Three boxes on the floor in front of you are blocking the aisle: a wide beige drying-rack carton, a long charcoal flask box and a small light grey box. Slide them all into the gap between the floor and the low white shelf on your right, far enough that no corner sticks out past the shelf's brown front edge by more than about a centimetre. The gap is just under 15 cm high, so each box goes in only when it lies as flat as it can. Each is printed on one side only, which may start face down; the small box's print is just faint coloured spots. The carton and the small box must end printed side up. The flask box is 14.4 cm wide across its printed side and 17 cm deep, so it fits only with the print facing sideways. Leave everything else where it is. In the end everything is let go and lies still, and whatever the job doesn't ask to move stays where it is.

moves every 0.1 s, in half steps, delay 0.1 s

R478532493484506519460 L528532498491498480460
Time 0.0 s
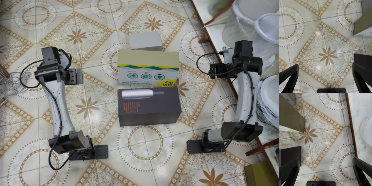C562 R600707391495589545600501508098 L425703376497589546600499508098

R456562487471510538460 L557564497481494460460
R438584485458516555460 L580586495474492440460
R426584486455518561460 L594588497473490431460
R421574485455522564460 L599582501473490428460
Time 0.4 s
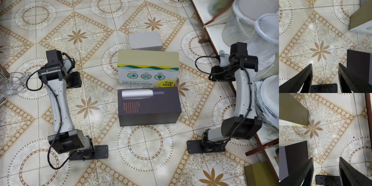C562 R595718388483594529598517501038 L431714374512593536598483512038

R417568483455522564472 L603576503473488428471
R417562483453524565489 L604570502472488426487
R415560484451524566500 L605566499472488426500
R415554487451524566500 L605562496471488425500
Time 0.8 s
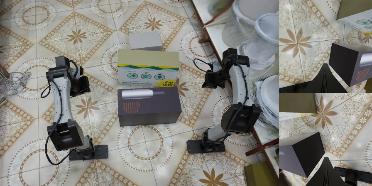C562 R584732385458590506589543482000 L444729374540589523586455523000

R414550490453526565500 L606556494468488424500
R415546491455526564500 L603552490466488424500
R414542490453526565500 L600546488466488424500
R415540487450524565500 L594542484466488424500
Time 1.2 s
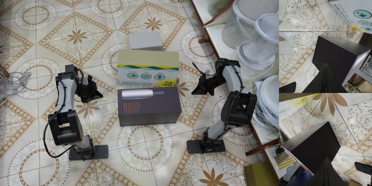C562 R574744381433573490569558457000 L457742373566574512566435538000

R416536489450526565500 L592536484464488425500
R439514497468520548500 L567514487474490443500
R462492505485514530500 L541492493483492463500
R480480514500508517500 L521478502495496476500
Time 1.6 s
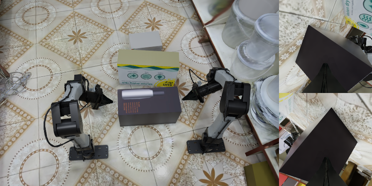C562 R564752378416551483549559436000 L468751370584553506543427552000

R486486512503506510500 L515482504498498484500
R489490508503504508500 L511486502501500487500
R490492507502502506500 L511488502500500490500
R489492505502502506500 L508490501500500490500
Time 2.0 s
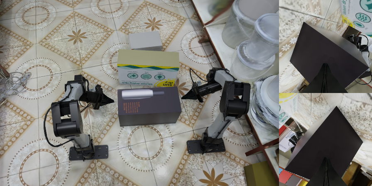C562 R563751378413548485545561434000 L469750370587550506539425554000

R490492507502502506500 L508490501499500491500
R489492505502502506500 L508490501499500491500
R492492506502502506500 L510492503501500492500
R492492506502500506500 L508492504501500492500
R492492506502500506500 L508492501499500491500
R492492506503502505500 L508490501501500492500
R492492506503502505500 L508490501501500492500
R492492506503502505500 L508492501500500493500
R492492506502500506500 L508492501500500493500
R492492506502500506500 L508490501501500492500
R492492506503502505500 L508490501501500492500
R492492506503502505500 L508490501501500492500
R492492506503502505500 L508490501501500492500
R492492506502500506500 L508492501501500492500
R491492504502500506500 L508492501501500492500
R492492506503500505500 L508492501500500493500
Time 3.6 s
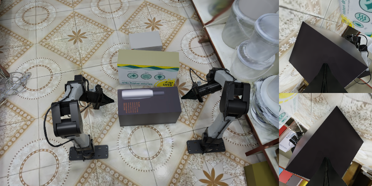C562 R563751379413547485545560434000 L469750370587549506538425554000

R492492506503502505500 L507494500501500494500
R492492506503502505500 L506494501
R492492506503500505500 L506496501
R492492506502500506500 L506494501
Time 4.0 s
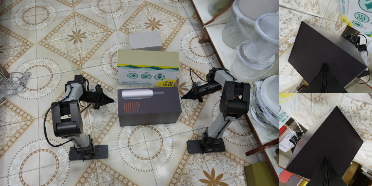C562 R563751379413547485545560434000 L470749370587548507538425554000

R480490507503500505500 L516494501
R469490505503502505500 L528494502
R461486503502502506500 L536490499
R460480499499504506500 L538484498495498493500
R457466499500504514500 L539472492497502485500
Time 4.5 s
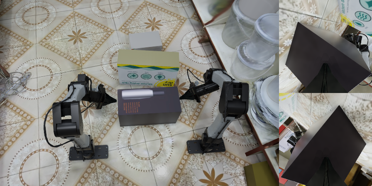C562 R559752379414548484546561435000 L473750371587549506539424552000

R456456497498502521500 L540462487495506476500
R455448495496502530500 L542452483498510470500
R449440494498500536500 L553440477502514462500
R450442496500502534500 L551442479502514462500
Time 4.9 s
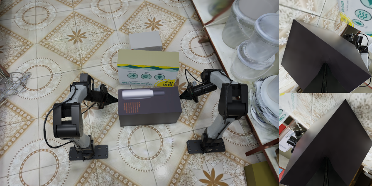C562 R556751378413547483545560434000 L475750371588548506538425554000

R452442498500502534500 L549442480502514462500
R451420500512500541500 L549418480515518460500
R450398502525496546500 L552394480530522456500
R450384502540492550500 L553378482548526456500
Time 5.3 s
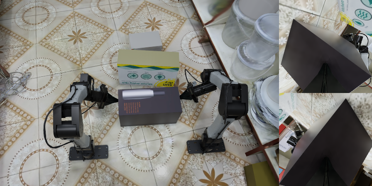C562 R556751378413547483545561434000 L476749371588548506538424553000

R449372504554490552500 L552366483558530457500
R451374508563490554500 L551368479562534456500
R453376506565488554500 L551372479566536458500
R454382498565488554500 L550378474570538457500
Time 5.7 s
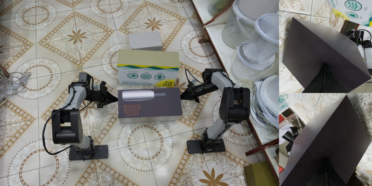C562 R556746376413547485548572450000 L475744370587548508542417535000

R457386494565486554500 L551380469570540457500
R458392493565486554500 L554386466570540457500
R459400495565484554500 L554392466570540457500
R464410487564484552500 L557406452566542458500
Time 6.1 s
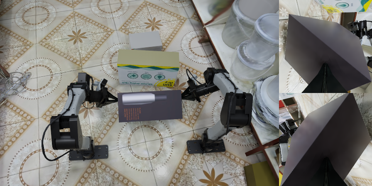C562 R556741374413547488549584477000 L476740367588547509547412508000

R468420476561486552500 L558420439564542459500
R472428464560486550500 L559432424563544460500
R477434460564488548500 L559436414563546460500
R480446458567488546500 L560442411561550462500
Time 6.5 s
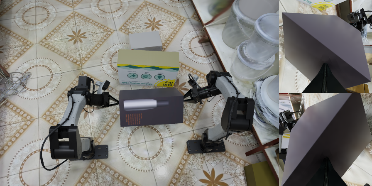C562 R558740369412547490547588503000 L478739362588547511548415479000

R482454457567488543500 L560448411561552462500
R483468458558490537500 L561460413549550462500
R485478459549494531500 L561470413535548463500
R485490459534500527500 L559480414514546465500
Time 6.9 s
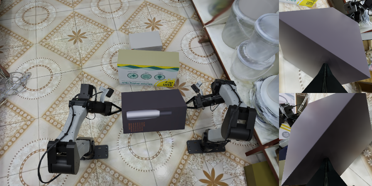C562 R561742361411546496543586528000 L481741354589545510544424452000

R486502456519504523500 L559492414497544468500
R488512455506506518500 L560500418485542469500
R500500500500500500500 L500500500500500500500
R500500500500500500500 L500500500500500500500
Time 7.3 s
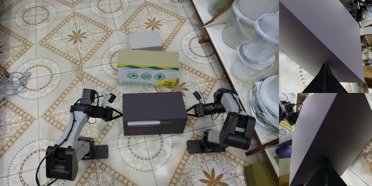C562 R562746354410544501542585533000 L481746349587549509546427451000

R501494509 L510494503507504495500
L506496498
L506496498
L506496498
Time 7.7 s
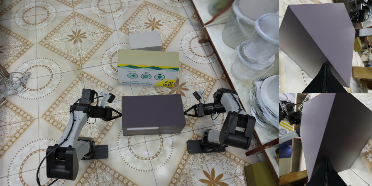C562 R562746354410544500542585533000 L480746350586550509547427451000

L506496498
R517484503503500500540 L478496496502504496540
R535470505503500500540 L449496494502504496540
R553450536513506481540 L445490512529514499540
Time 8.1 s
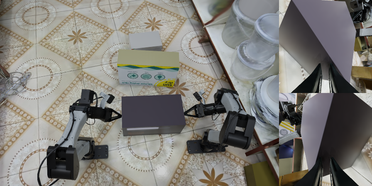C562 R563745353410544499542587528028 L478747347586551507549424458027

R561440569529508458540 L456482538568526503540
R564430577528514443540 L472494540583534507540
R567428570516524440528 L480510531580538509528
R570432568510530439513 L491528521571540511513
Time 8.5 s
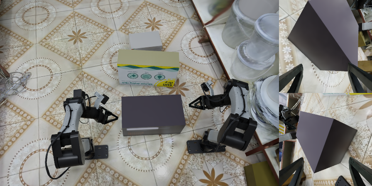C562 R572735363420559510558572537088 L471749350586551508546433441087

R574434570508534438500 L497540517569542510505
R574432570509536440500 L505550504563542509500
R577430570510538439500 L511556495559544510500
R580430571512542440500 L516552491557546511500
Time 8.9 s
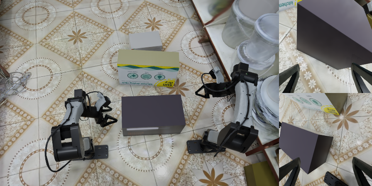C562 R583723374445579527582546533096 L471756354584553509534460415095

R581430573512542440500 L519550492556544509500
R583428571514544441500 L524544493555544508500
R584426573516544440500 L529540492552544507500
R563450551511534457500 L520524491535532505500
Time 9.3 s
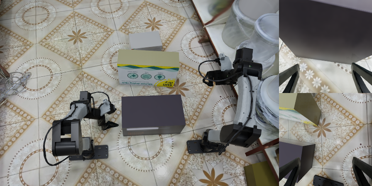C562 R593712386476589540596517520096 L474763354583555506515488402095

R542472529508524473500 L509512491518518502500
R525486511504516485500 L504504495510510500500
R515484511506510491500 L503504498507506500500
R511484512505506494500 L503502498504504499500
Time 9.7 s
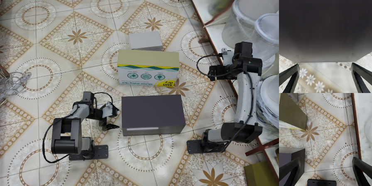C562 R599709389492590543599504510096 L476765354583556504506498400095

R506482513507504495500 L503502498
R504482512508502497500 L502502496
R504484512506502498500 L502502496
R503484510506502498500
R503484510506502498500
R503482510508502497500
R503482510508502497500
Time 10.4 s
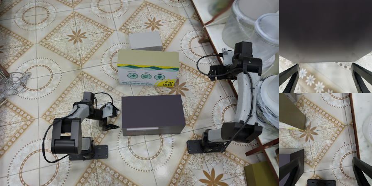C562 R599709389494590543600503509096 L476766353583556504505499400095

R503484510506502498500
R503484510506502498500
R503482510508502497500
R503482510508502497500
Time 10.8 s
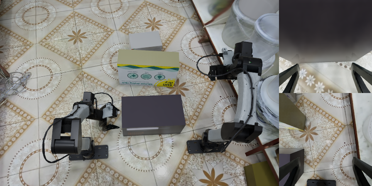C562 R599709389494590543600503509096 L476766353583556504504500400095

R503484510506502498500
R503484510506502498500
R503482510508502497500
R503482510508502497500
R503484510506502498500
R503484510506502498500
R503482510506502498500
R503484510508502497500
R503484510508502497500
R503484510506502498500 L514496500500502497500
R503484510506502498500 L527492500501504494500
R503484510506502498500 L538488498497502492500
R503484510506502498500 L539484497494500492500
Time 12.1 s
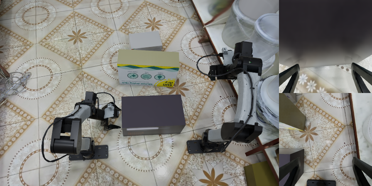C562 R599709390494590543600503509096 L479766354584555503500504400095

R503484510506502498500 L557484494494496495500
R503484510506502498500 L575484491497496495500
R503488508 L572484488490492497500
R502492506 L571498489478486501500
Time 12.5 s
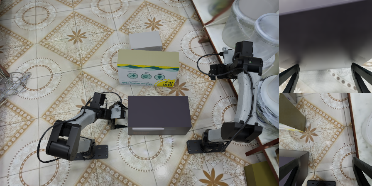C562 R599708390494589544600502509096 L489764354586552504497512401095

R502496503 L573510495475482506500
R502496503 L565516498473482507500
R501498502 L564516504476480507500
R501498502 L569510515483480507500
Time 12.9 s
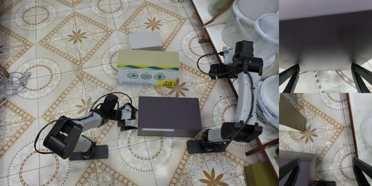C562 R600707390494589545600502508096 L502764352586551502498507400095

R501498502 L568502520489480505500
L575490530495480503500
L500500500500500500500
L500500500500500500500
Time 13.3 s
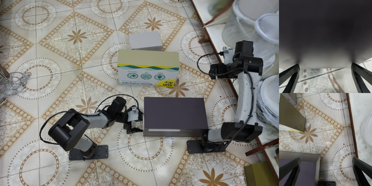C562 R600707390494589544600502508096 L508769349583555499499499400095

R497494502 L503484508507500495500
R497492500 L502482513507498495500
R500492500 L499486513505498497500
R499492498 L501486512506498498500
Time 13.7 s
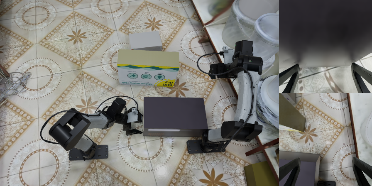C562 R600708391494590544600503508096 L507770348583555497498498400095

R499492498 L499486513506496498500
R499492498 L500486514506496498500
R499492498 L499488513506496498500
R499492498 L499490513504496499500
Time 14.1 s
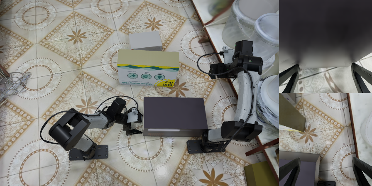C562 R600708391494590544600502508096 L507769347584555497497498400095

R499492498 L499490513504496499500
R499492498 L479486512504496499484
R499492498 L459482512504496499484
R499492498 L449476487523508511492
R499492498 L451474459540522525500
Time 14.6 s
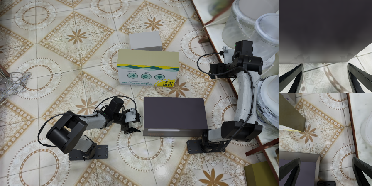C562 R600708391494590544600502508096 L503769346582557496498496400080

R499492498 L462476439554536531500
R499492498 L469484439560544533500
R499492498 L475488444559548532500
R499494498 L481484452560550529500
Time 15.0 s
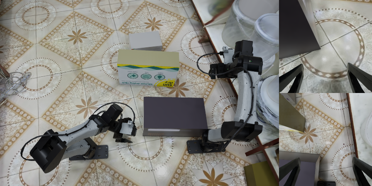C562 R600708391494590544600502508096 L496767331569571487474508404080

L493476466560550526500
L499472471562548525500
L514466485563542524500
L527460496567538521500
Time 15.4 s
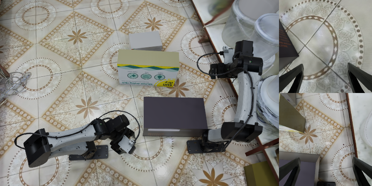C562 R600707391495589545600502508096 L494766317552584484440522423080

L554454513573532519500
L571458523576526520500
L597460537580518516500
L611462546584514514500
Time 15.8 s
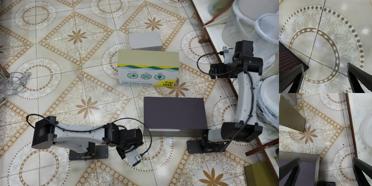C562 R600707391495589545600502508096 L503761312538593499420532450080

L629466558587512512500
L638472564587512512500
L640482572588514513500
L642484578586514515500
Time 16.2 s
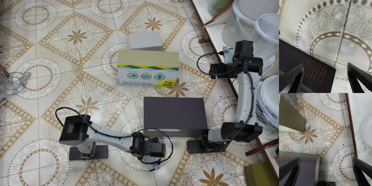C562 R600707391495589545600502508096 L524761314529591529411537473080

L638482584586518517500
L637478586587520519500
L589470569566514514500
L541466551545506508500
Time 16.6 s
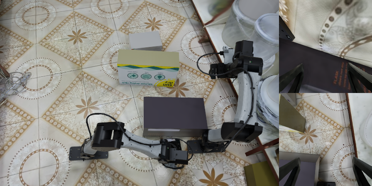C562 R600707391495589545600502508096 L546765322525579556405532497080

L515460536527502500500
L513462525519498496500
L511466522517496496500
L512468521514496495500
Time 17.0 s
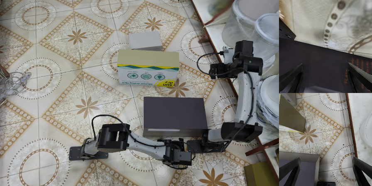C562 R600707391495589545600502508096 L549764324525574563404529504080

L511470522514496495500
L509472520512496496500
L508472519512496496500
L508474519511496495500
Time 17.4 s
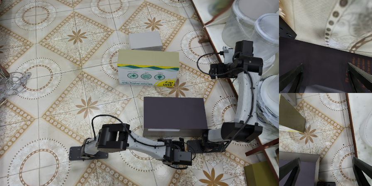C562 R600707391495589545600502508096 L549763324525573564404529505080

L508472519511496495500
L508474519511494495500
L508474519511494495500
L508474519511494495500
L508474519511494495500
L508474519511494495500
L508472519511494495500
L507478517509496496500
L504486512508496497500
L501490512506496498500
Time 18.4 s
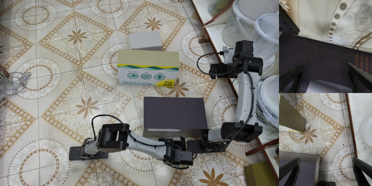C562 R600707391495589545600502508096 L550761325526571566405530505080

L503492510506496498500
L501492509
L501494509
L501494509
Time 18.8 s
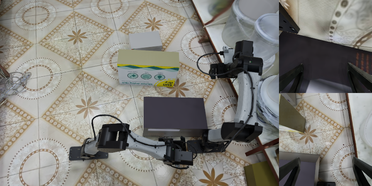C562 R600707391495589545600502508096 L550761325526570566405530505080

L500494507
L501490529507496500500
L499486550513496501500
L493484569514492502500
L488484577516490501500
L486496564513490511500
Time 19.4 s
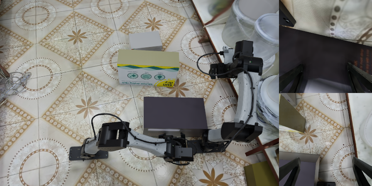C562 R600707391495589545600502508096 L551760330524569569405530504080

L487506561514488520500
L492504562515486524500
L495504565513482522500
L499500574512480516500
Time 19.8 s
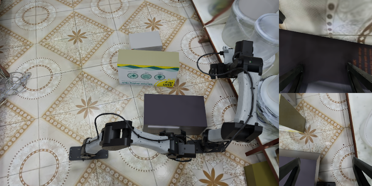C562 R600707391495589545600502508096 L551761334516569570402521503080

L500496579510478510500
L500496576510480507500
L496494567508482501500
L496494560509484499500
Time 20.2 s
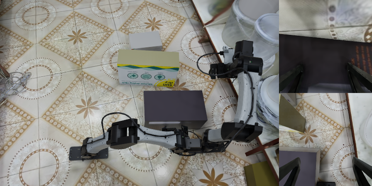C562 R600707391495589545600502508096 L552762340507570571401514497080

L492494555508484497500
L494494553508484497500
L492494555509484496500
L492494555508484494500
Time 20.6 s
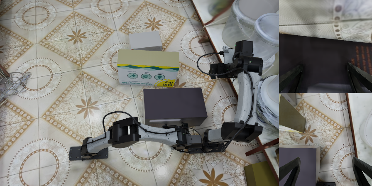C562 R600707391495589545600502508096 L553762344506570571401514494080

L492494550508486497500
L491494546508488497500
L492494540508488497500
L491494536509490499500
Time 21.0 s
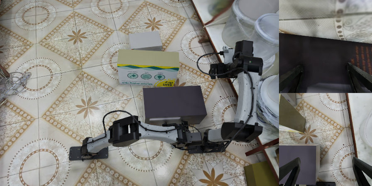C562 R600707391495589545600502508096 L553762346504570571401515492080

L491494536509490499500
L491494536509490499500
L491494536509490499500
L491494536509490499500
L492494533509490499500
L493494525508492497500
L496496512505496497500
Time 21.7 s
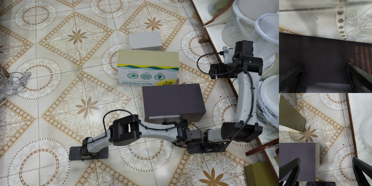C562 R600707391495589545600502508096 L552761349502569573402515489080

L500496503
hold
hold
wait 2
L504486478502498499460
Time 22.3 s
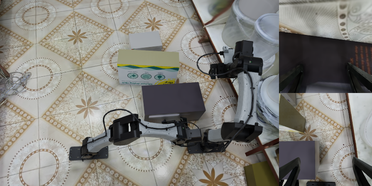C562 R600707391495589545600502508096 L552761350502568573402515488080

L506474457503500500460
L497428448489494481460
L491390443473490463460
L473364458458480444470
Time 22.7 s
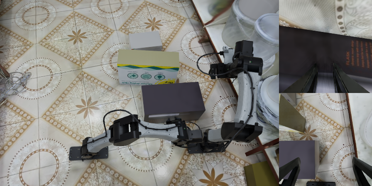C562 R600707391495589545600502508096 L549757349499567575403516484018

L465342476446472428494
L454368501441464427500
L442408519436460435500
L441446525436460440500
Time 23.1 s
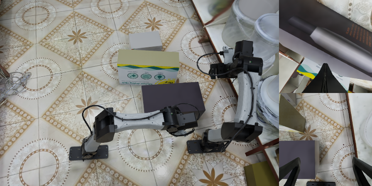C562 R600707391495589545600502508096 L542732353512577563419544462000

L445464522435462443500
L449466524436462440500
L457462526438462436500
R463502504497488492500 L458462527440462432500
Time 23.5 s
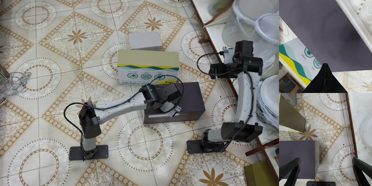C562 R600707391495589545600502508096 L528725367518585549450551430000

R426504506495478486500 L461462528443464430500
R387512507492466479500 L458464530445464429500
R375520508489464471500 L458462530446466428500
R370526507491464467500 L453460531448466424500
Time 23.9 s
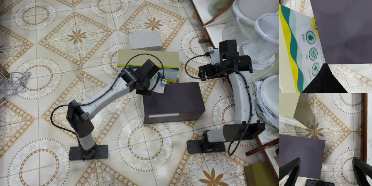C562 R583709391493591542596495528096 L514721383533586539492544411000

R373524507495466465500 L452456532452466422500
R374520502500468466500 L444454532455468419500
R371518501505468465500 L441452535459468419500
R369520495508468467500 L433456533461470417500
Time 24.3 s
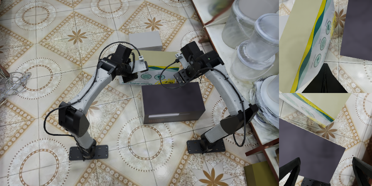C562 R558715389498594535582482554096 L497718398549578538534523409000

R368520491510466469500 L429456531463472416500
R369524485512468469500 L425466529465474417500
R368528481514466471500 L426472531467476416500
R372538476516466471500 L433502530463480416500
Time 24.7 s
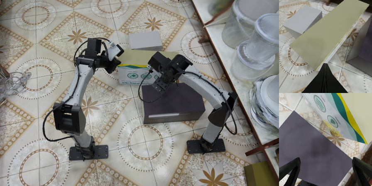C562 R533721384505593537563468571096 L475717411561564547564495423000

R375546473518466470500 L439530536459484414500
R382560469517466468500 L482580530448496419500
R386574468517466466500 L518608522443506423500
R406594468516466457500 L556594502450518437500
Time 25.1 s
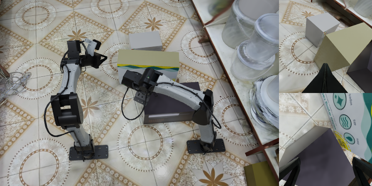C562 R511731376510589544539456581096 L459726423571548552570460441000

R421608472515464452500 L570570487460522450500
R460624482512466445500 L561520479480520465500
R489634491509468440500 L553492475491520474500
R517612503506476447500 L549482472496520481500
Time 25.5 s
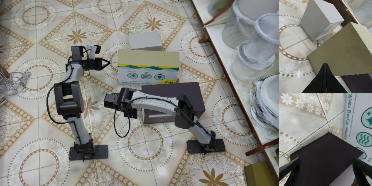C562 R500751369523583550511446584096 L462741426578544544562437453000

R536596509505484452500 L547482474500520483500
R527554510505490469500 L546484475501520484500
R513526511504492482500 L546484475502522486500
R503512510503494490500 L545484473502522486500
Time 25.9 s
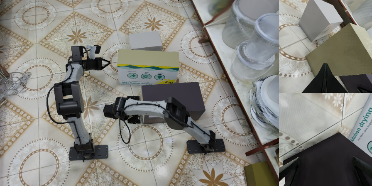C562 R504764368536577553494445584096 L462740426579543544561435454000

R503512508503496490500 L545484473502522486500
R502512506501496492500 L545486473502522486500
R502512506501496492500 L546486475502520486500
R502512506501496492500 L545486473502520486500
R502512506501496492500 L545486473501520487500
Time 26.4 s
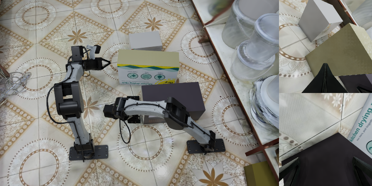C562 R504764369536576554493445583096 L462740426579543544560435454000

R502514506503496493500 L545486473501520487500
R502512506503498493500 L544484476502520486500
R503510505501498494500 L543484474502520486500
R502510503501498494500 L543484474502520486500
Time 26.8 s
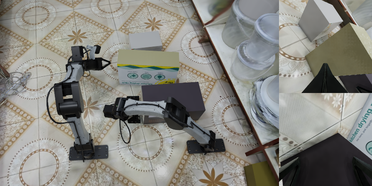C562 R504765369536576554492445583096 L462740425579543543560435454000

R502510503501498494500 L546484475502522486500
R502510503501498494500 L545484473502522486500
R502510503501498494500 L544484476504520488500
R502510503501498494500 L544484476504520488500
R502510503501498494500 L543484474502520489500
R502510503501498494500 L543486474502520489500
R502510503501498494500 L544484476504520488500
R502506503 L544484476504520488500
L544484476504520488500
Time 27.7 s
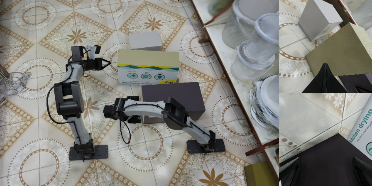C562 R504766369537575555491444583096 L462740425579543543560435454000

L544484476504520488500
L544484476504520488500
L544484476504520488500
L544484476504520488500
L538486478502518489500
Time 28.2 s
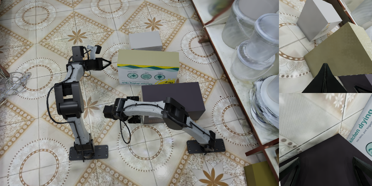C562 R504766369537575555490444582096 L464740425581542542559434453000

L524488483503514490500
L512492489503510493500
L507494490502508496500
L506494491502506496500
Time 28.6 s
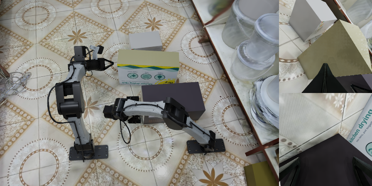C562 R504766369537575555490444582096 L467739424583539538555433450000

L507494493502506496500
L507494493502506496500
L505494494502506496500
R514500502 L505496494502506496500
R528500505500500497500 L505496494502506496500
R540494504499500496500 L505496494
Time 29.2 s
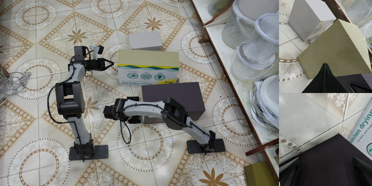C562 R505768369538574555489445583096 L467739423584539538554433449000

R541476505500502500500 L505496494
R554460511496506501500 L505496494
R574458514491512494500 L504496495
R587458519487516492500 L502498496
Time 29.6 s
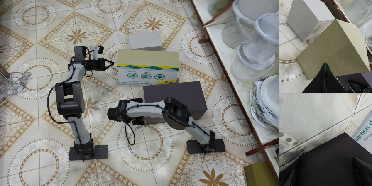C562 R511770369541574554488446583096 L467739423585538537553433448000

R598462517482516488500
R577466512484512492500
R576472507483512493500
R582478505481510491500
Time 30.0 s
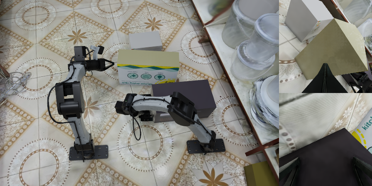C562 R523767372550573546489452587096 L468738423585537536552433447000

R577478502483510493500
R582478505481510494500
R587480502480510492500
R577480502481510494500
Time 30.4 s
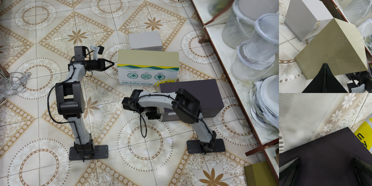C562 R535766373556573539490460591096 L468738422585537536552433447000

R580482502481508494500
R585482499478506493500
R576482497479506495500
R579484500480506497500
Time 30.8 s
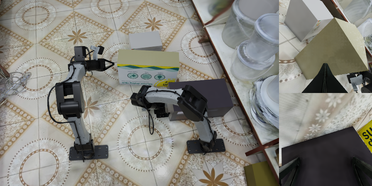C562 R547766374563572530490469595096 L468739422585537536552432448000

R583486500478504496500
R576486497480504497500
R579486498478502496500
R582488498478502496500
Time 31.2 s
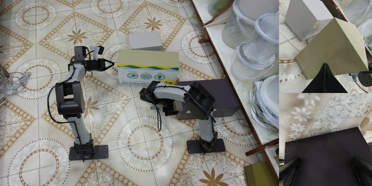C562 R559765375566572521491479597096 L468739422585537536552432448000

R568488499482500498500
R572488498482500498500
R575488498480498497500
R588486499479498495500
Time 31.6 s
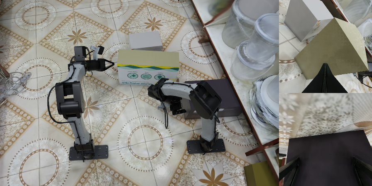C562 R570766375568572513492489599096 L468739422585537536552432448000

R590486500478496493500
R586486500478494493500
R583486500478494493500
R582484501478492493500
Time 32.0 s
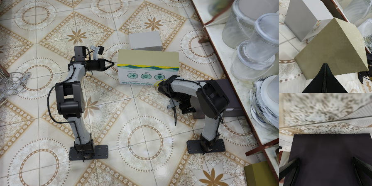C562 R583765375570571504492502600096 L468739422585537536552432448000

R580484499478492493500
R579484500478490493500
R576484500478490493500
R574484501480490492500
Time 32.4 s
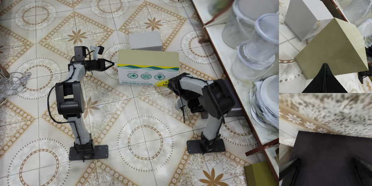C562 R594765374572569496492514599096 L468739422585537536552432448000

R573484499480488492500
R573482499480488492500
R573482499480488492500
R573482502479488491500
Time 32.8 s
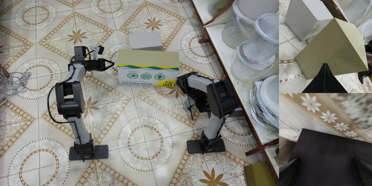C562 R604765374573567489490526596096 L468738422585537536552432447000

R572482501479488491500
R572482501476488490500
R572484501476488490500
R570486499473488490500
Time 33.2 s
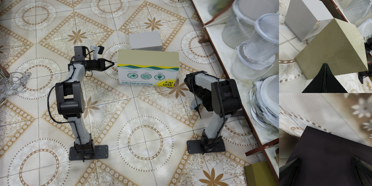C562 R614765374575565484488537592096 L468738423585537536552433447000

R570488499470488489500
R570492499467488489500
R569494500467488489500
R551490503477490489500
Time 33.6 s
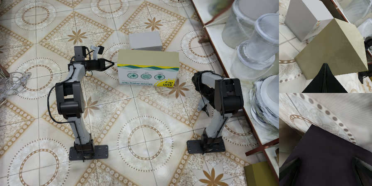C562 R624765373577560477486550585096 L468738423585537536552433447000

R545488505480490489500
R542488507483490493500
R546486509484492492500
R539486509487492492500
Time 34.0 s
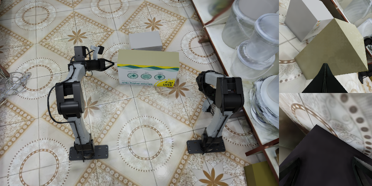C562 R630766372578556473485560579096 L468738423585537536552433447000

R533486511490494493500
R531486512494496495500
R531486512495498493500
R531486512498500494500
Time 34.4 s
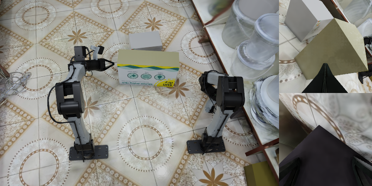C562 R633766372579553470484565574096 L468738423585537536552433447000

R530486515498500494500
R526486513501500494500
R522486514503500493500
R516486513505500494500
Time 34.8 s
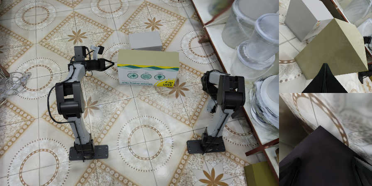C562 R635766372579553468484567572096 L468738423585537536552433447000

R515486514505500494500
R515486514505500494500
R515486514505500494500
R515486514505500494500
R515486514505500494500
R515486514507500495500
R513486511505500494500
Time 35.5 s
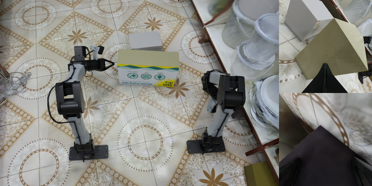C562 R636766372579552468484568572096 L468738423585537536552433447000

R509486509505500494500
R507488510507500495500
R507488510507500495500
R506488508507500495500
R506488508507500495500
R506488508507500495500
R506488508507500495500
R506488508507500495500
R506488508507500495500
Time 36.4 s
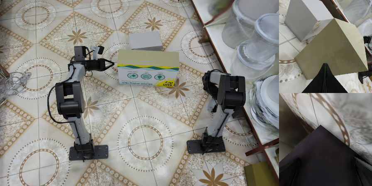C562 R637766372579552468485568572096 L468738423585537536552433447000

R505490507505500497500
R503492505
R502494503
R501494502
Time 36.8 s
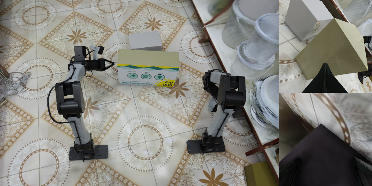C562 R637765373580551469485568572096 L468738423585537536552433447000

R501494502
R501494502
R501496502
R498496501
R498496501
R461488493502500499460
R422480487503500500460
R397490500515516524460
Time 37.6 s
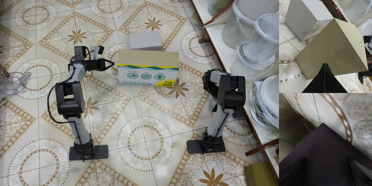C562 R636763373581549468486569571067 L468738423585537536552433447000

R387510517529538551460
R383518522535554573460
R371522515529556585474
R360520514526556592491
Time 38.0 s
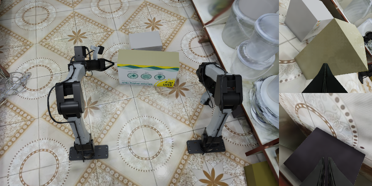C562 R623760379568566468486555582005 L468738423585537536552433447000

R353512518524556596500
R350502523523558599500
R349494529522558600500
R343482535520556601500
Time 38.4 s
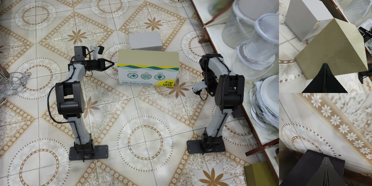C562 R608761386530590468490536593000 L468738423585537536552433447000

R341472542519556602500
R341462552518554605500
R344452560518554605500
R348440569516552609500
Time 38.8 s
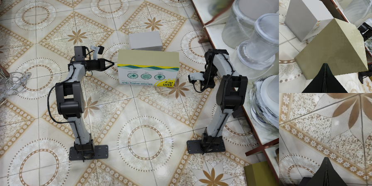C562 R591758394485597479503522598000 L468738423585537536552433447000

R350430572514550610500
R360416575509548613500
R367406575503544615500
R389410562498534604500
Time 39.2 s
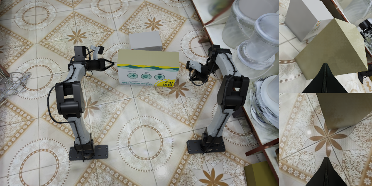C562 R576751409444583503520511597000 L468738423585537536552433447000

R408418543491524595500
R433442516487512571500
R452462498483506552500
R462476488485500538500
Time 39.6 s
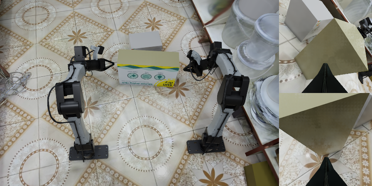C562 R567742418423561515529514595000 L468738423585537536552432447000

R467484489488498531500
R470488489491498529500
R472490488491496526500
R474490487491496526500
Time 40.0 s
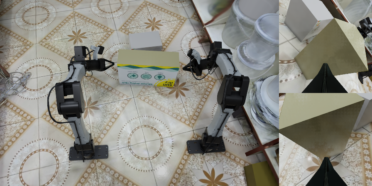C562 R566740418420559516530516594000 L468738423585537536552432447000

R472492485489496525500
R472492485489496525500
R472492485490496524500
R472492485490496524500
R472492485490496524500
R472492485490496524500
R472492485490496524500
R475494486490496524500
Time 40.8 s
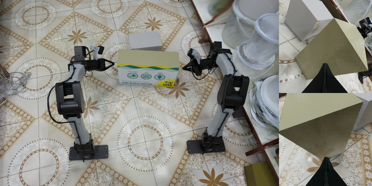C562 R566740418419557515530517594000 L468738423585537536552432447000

R478494486492496520500
R483492490494496516500
R484490492496498512500
R487490492498498511500
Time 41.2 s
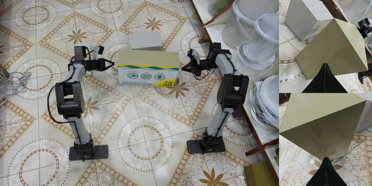C562 R565740418417554514529521593000 L468738423585537536552432447000

R487490492498498511500
R487490492498498511500
R487488492498496511500
R488488494500496510500
R487488495500496510500
R488488496500498510500
R479486498500498510500 L510504497497498500500
R467484499495500511500 L524508495494498499500
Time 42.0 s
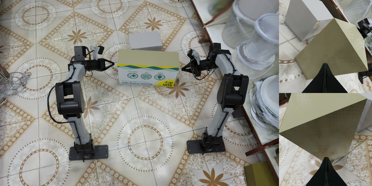C562 R564740417417554514529522593000 L468738423585537536552433447000

R457482499498500511500 L534510488493500497500
R447478491496496512500 L541518478489504495500
R444468481497492517500 L544510469491510491500
R447458477503488522500 L547498462495514489500
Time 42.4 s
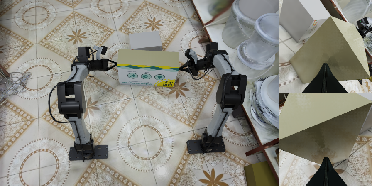C562 R560741419416553513530524592000 L472739422587536534550431447000

R447452474505486524500 L549490458495520486500
R445448471504482527500 L560486450494524485500
R434442466505480528500 L572482442494530482500
R425438463506478533500 L583480434493534480500
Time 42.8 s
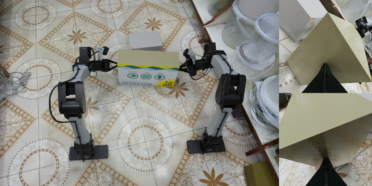C562 R558741418415551512528525593000 L474739422587536533549431447000

R427440463505478531500 L580480436493532480500
R429440462506478530500 L578480437494532482500
R442428443509478530500 L573464413501532480500
R456416424512480531500 L570448389506532481500
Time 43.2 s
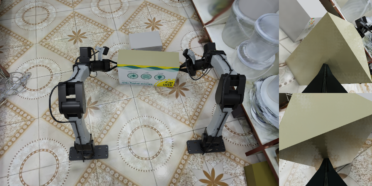C562 R558741418415551512528525593000 L474739422587536533549431446000

R457414425515480531500 L569446387505532479500
R463414423515482531500 L575446378505534479500
R468416424514484534500 L577446370507536478500
R465418434514484534500 L574448386504536478500
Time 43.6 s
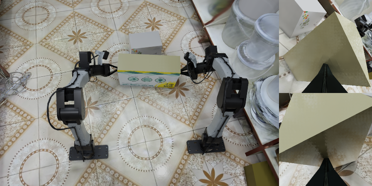C562 R559739410415551511527525593000 L475738412587536534549432445000

R461420452514484534500 L570448409504534478500
R457420447515482536500 L568450403505534477500
R459422429514482537500 L568450375504534478500
R460420433514484537500 L569448380503534476500
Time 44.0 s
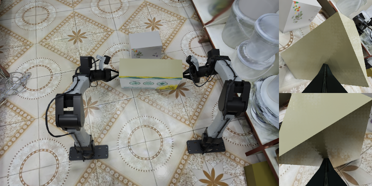C562 R561739405415552510527526593000 L477738405588535532548432444000

R460422433514484537500 L571450379503534476500
R458422427512484538500 L569450373503534476500
R455422434513484540500 L566450382501536477500
R455422434515486538500 L566450379501536477500
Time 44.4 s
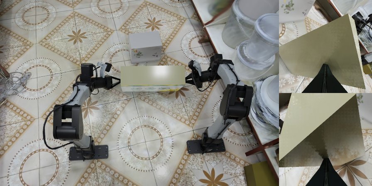C562 R563739397415552508526528592000 L480738393588535532548432445000

R456422428513484540500 L566450372503534476500
R454422435512486541500 L563450382504534478500
R458424437516486540500 L561450378504532478500
R460428430517488537500 L559452372504530478500
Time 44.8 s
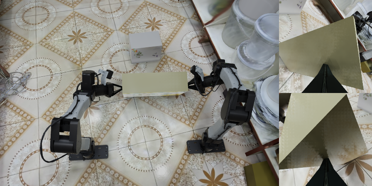C562 R565739388415553505525530592000 L482738383587536532549431446000

R458428441517490537500 L555452385504532478500
R462430446515492536500 L554452383504532478500
R464432442511494536500 L554452379505530479500
R463434448509496537500 L550454384508532480500
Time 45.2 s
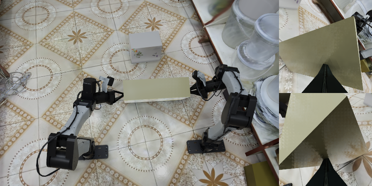C562 R567739380416554503523531592000 L484738373586537535550431448000

R460430467508502539500 L548452402502534479500
R457426484501508539500 L544452417498534477500
R450422509487514541500 L541446447489536474500
R442416532479518542500 L536442472481536469500
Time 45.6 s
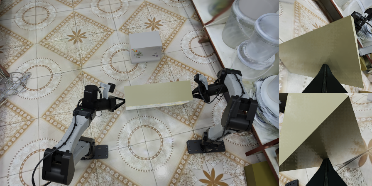C562 R569739376416555502524534591000 L486738365587537534550429450000

R434418552470520541500 L530438498475534469500
R426422565466518542500 L527434510470528468500
R422424563463516541500 L525444514468526469500
R420426560465516540500 L526448519468522469500
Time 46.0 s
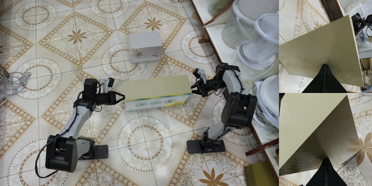C562 R568739384417556503535547581000 L485738372588538529547419466000

R417428556467514540500 L526448523470520468500
R415430553466514542500 L529450526470518468500
R411440554466510542500 L529458531471516469500
R405448550464506543500 L529466531469516470500
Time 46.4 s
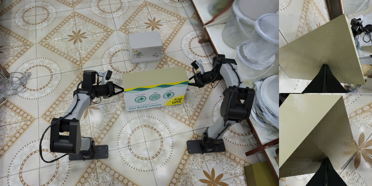C562 R566737396418556506546559566000 L483737382590537525541410484000

R403456547463504541500 L532476528468516472500
R400464542463502538500 L534482527466514473500
R399474537464500535500 L536490523464512474500
R401482533463498534500 L537498521464512474500
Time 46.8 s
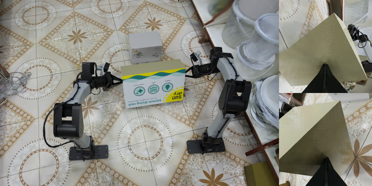C562 R563737409416554510551570551000 L481736394590535526536407500000

R403490530464494533500 L537504518465512476500
R404498527469492532500 L539510517468512476500
R405510521481486528500 L540520511479514481500
R404518514489480525500 L541530505487516482500
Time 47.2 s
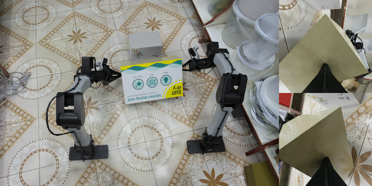C562 R562740420415552512552577538000 L479739405590534529531406514000

R405528504492476523500 L544538500492518486500
R407536500493476522500 L545544498491518487500
R409544493491476521500 L547550494491516487500
R409546489488476521500 L550552494492516489500
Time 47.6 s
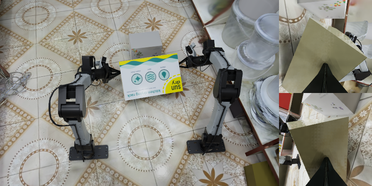C562 R560747429415551513551576539000 L477747413589534532530406516000

R408534492493474522500 L551540488498516487500
R408514499501474526500 L554520486504520485500
R412482494505476528500 L559488475506524481500
R415468487507478527500 L558476468504526482500
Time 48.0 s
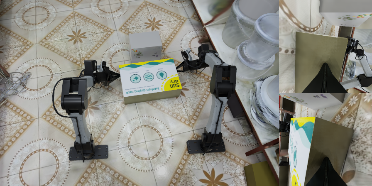C562 R559761431416554507553578533000 L476761417586537536531407521000

R430482488508480519500 L550488467501520487500
R445496492508484511500 L541500471499516491500
R462502495508488504500 L529506475495510493500
R478508501507492500500 L518512477493504497500
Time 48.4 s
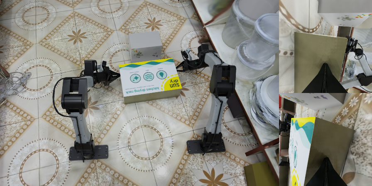C562 R559761432416554508553578534000 L476761418586536536530407520000

R491510501507494495500 L510514476492502499500
R501510502507494493500 L504516475491500501500
R503508500508494494500 L503516476491500501500
R508500504506496498500 L494514475491500501500
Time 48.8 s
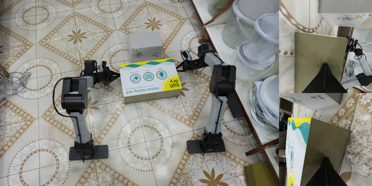C562 R560763432418556508555576535000 L476761418586536536530407521000

R511492505506496501500 L490510475491500501500
R512488506505496504500 L487504478
R514482512508496504500 L484496482
R516480516508498504500 L481488487
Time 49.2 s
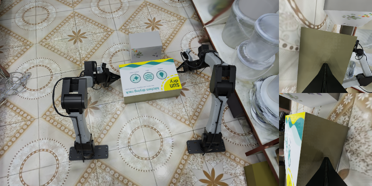C562 R561763432419558507556575534000 L475763415586539534531409526000

R513478515509498506500 L477484489
R512478514509496506500 L477478492506500498500
R508480511509496506500 L484476494509500499500
R502482513509496506500 L489476495509500499500
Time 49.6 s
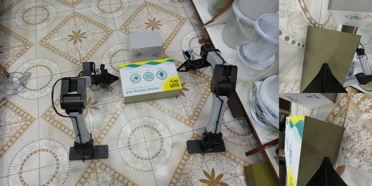C562 R564762432419558507557575534000 L473764414586539533531409529000

R497484510509496506500 L494476495509502499500
R497484510509496506500 L494476495507502500500
R496484508507496507500 L494476495507500500500
R497484507506496505500 L493474497509500499500
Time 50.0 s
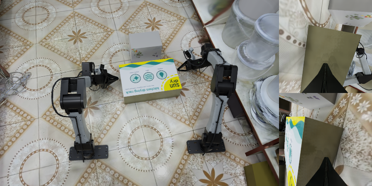C562 R564762433419558507557575534000 L472764414586539533531409529000

R496484508507498507500 L493474500510500500500
R497484510509498506500 L493474500509500499500
R497484507506498505500 L493474500510500500500
R497484507506498505500 L493474500510500500500
R496484508506498505500 L493474500510500500500
R497484507506498505500 L493474500509500499500
R496484508506498505500 L493474500509500499500
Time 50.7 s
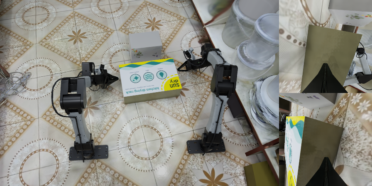C562 R564762433419558507556575534000 L472764414586539533531409529000

R496484508506498505500 L494478499507500500500
R496484508506498505500 L496482498507500500500
R497484507506498505500 L496482498507500500500
R497484507506498505500 L496484498507500500500
R496484508506498505500 L496484498507500500500
R497484507506498505500 L496484498
R496486508506498505500 L496484498
R496484508506498505500 L496484498
R497484507506498505500 L496486498
R497484507506498505500 L496486498
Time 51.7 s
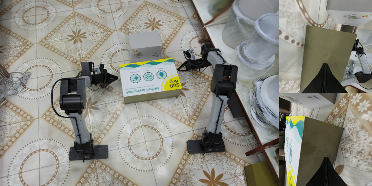C562 R564762433419558507556575534000 L472762414586539533531409527000

R497484507506498505500 L495490496
R497486507506498505500 L497494495
R496484508506498505500 L497494495
R496486505506498505500 L498494494
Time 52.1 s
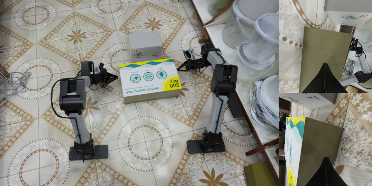C562 R564762433419558507556575534000 L472761414586538534531408526000

R496488505506498505500 L497494495
R496488505506498505500 L497494495
R496488505506498505500 L497494495
R505464507506498505540 L480494492502500499540
R513438508505498504540 L462496488502500499540
R510436510514492482540 L461494479524512513540
R499450513524486461540 L471488476550524526540
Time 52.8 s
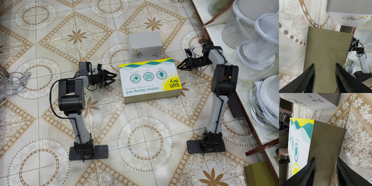C562 R565757434418557507556575535044 L468762413586539534531409528043

R493464507529482440540 L483482480574536536540
R488460504531480429528 L484482482586542542528
R488450501534480424513 L486496480587544543513
R496442505537480425500 L486506483587546546500
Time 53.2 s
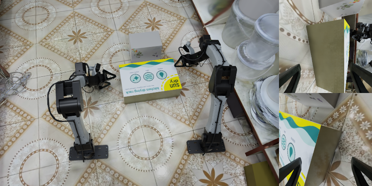C562 R564755435434575506569556546094 L465760409585542532546411495093

R505442507538482422500 L490514483584548549500
R509444506538484422500 L491518484582550547500
R511444505536484420500 L497518490582552547500
R512438504536484420500 L504516492581554548500
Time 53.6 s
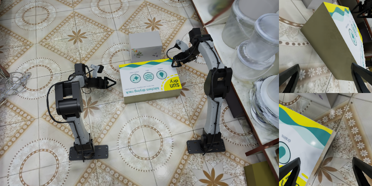C562 R561750435464592512576522561096 L463762406583547529555432452095

R513432508536484420500 L514514495578558548500
R516428508539486421500 L522514497578562548500
R515426511539486423500 L533512498577566546500
R519426509536488423500 L538514498571566545500
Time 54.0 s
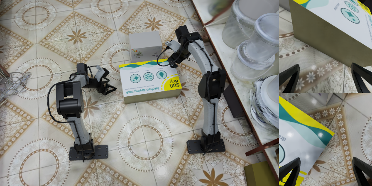C562 R559746435497597523570486570096 L465765405580555524547467418095

R519426509533490432500 L533514498559558539500
R519438509530492442500 L528514502550548533500
R519458506520496459500 L517512503531532522500
R520468503513498474500 L510510500518518514500
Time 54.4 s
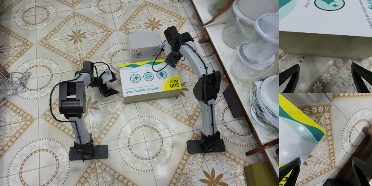C562 R559740436522591536556458571096 L470765405576562520525500403095

R514474502510500483500 L505506504509510509500
R510476500507500490500 L506508501502506506500
R506478498507500493500 L507506500
R503480498507500493500 L507506500
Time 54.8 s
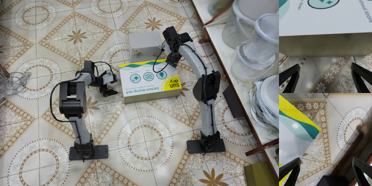C562 R561739437528588538553453570096 L470766405575563520520507402095

R503480498507500493500 L507506500
R503480498505500494500 L507506500
R503480498505500494500 L507506500
R502480499505500494500 L507506500
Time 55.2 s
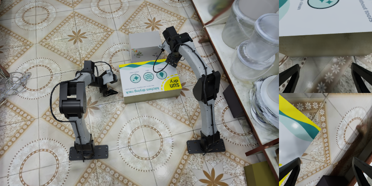C562 R561738437528588538553453570096 L470766405575564520520508402095

R502480499505500494500 L507506500
R502480499507500495500 L507506500
R502484499505500494500 L504508499
R503484498505500494500 L502508499
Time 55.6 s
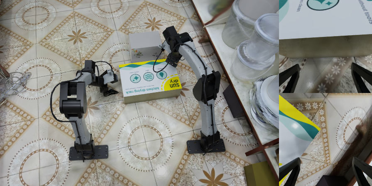C562 R561738437528588539553452570096 L470765405574564519519508402095

R502484499505500494500 L502508499
R503484498505500494500 L502508499
R502484499505500494500 L502508499
R503484498505500494500 L502508499
R503484498505500494500 L502508499
R503484498505500494500 L502508499
R503484498505500494500 L500506497
R502484499505500494500 L500504497
R500484497504500495500
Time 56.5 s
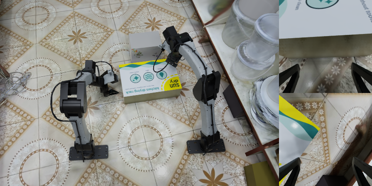C562 R561738437529588539553452570096 L471766405574565519518507402095

R498486497
R498486497
R497486500
R497488500
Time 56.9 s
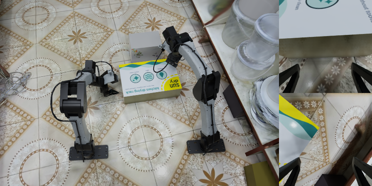C562 R561737437530587539552451570096 L471766405574565519518507402095

R497488500 L516498501498500497500
R496488498 L532494504498500494500
R497488500 L544492503497500492500
R497488500 L546490506497498492500
R497488500 L550496508494496495500
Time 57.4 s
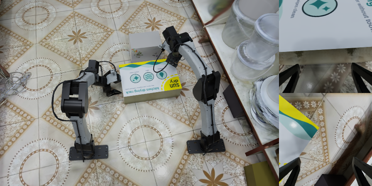C562 R561737437530587539552451569096 L476766405575564517516507402095

R498490497 L555500512490494497500
R498490497 L580506516490496497500
R498490497 L596510518488498496500
R498490497 L602508516488496496500
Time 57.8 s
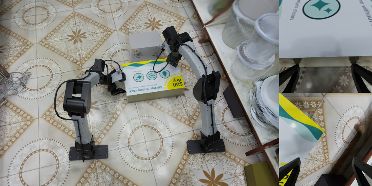C562 R561737437530587539552451569096 L483766408574565518518505402095

R498490497 L604504515488496496500
R498490497 L581500511489496495500
R498490497 L583498510492496496500
R499490498 L587496512494496495500
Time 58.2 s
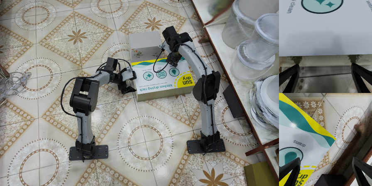C562 R561737437530587539552451569096 L496768410574566515519501402095

R499490498 L590494512497498495500
R499490498 L598492514
R499490498 L598492514
R499490498 L593490513501500494500
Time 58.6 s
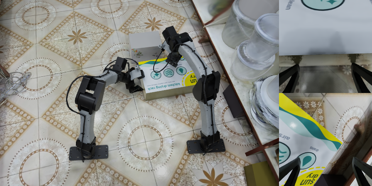C562 R561737437530587539552450569096 L508769412573567515520499402095

R499490498 L587488509503502493500
R499490498 L576486507501502492500
R499490498 L571484506503504490500
R499490498 L562484505503504490500
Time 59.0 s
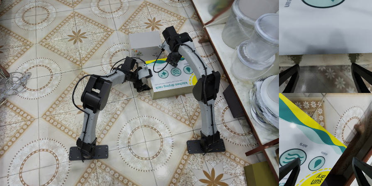C562 R561737437530587539552450569096 L518769414573567515520500402095

R499490498 L557484501504504492500
R499490498 L552482500504506492500
R499490498 L550482498504506492500
R499490498 L550482498506508491500
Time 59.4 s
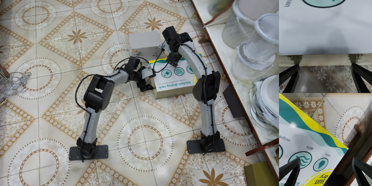C562 R561737437530587539552450569096 L522769415573567515521500402095

R499490498 L549482497506508491500
R497490500 L551482496506508491500
R500492500 L548482495506508491500
R500492500 L543482494504508492500
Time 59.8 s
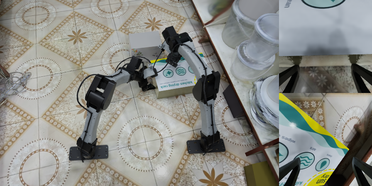C562 R561737437530587540552450570096 L525769415573566515520500402095

R500494500 L537482493503508490500
R500494500 L534482493503508490500
R500494500 L533482491503508490500
R500494500 L533482491503508490500
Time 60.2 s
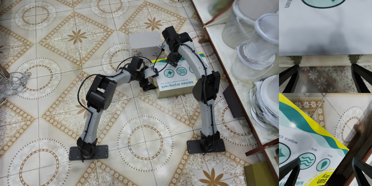C562 R561737437530587540552450569096 L526769416573566515520501402095

R500494500 L533482491503508490500
R500494500 L531480492503508490500
R500494500 L531480492503508490500
R500494500 L529482492503508490500
R500494500 L529482492503508490500
R500494500 L529482492503506490500
R500494500 L526482491503506490500
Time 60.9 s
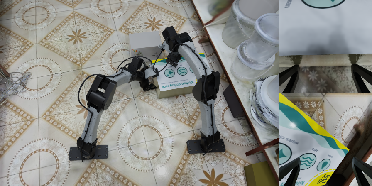C562 R561737437531587540552450569096 L526769416573566516520501402095

R500494500 L526482491501506492500
R500494500 L523484491503506493500
R500494500 L521482492503508493500
R500494500 L521482492503508493500
R500494500 L521482492501506492500
R500496500 L521482492501506492500
R500496500 L521482492501506492500
R500496500 L521482492501506492500
R500496500 L521482492501508492500
R500496500 L521482492501508492500
R500496500 L521482492501506492500
R500496500 L521482492501506492500
R500496500 L521482492501506492500
R500496500 L489474481503510490460
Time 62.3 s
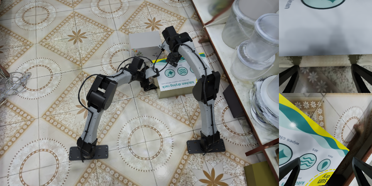C562 R561737437530587540552450569096 L527769416574566516520501402095

R500496500 L455466471505514487460
R502494499502500499500 L420460501511508477460
R504494499503500498500 L392448545520496469460
R475496486502494489500 L369446578523486464460
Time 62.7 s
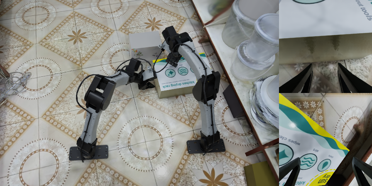C562 R561737437531586540552450569096 L523769414579560513515502401036

R446500469502486482500 L362456571520484466474
R406506447499476474500 L366462561517486468491
R388512435498470472500 L370468558512484469500
R385524435498468470500 L381476570511482470500
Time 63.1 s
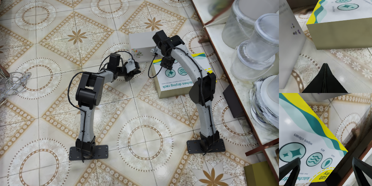C562 R550735430534583544538445575096 L503762429586541530527514405000

R386536439500468468500 L390492580505480469500
R398572450495470459500 L420504598504482470500
R407604458494470450500 L443492617508484470500
R441642476489474444500 L461486604509488474500
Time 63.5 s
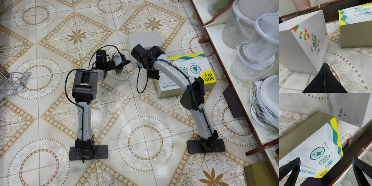C562 R529738418536578551512442580096 L489759445588521542538522410000

R469660488487476440500 L464492584506490481500
R507646495485484447500 L466502549499492488500
R528632498485492454500 L467506526497492495500
R529592499488496469500 L468504513496492498500
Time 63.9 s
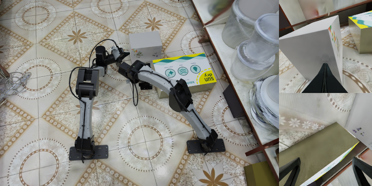C562 R522758414548571552488447584096 L488757457589510545542524412000

R520560501493498480500 L469500512497492500500
R514542500495498486500 L469502512497492500500
R514540500494500487500 L469502512497492500500
R515540497494500487500 L469502512497492500500
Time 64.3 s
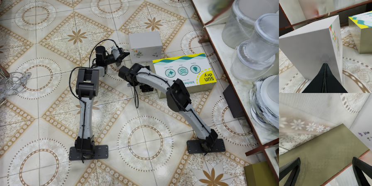C562 R524762414551568552483449584096 L488758457589510545542524412000

R515540497494500487500 L469502512497492500500
R515540497495500489500 L469502512497492500500
R515542497492500489500 L471502511497494500500
R515540497492500489500 L481502508
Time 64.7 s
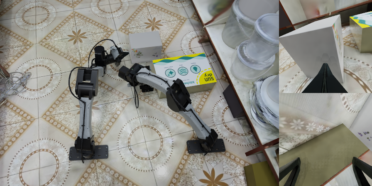C562 R524762414551568552483449584096 L486758458588510546543524413000

R513538498493502490500 L492502503
R513538498493502490500 L500504500
R512538499494502492500 L500504500
R512538499494502492500 L500504500
R512538499493502490500 L500504500
R513538498493502490500 L500504500
R512538499494502492500 L500504500
R512538499494502492500
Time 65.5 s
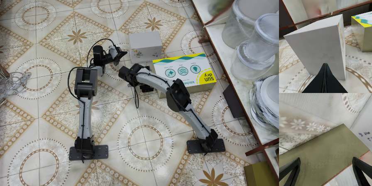C562 R524762414552568552482449584096 L484757459588510547544523413000

R512538499494502492500
R512538499494502492500
R512538499494502492500
R512534499494502492500
R512532499494502492500
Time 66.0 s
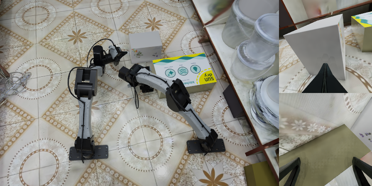C562 R524763414552568552482450584096 L484757459588511547544523413000

R512530499494502492500
R510528500495502493500
R510526500497502495500
R510524500497502495500
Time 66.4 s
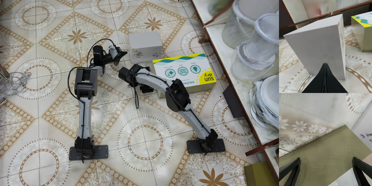C562 R524764414552568551482450585096 L484757459588511547544523413000

R510524500495502493500
R531522505497500490500
R546520514498500487500
R564516511496502483500
R570494516498504487500
R576482520495506489500
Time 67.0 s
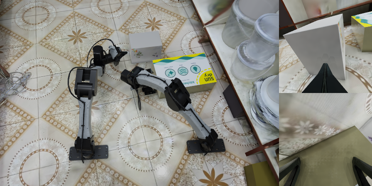C562 R529769414556566550479454586096 L484758459588511547544523413000

R586484520488508486500
R610486527481508479500
R630488531475508476500
R613488525481508477500
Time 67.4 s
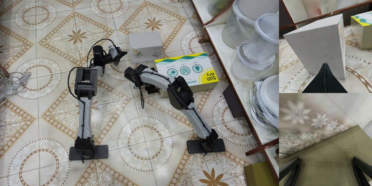C562 R535769416557569545480458589096 L484758459588511547544523413000

R615480524482506478500
R613474525483504480500
R611470524484504482500
R621472529486506483500
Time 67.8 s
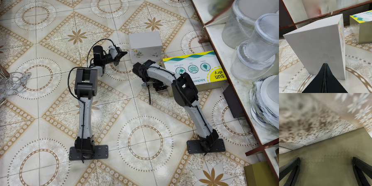C562 R547769418562569537480469593096 L484758459588511547544523413000

R627474530486506483500
R616476525488504484500
R619478523488504484500
R624480522488504484500
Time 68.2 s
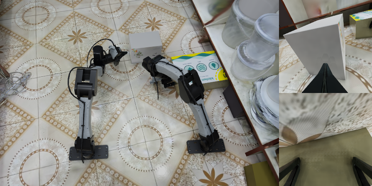C562 R559768422565570530481477595096 L484758459587511547544523413000

R612482519490504483500
R619482516488504484500
R624484515488504484500
R609482511490502483500
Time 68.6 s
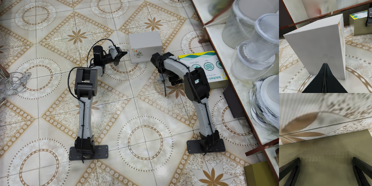C562 R570767424566571526481482597096 L484758459587511547544523413000

R617482510490502483500
R622482509490502483500
R605482506491502484500
R616482504490504483500
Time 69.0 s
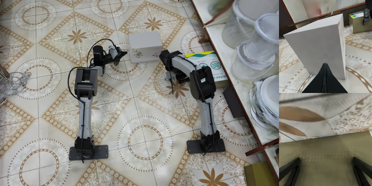C562 R581767427567571523481487597096 L484758459587511547544523413000

R621482505490504483500
R602482501491504484500
R610482500491504484500
R618482500491502484500
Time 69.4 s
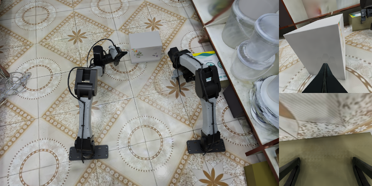C562 R591767428567571520481491598096 L484758459587511547544523413000

R628482500491502484500
R639482499488504484500
R640482496488504484500
R630482493490502483500
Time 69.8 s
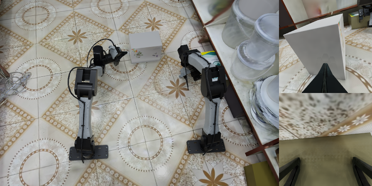C562 R604767431567572519481492598096 L484758459587511547544523413000

R604484487491502484500
R593482486491502484500
R586482486492504486500
R586482486495506486500
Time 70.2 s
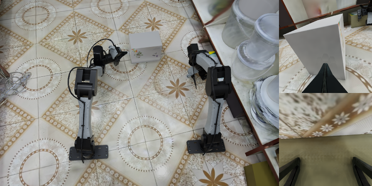C562 R614767432568571518479495598096 L484758459587511547544523413000

R583482485496506488500
R577482484498508487500
R570482482499510488500
R568482481499510488500
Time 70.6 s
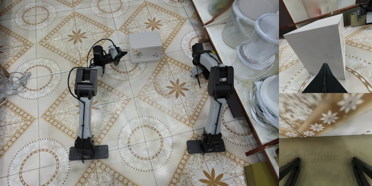C562 R620767433568571518478496598096 L484758459587511547544523413000

R568482481501512487500
R569482480502512489500
R569482480502514489500
R565482478502512489500
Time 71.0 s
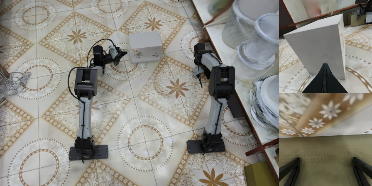C562 R622767433568571518478496598096 L484758459587511547544523413000

R562482480501512487500
R561482479501512487500
R561482479501514487500
R561482479501514487500
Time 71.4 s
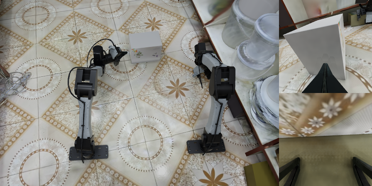C562 R622767433568571518478496598096 L484758459587511547544523413000

R561482479501514487500
R561482479501514487500
R561482479501514487500
R561482479501514487500
R503484466504518495460
R446484455506522501460
R412496477514524534460
R379508520528522566460
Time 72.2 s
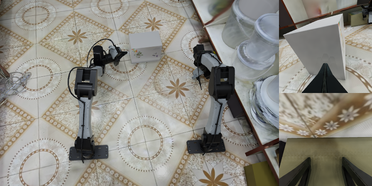C562 R619767427569572511484501599052 L484758459587511547544523413000

R377510541531524588460
R381514536524526596474
R378516535518526598491
R373514536513526598500
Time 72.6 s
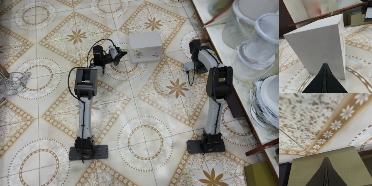C562 R602767433541590518496482598000 L484758459587511547544523413000

R372514537509526599500
R373518536505524600500
R377518538499524599500
R379510544497524600500
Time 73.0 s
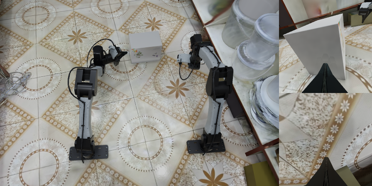C562 R584765440501597524516477596000 L484758459587511547544523413000

R381498550496524601500
R381492550493524603500
R385484549488522604500
R389480547484518605500
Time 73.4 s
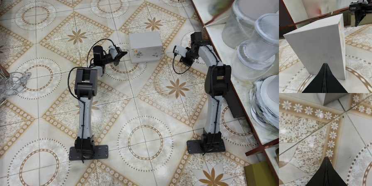C562 R567764450462588530535484592000 L484758459587511547544523413000

R396474547479514606500
R404468544475510603500
R415468543470504600500
R424468542468500596500
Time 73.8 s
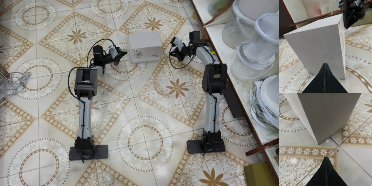C562 R552759461429561535545502589000 L484758459587511547544523413000

R444486535474496575500
R462504522478494552500
R480512507480492531500
R492510496484494519500
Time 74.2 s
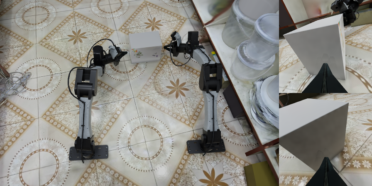C562 R544756470414536535544518588000 L484758459587511547544523413000

R496506491489494513500
R497508492493494510500
R499508491494494509500
R500508493493494507500
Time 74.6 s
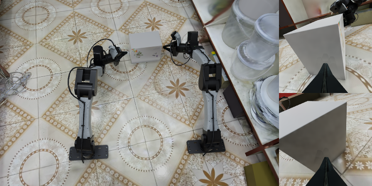C562 R544756471412534534543523587000 L484758459587511547544523413000

R500510493493494507500
R500510493493494507500
R500512493493494507500
R500512493493494507500
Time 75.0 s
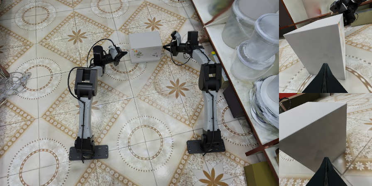C562 R543755471412534534543523587000 L484758459587511547544523413000

R500512493493494507500
R500514493493494507500
R500514493493494507500
R500514493495496506500
R499512496493496505500
R501514494495496503500
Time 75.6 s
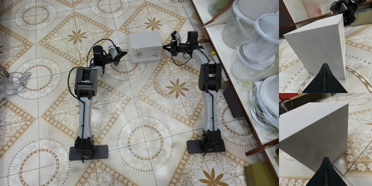C562 R543755470411533533541524588000 L484758459587511547544523413000

R501512494495496503500
R501514494496498505500
R501514494496498505500
R501514494495498503500
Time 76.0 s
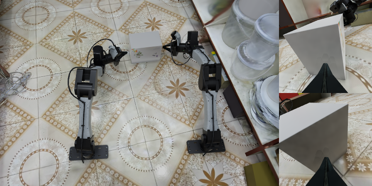C562 R543755471411533533541524588000 L484758459587511547544523413000

R501518492492496503500
R501518492492496503500
R503516493495496503500
R501514494
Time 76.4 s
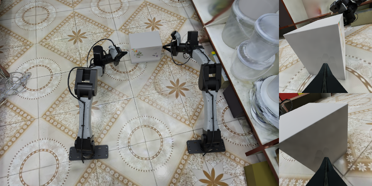C562 R543755470411533533541525588000 L484758459587511547544523413000

R501514494
R491518494495498503500 L510500503500498500500
R481522494 L520502508
R473526490495498503500 L530500508
R463536482492496503500 L537500508
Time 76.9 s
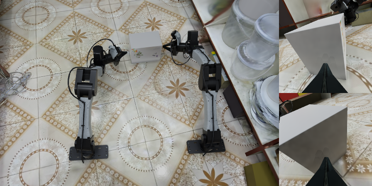C562 R543754471411531533541523588000 L484758459587511549545523414000

R452538470488490504500 L548494495502506499500
R449532463489486505500 L552490487503512498500
R449526460490484507500 L552490483503514498500
R438524451489478508500 L552488480503516498500
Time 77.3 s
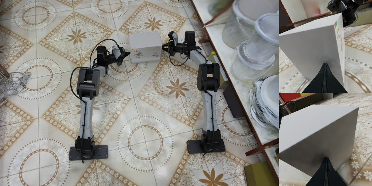C562 R538755470410530532539523589000 L489758459587511547544523413000

R425522443487474509500 L557486474503518498500
R412520435487470509500 L568486469503522498500
R414520434490470510500 L570484467505522497500
R414520434490470510500 L570484467506522498500
R423504412491466509500 L571468445510526497500
R435488392493464507500 L574450421513530498500
R445480367490460507500 L582446395513532498500
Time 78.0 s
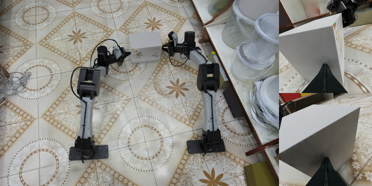C562 R538755469410531531539523589000 L490758458588510547544524413000

R454472359491456509500 L592442374512536499500
R449470384496460512500 L591442396513534498500
R446470413503464515500 L587442419515534497500
R454466405500462514500 L594440408515534497500
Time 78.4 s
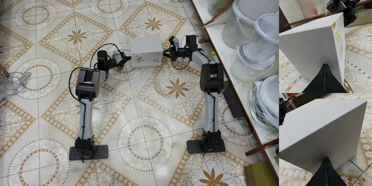C562 R540755458410535524535527590000 L491758450588511546543523412000

R464462383496460515500 L603440385515534497500
R462460395500462517500 L601440394515534497500
R453460420506466518500 L593438417515532497500
R456456411503466518500 L593438410515530497500
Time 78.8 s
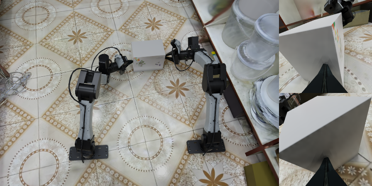C562 R543755451409538519531530590000 L494758443589512544541523412000

R467452388497464517500 L601438387515528497500
R464452401501466519500 L598438396515528497500
R453452428509470523500 L590438419515528497500
R456452421506470523500 L591436413517526496500
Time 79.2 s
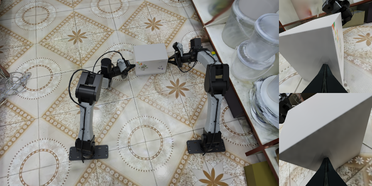C562 R546756444410540513528533590000 L497758435589513544541523411000

R467450398499468520500 L599434390517524496500
R466450407501470522500 L596434397515526494500
R454450432510472525500 L587434419515528494500
R457450425507472524500 L587430416516524491500
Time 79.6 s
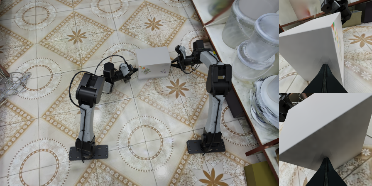C562 R550756437410542509525535590000 L501758428588513545541524412000

R468452403501472522500 L596428393516522491500
R464450418503474522500 L594428401516524491500
R453450440509478523500 L585428423516526491500
R458452434506478523500 L585424415517522490500
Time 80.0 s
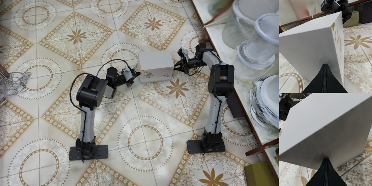C562 R553756430410543504521537590000 L505758421587514547543524413000

R474454415499476520500 L596420393518518487500
R471454425502480520500 L593422400516522488500
R460454450511482522500 L582422422516524488500
R460452447501486522500 L580418419515524487500
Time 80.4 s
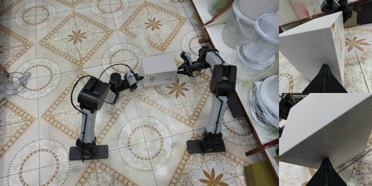C562 R558755424411545499519540590000 L510758414586514550546524414000

R472452434489490520500 L589414397513526484500
R468452444492490520500 L588414406513528484500
R457444464485498520500 L578408423505532479500
R443436482476502522500 L565402439497532475500
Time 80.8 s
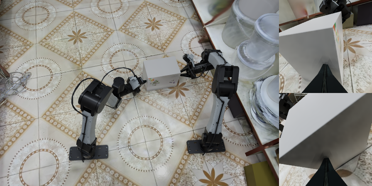C562 R561755419411546496519544588000 L514758407585515550547521414000

R432428494462510522500 L555394456488532472500
R423422508455514522500 L550388467481536469500
R412428518452516522500 L542388483477534467500
R403436520447516525500 L533388498477530467500
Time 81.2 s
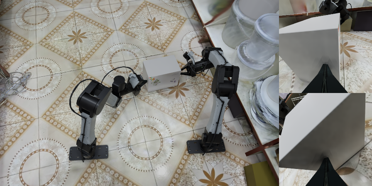C562 R561752421412548496527556579000 L514756407587517547547504412000

R400454517443516526500 L530396504474526467500
R397468514439514528500 L526406506472522468500
R392472513438512530500 L523420511471520469500
R390468514440512530500 L522434514468518472500
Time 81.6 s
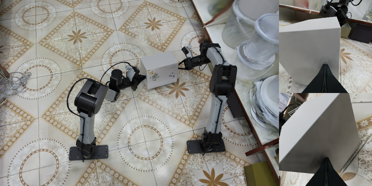C562 R558750429412548499538570561000 L512752412589516542545479413000

R388474516441512527500 L521450519466516473500
R389482513439512528500 L521468522463516475500
R389486510438510530500 L519482523460514475500
R390492507435510529500 L519494523457514477500
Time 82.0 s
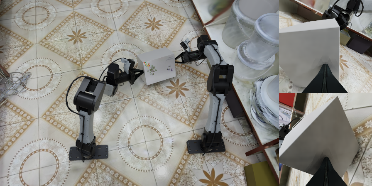C562 R554747439411546505544581540000 L509750419590514541543456421000

R387496507439506528500 L516500526461512479500
R387502507442504529500 L513504525463510482500
R386514505459498529500 L511514526476510487500
R385524503471492528500 L510522525490510493500
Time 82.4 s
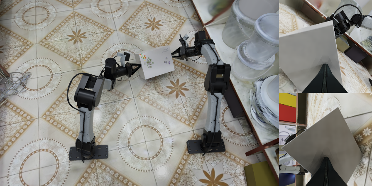C562 R550747449410541512543588520000 L505749429590511542540439431000

R388540491474488526500 L512534521497512495500
R393554480475488523500 L515540514500512497500
R398566470475486523500 L519544509500512497500
R401576457472484520500 L523546501500512497500
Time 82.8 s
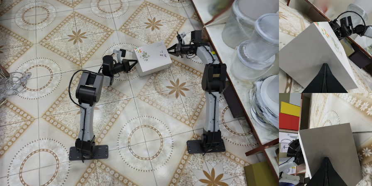C562 R545751460409536520540589521000 L500753438588509547542438434000

R412564445473480517500 L534534488499516498500
R420540439479476515500 L540506481502516499500
R438542451483482507500 L533506481499514498500
R455542464487488502500 L526512481497512500500
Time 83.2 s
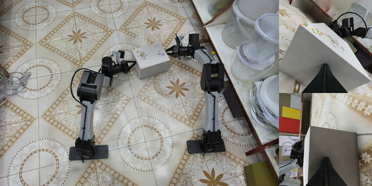C562 R544755461408534522538591517000 L498758440588509547542437434000

R469542473487492499500 L522514482496510501500
R483542483489498495500 L514516482493508500500
R495540489491500494500 L511518480491508501500
R504538495493502493500 L508520480491508501500
R504536495494502495500 L508516480491508501500
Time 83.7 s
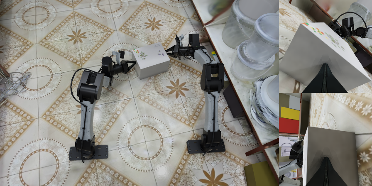C562 R544756461409535523539591516000 L498759440588510547541436435000

R509528499 L501508477496508501500
R514522502 L494504475497506500500
R516516506 L493498476
R517512507 L489490478
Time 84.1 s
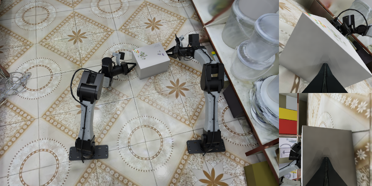C562 R545757461410538522541590512000 L498762438589512545541434437000

R521508509 L486478483
R525506511 L481472484
R526504513 L481466487507502500500
R521506509 L486460488509502499500
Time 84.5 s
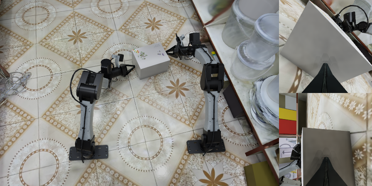C562 R546757462410539522542590512000 L496764436589514544541432439000

R513508505 L493456490510504497500
R508510501 L496454491512504499500
R508512501 L497456492512504499500
R508512501 L497456492512504499500
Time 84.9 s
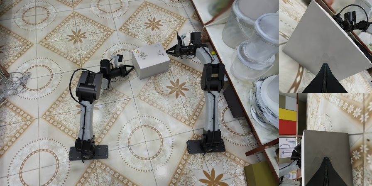C562 R547756463411539522542590513000 L495765435589514544541431440000

R507512500 L497456492512504499500
R507512500 L497456492512504499500
R509512499 L497456492512502499500
R509512499 L495456493512502499500
R509512499 L498462497510502500500
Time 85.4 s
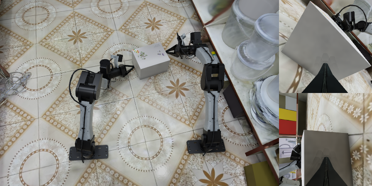C562 R547756463411539522542590513000 L495763435589513544541432439000

R509512499 L497474495507502500500
R509512499 L497478495507502500500
R507512500 L497478495507502500500
R507510500 L499478496507502500500
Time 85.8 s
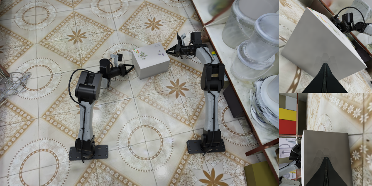C562 R548757463410539522542590513000 L495762435589513544540432439000

R504508499 L499478496507502500500
L498478497507502500500
L499478496507502500500
L499478496507502500500
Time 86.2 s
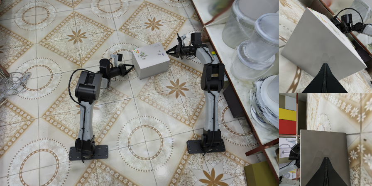C562 R548758463410538522542590513000 L495762435589513544540432439000

L499478496507502500500
L499478496507502500500
L499478496507502500500
L499480496507502500500
L498484497506502501500
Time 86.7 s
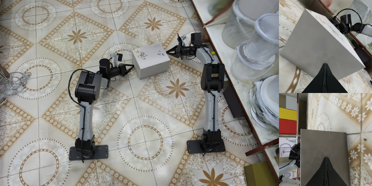C562 R548758463410538521541590513000 L495761435589512544540433438000

L497492500
hold
hold
hold
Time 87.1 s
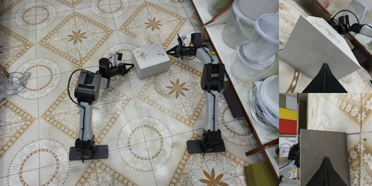C562 R548758463410538521541590513000 L495759435589511544540434436000

R512470506502502496540 L470492489501500504540
R525442511503502490540 L442484477502498506540
R515420524531504468540 L405460467494482529540
R497414534561506444540 L385444459483466549540
R466424522568504430540 L383406453493464559540
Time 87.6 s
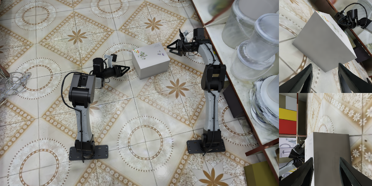C562 R551751465413543524547587516059 L484759428585526545548429449057

R440404508572498425528 L382390459504466564530
R415394494574490425513 L382408451498468563515
R410398490576488424500 L382418454495468562505
R411418482570488423500 L380412453497470561500
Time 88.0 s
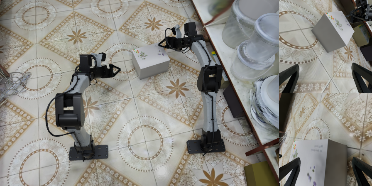C562 R540745465429561535570558542096 L466742413566556551574440469097

R411434478568488423500 L381408450497472561500
R409448469565486422500 L382410444496472560500
R410452463565484422500 L383414439495474558500
R417454459565484422500 L384418433492474557500
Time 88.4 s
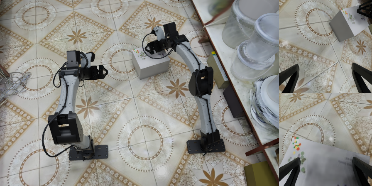C562 R520743459447572546575515564096 L450727399541575551591461486097

R424454456565484422500 L383418429489476557500
R438462454561486420500 L389418427489476554500
R447474449557488418500 L391418426490476551500
R462488453554492417500 L412430442493480542500
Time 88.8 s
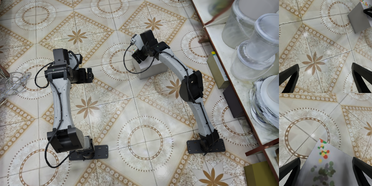C562 R502744450466574558560469574096 L434713383515587547599484500097

R473502458553494416500 L431442461497484534500
R491524463548498412500 L458466486499490520500
R502542464543502408500 L475484503500494510500
R516556471540508405500 L486494508501496504500
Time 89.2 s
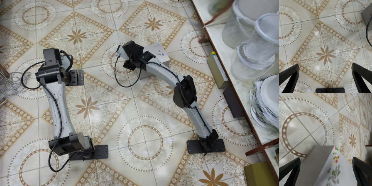C562 R492744442485565574534433566096 L426704375499588547600497507097

R525564473538510402500 L489498508
R534566476535514404500 L490498510
R538560478533514408500 L491498509
R531556481525512428500 L491498509
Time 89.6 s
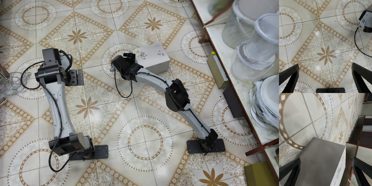C562 R491755439510553584500415553096 L426704375499588547600497507097

R523554481516510447500 L491498509
R518532484511508467500 L491498509
R514514485509506481500 L491498509
R512498486509506489500 L491498509
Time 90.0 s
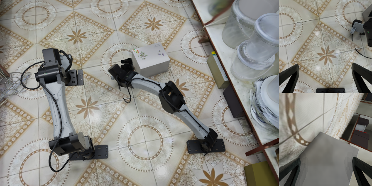C562 R494763438522544587481415548096 L426704375499588547600497507097

R510496486507506490500 L491498509
R508494484507506493500 L493500507
R507494485507506493500 L495502506
R507496485507504493500 L496504505
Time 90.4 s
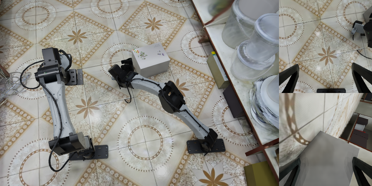C562 R494764438523543587480415548096 L425703375498588547600499508097

R507496485505504494500 L496502505
R507496485505504494500 L498502504
R507496485505506494500 L498502504
R507494485505506494500 L498502504
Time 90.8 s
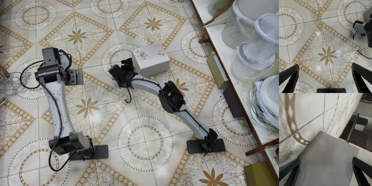C562 R494764438523543587479414547096 L425703376497588547600499508097

R507494485505504494500 L498502504
R505492487507504495500 L498502504
R505494487507506495500 L498502504
R505494487507506495500
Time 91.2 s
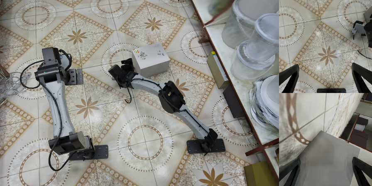C562 R495764438523543587479415548096 L425703376497588547600499508097

R505492487507506495500
R505492487507506495500
R504492488508506497500
R504492488508506497500
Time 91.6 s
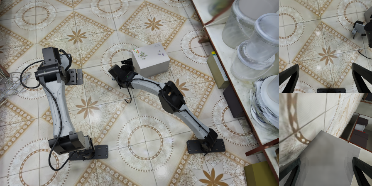C562 R495764438523543587478415548096 L425704376497589546600499508097

R504492488508506497500
R502492486508504497500
R504492488508506497500
R505494487507506495500
R505494487507506495500
R505492487507506495500
R521490495508506494500
R537488503509508491500
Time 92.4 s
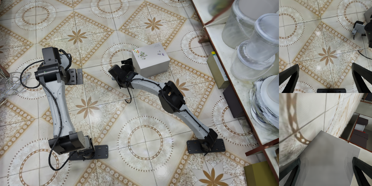C562 R494764438523543587479415548096 L425704376497589546600499508097

R556490507506510488500
R567474511507512490500
R577466519502516489500
R582470523494518485500
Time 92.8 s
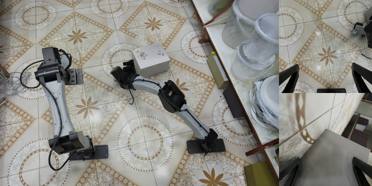C562 R498768439525543587476416548096 L425704376497588546600499508097

R590476527489518481500
R601478539489520481500
R612480548488520479500
R620480552488520476500
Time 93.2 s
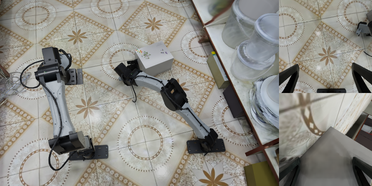C562 R506769440531550581470424558096 L425704376497588546600499508097

R607482547492518479500
R607480547493516480500
R606480545493514480500
R599478540492512481500
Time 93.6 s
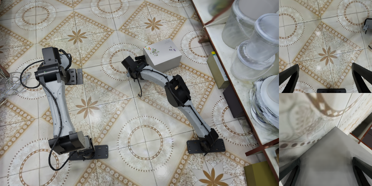C562 R519770446538555574468432566096 L425704376497588546600499508097

R608474541492512481500
R616468545494512482500
R611466542496512483500
R617464540497512485500
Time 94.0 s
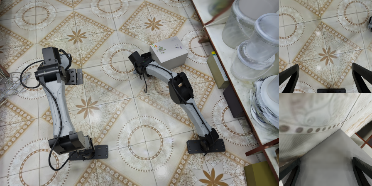C562 R530771451542558569465440572096 L425704376497588546600499508097

R619460540498512487500
R612458533501512487500
R615452534502512489500
R619450533504512488500
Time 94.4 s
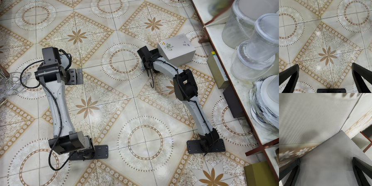C562 R541771457544561566465444575096 L425704376497588546600499508097

R612448530505512489500
R617444530505514489500
R620444530506514491500
R610442527509514491500
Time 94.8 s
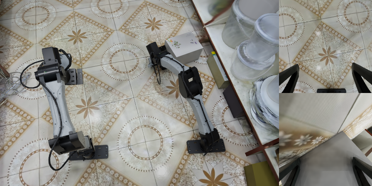C562 R553771463546562564466446577096 L425704376497588546600499508097

R616442528509514491500
R620446527509516491500
R614446522509516491500
R618448521510518490500
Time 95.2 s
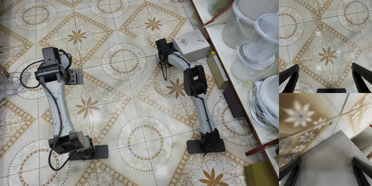C562 R565770468546562563468445577096 L425704376497588547600499508097

R621452522510518490500
R616454518510518490500
R620456517512520489500
R625462517512522489500
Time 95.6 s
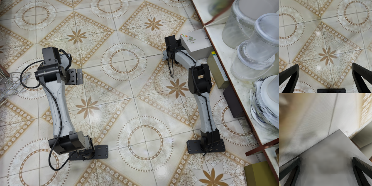C562 R577769474548561563471443577096 L425704376497588547600499508097

R617468513512522489500
R620476513511524487500
R623486511511526487500
R617494510510526486500
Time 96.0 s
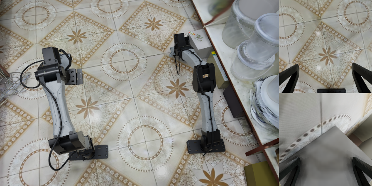C562 R589767479551557564475438575096 L425704376497588547600499508097

R620504510510530486500
R622508509510532486500
R617508505510532486500
R612504499508532484500
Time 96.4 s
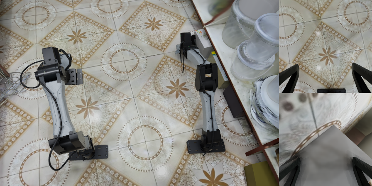C562 R600768483555553564479434572096 L425704376497588547600499508097

R606498494508532484500
R597494492508532484500
R592492491508530487500
R580492488506528488500
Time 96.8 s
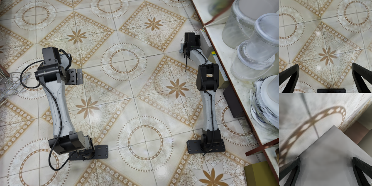C562 R608769485560550563482432571096 L425704376497588547600499508097

R577490487506526488500
R576490486506526488500
R577490487506526488500
R577490487506526488500
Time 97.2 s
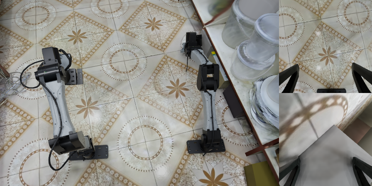C562 R611769486562548562483431570096 L425704376497588547600499508097

R577492487507528490500
R576494486507526490500
R569492483505524489500
R563494482503524490500
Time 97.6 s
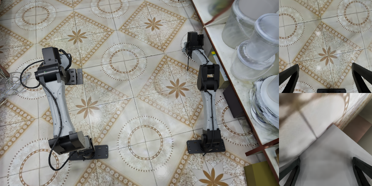C562 R614769487564546562484429569096 L425704376497588547600499508097

R558494481503522490500
R555494481501522492500
R555494481501522492500
R555492481501522492500
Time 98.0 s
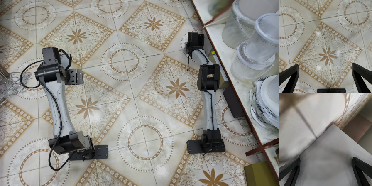C562 R614769488565545561484429569096 L425704376497588547600499508097

R554492479501520492500
R554492479501520492500
R554492479501520492500
R554492479501520492500
R554494479501520492500
R554492479501520492500
R554492479501520492500
R554494479501520492500
R554492479501520492500
R554494479501520492500
R554492479501520492500
R554494479501520492500
R554492479501520492500
R554492479501520492500
R554492479501520492500
R554492479501520492500
R554492479501520492500
R551494479501520492500
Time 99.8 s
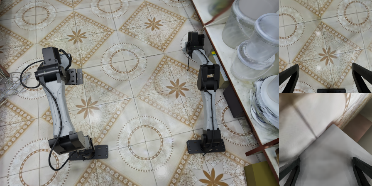C562 R615769488565545561485429569096 L425704376497588547600499508097

R545494480501518492500
R530496484501514494500
R514498488502510496500
R503500490500506497500
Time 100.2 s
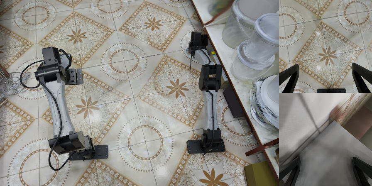C562 R621768486569544557487429569096 L425704376497588547600499508097

R499500491500506497500
R499500491500506497500
R448496478500508497500
R395490467502510499500
R366468453494496502500
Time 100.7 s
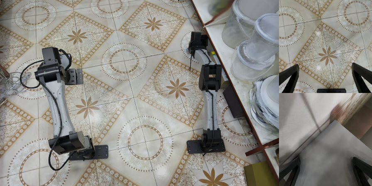C562 R621769484571544555488431571096 L425704376497588547600499508097

R343438455490476510500
R336412449486464515500
R344388449490462517500
R355378444496462518500
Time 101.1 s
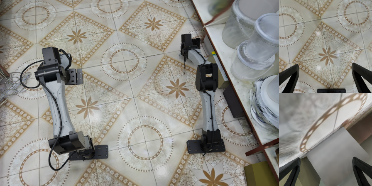C562 R606766474569551551484442580096 L425704376497588547600499508097

R357386437496462518500
R373410443496466515500
R389428451496470512500
R415456467498478511500
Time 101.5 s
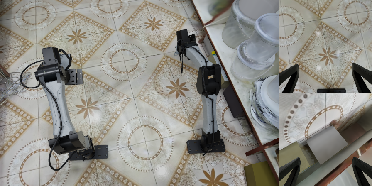C562 R593751466560556557477444580096 L425704376497588547600499508097

R433472479500482510500
R442480485501486509500
R445480485501486509500
R445474488501486509500
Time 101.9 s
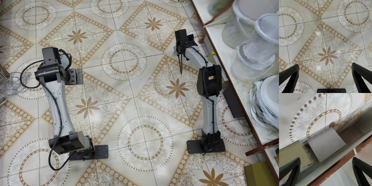C562 R590749464558557558475445580096 L425704376497588547600499508097

R445474488503486508500
R445474488503486508500
R445472488503486508500
R446472489503486508500
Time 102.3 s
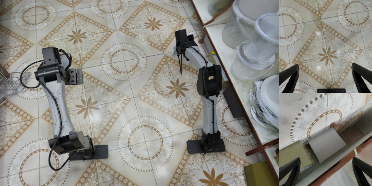C562 R590750464558558557475445580096 L425704376497588547600499508097

R446472489503486508500
R446472489503486508500
R446472489503486508500
R446472489503486508500
R451474490503488508500
R468482493502492506500
R488496496
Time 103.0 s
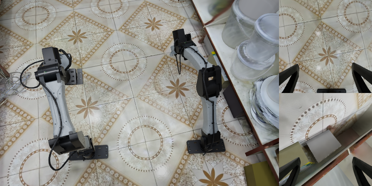C562 R584746463553558561473443578096 L425704376497588547600499508097

R498504497
R498506497
R498506497
R500506497
R498506497
R499504498
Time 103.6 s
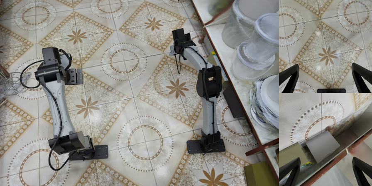C562 R584746463552559562473443578096 L425704376497588547600499508097

hold
hold
hold
hold
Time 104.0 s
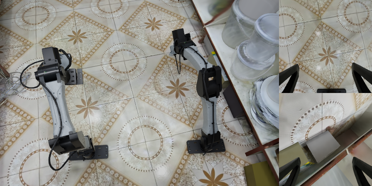C562 R584746463552559561473443578096 L425704376497588547600499508097

hold
hold
hold
hold
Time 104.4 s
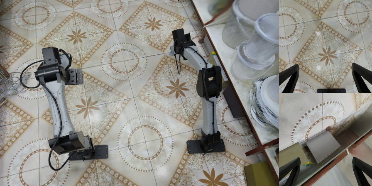C562 R584746463552559561473443578096 L425704376497588547600499508097

hold
hold
hold
hold
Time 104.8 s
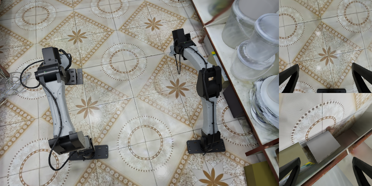C562 R584746463552559561473443578096 L425704376497588547600499508097

done
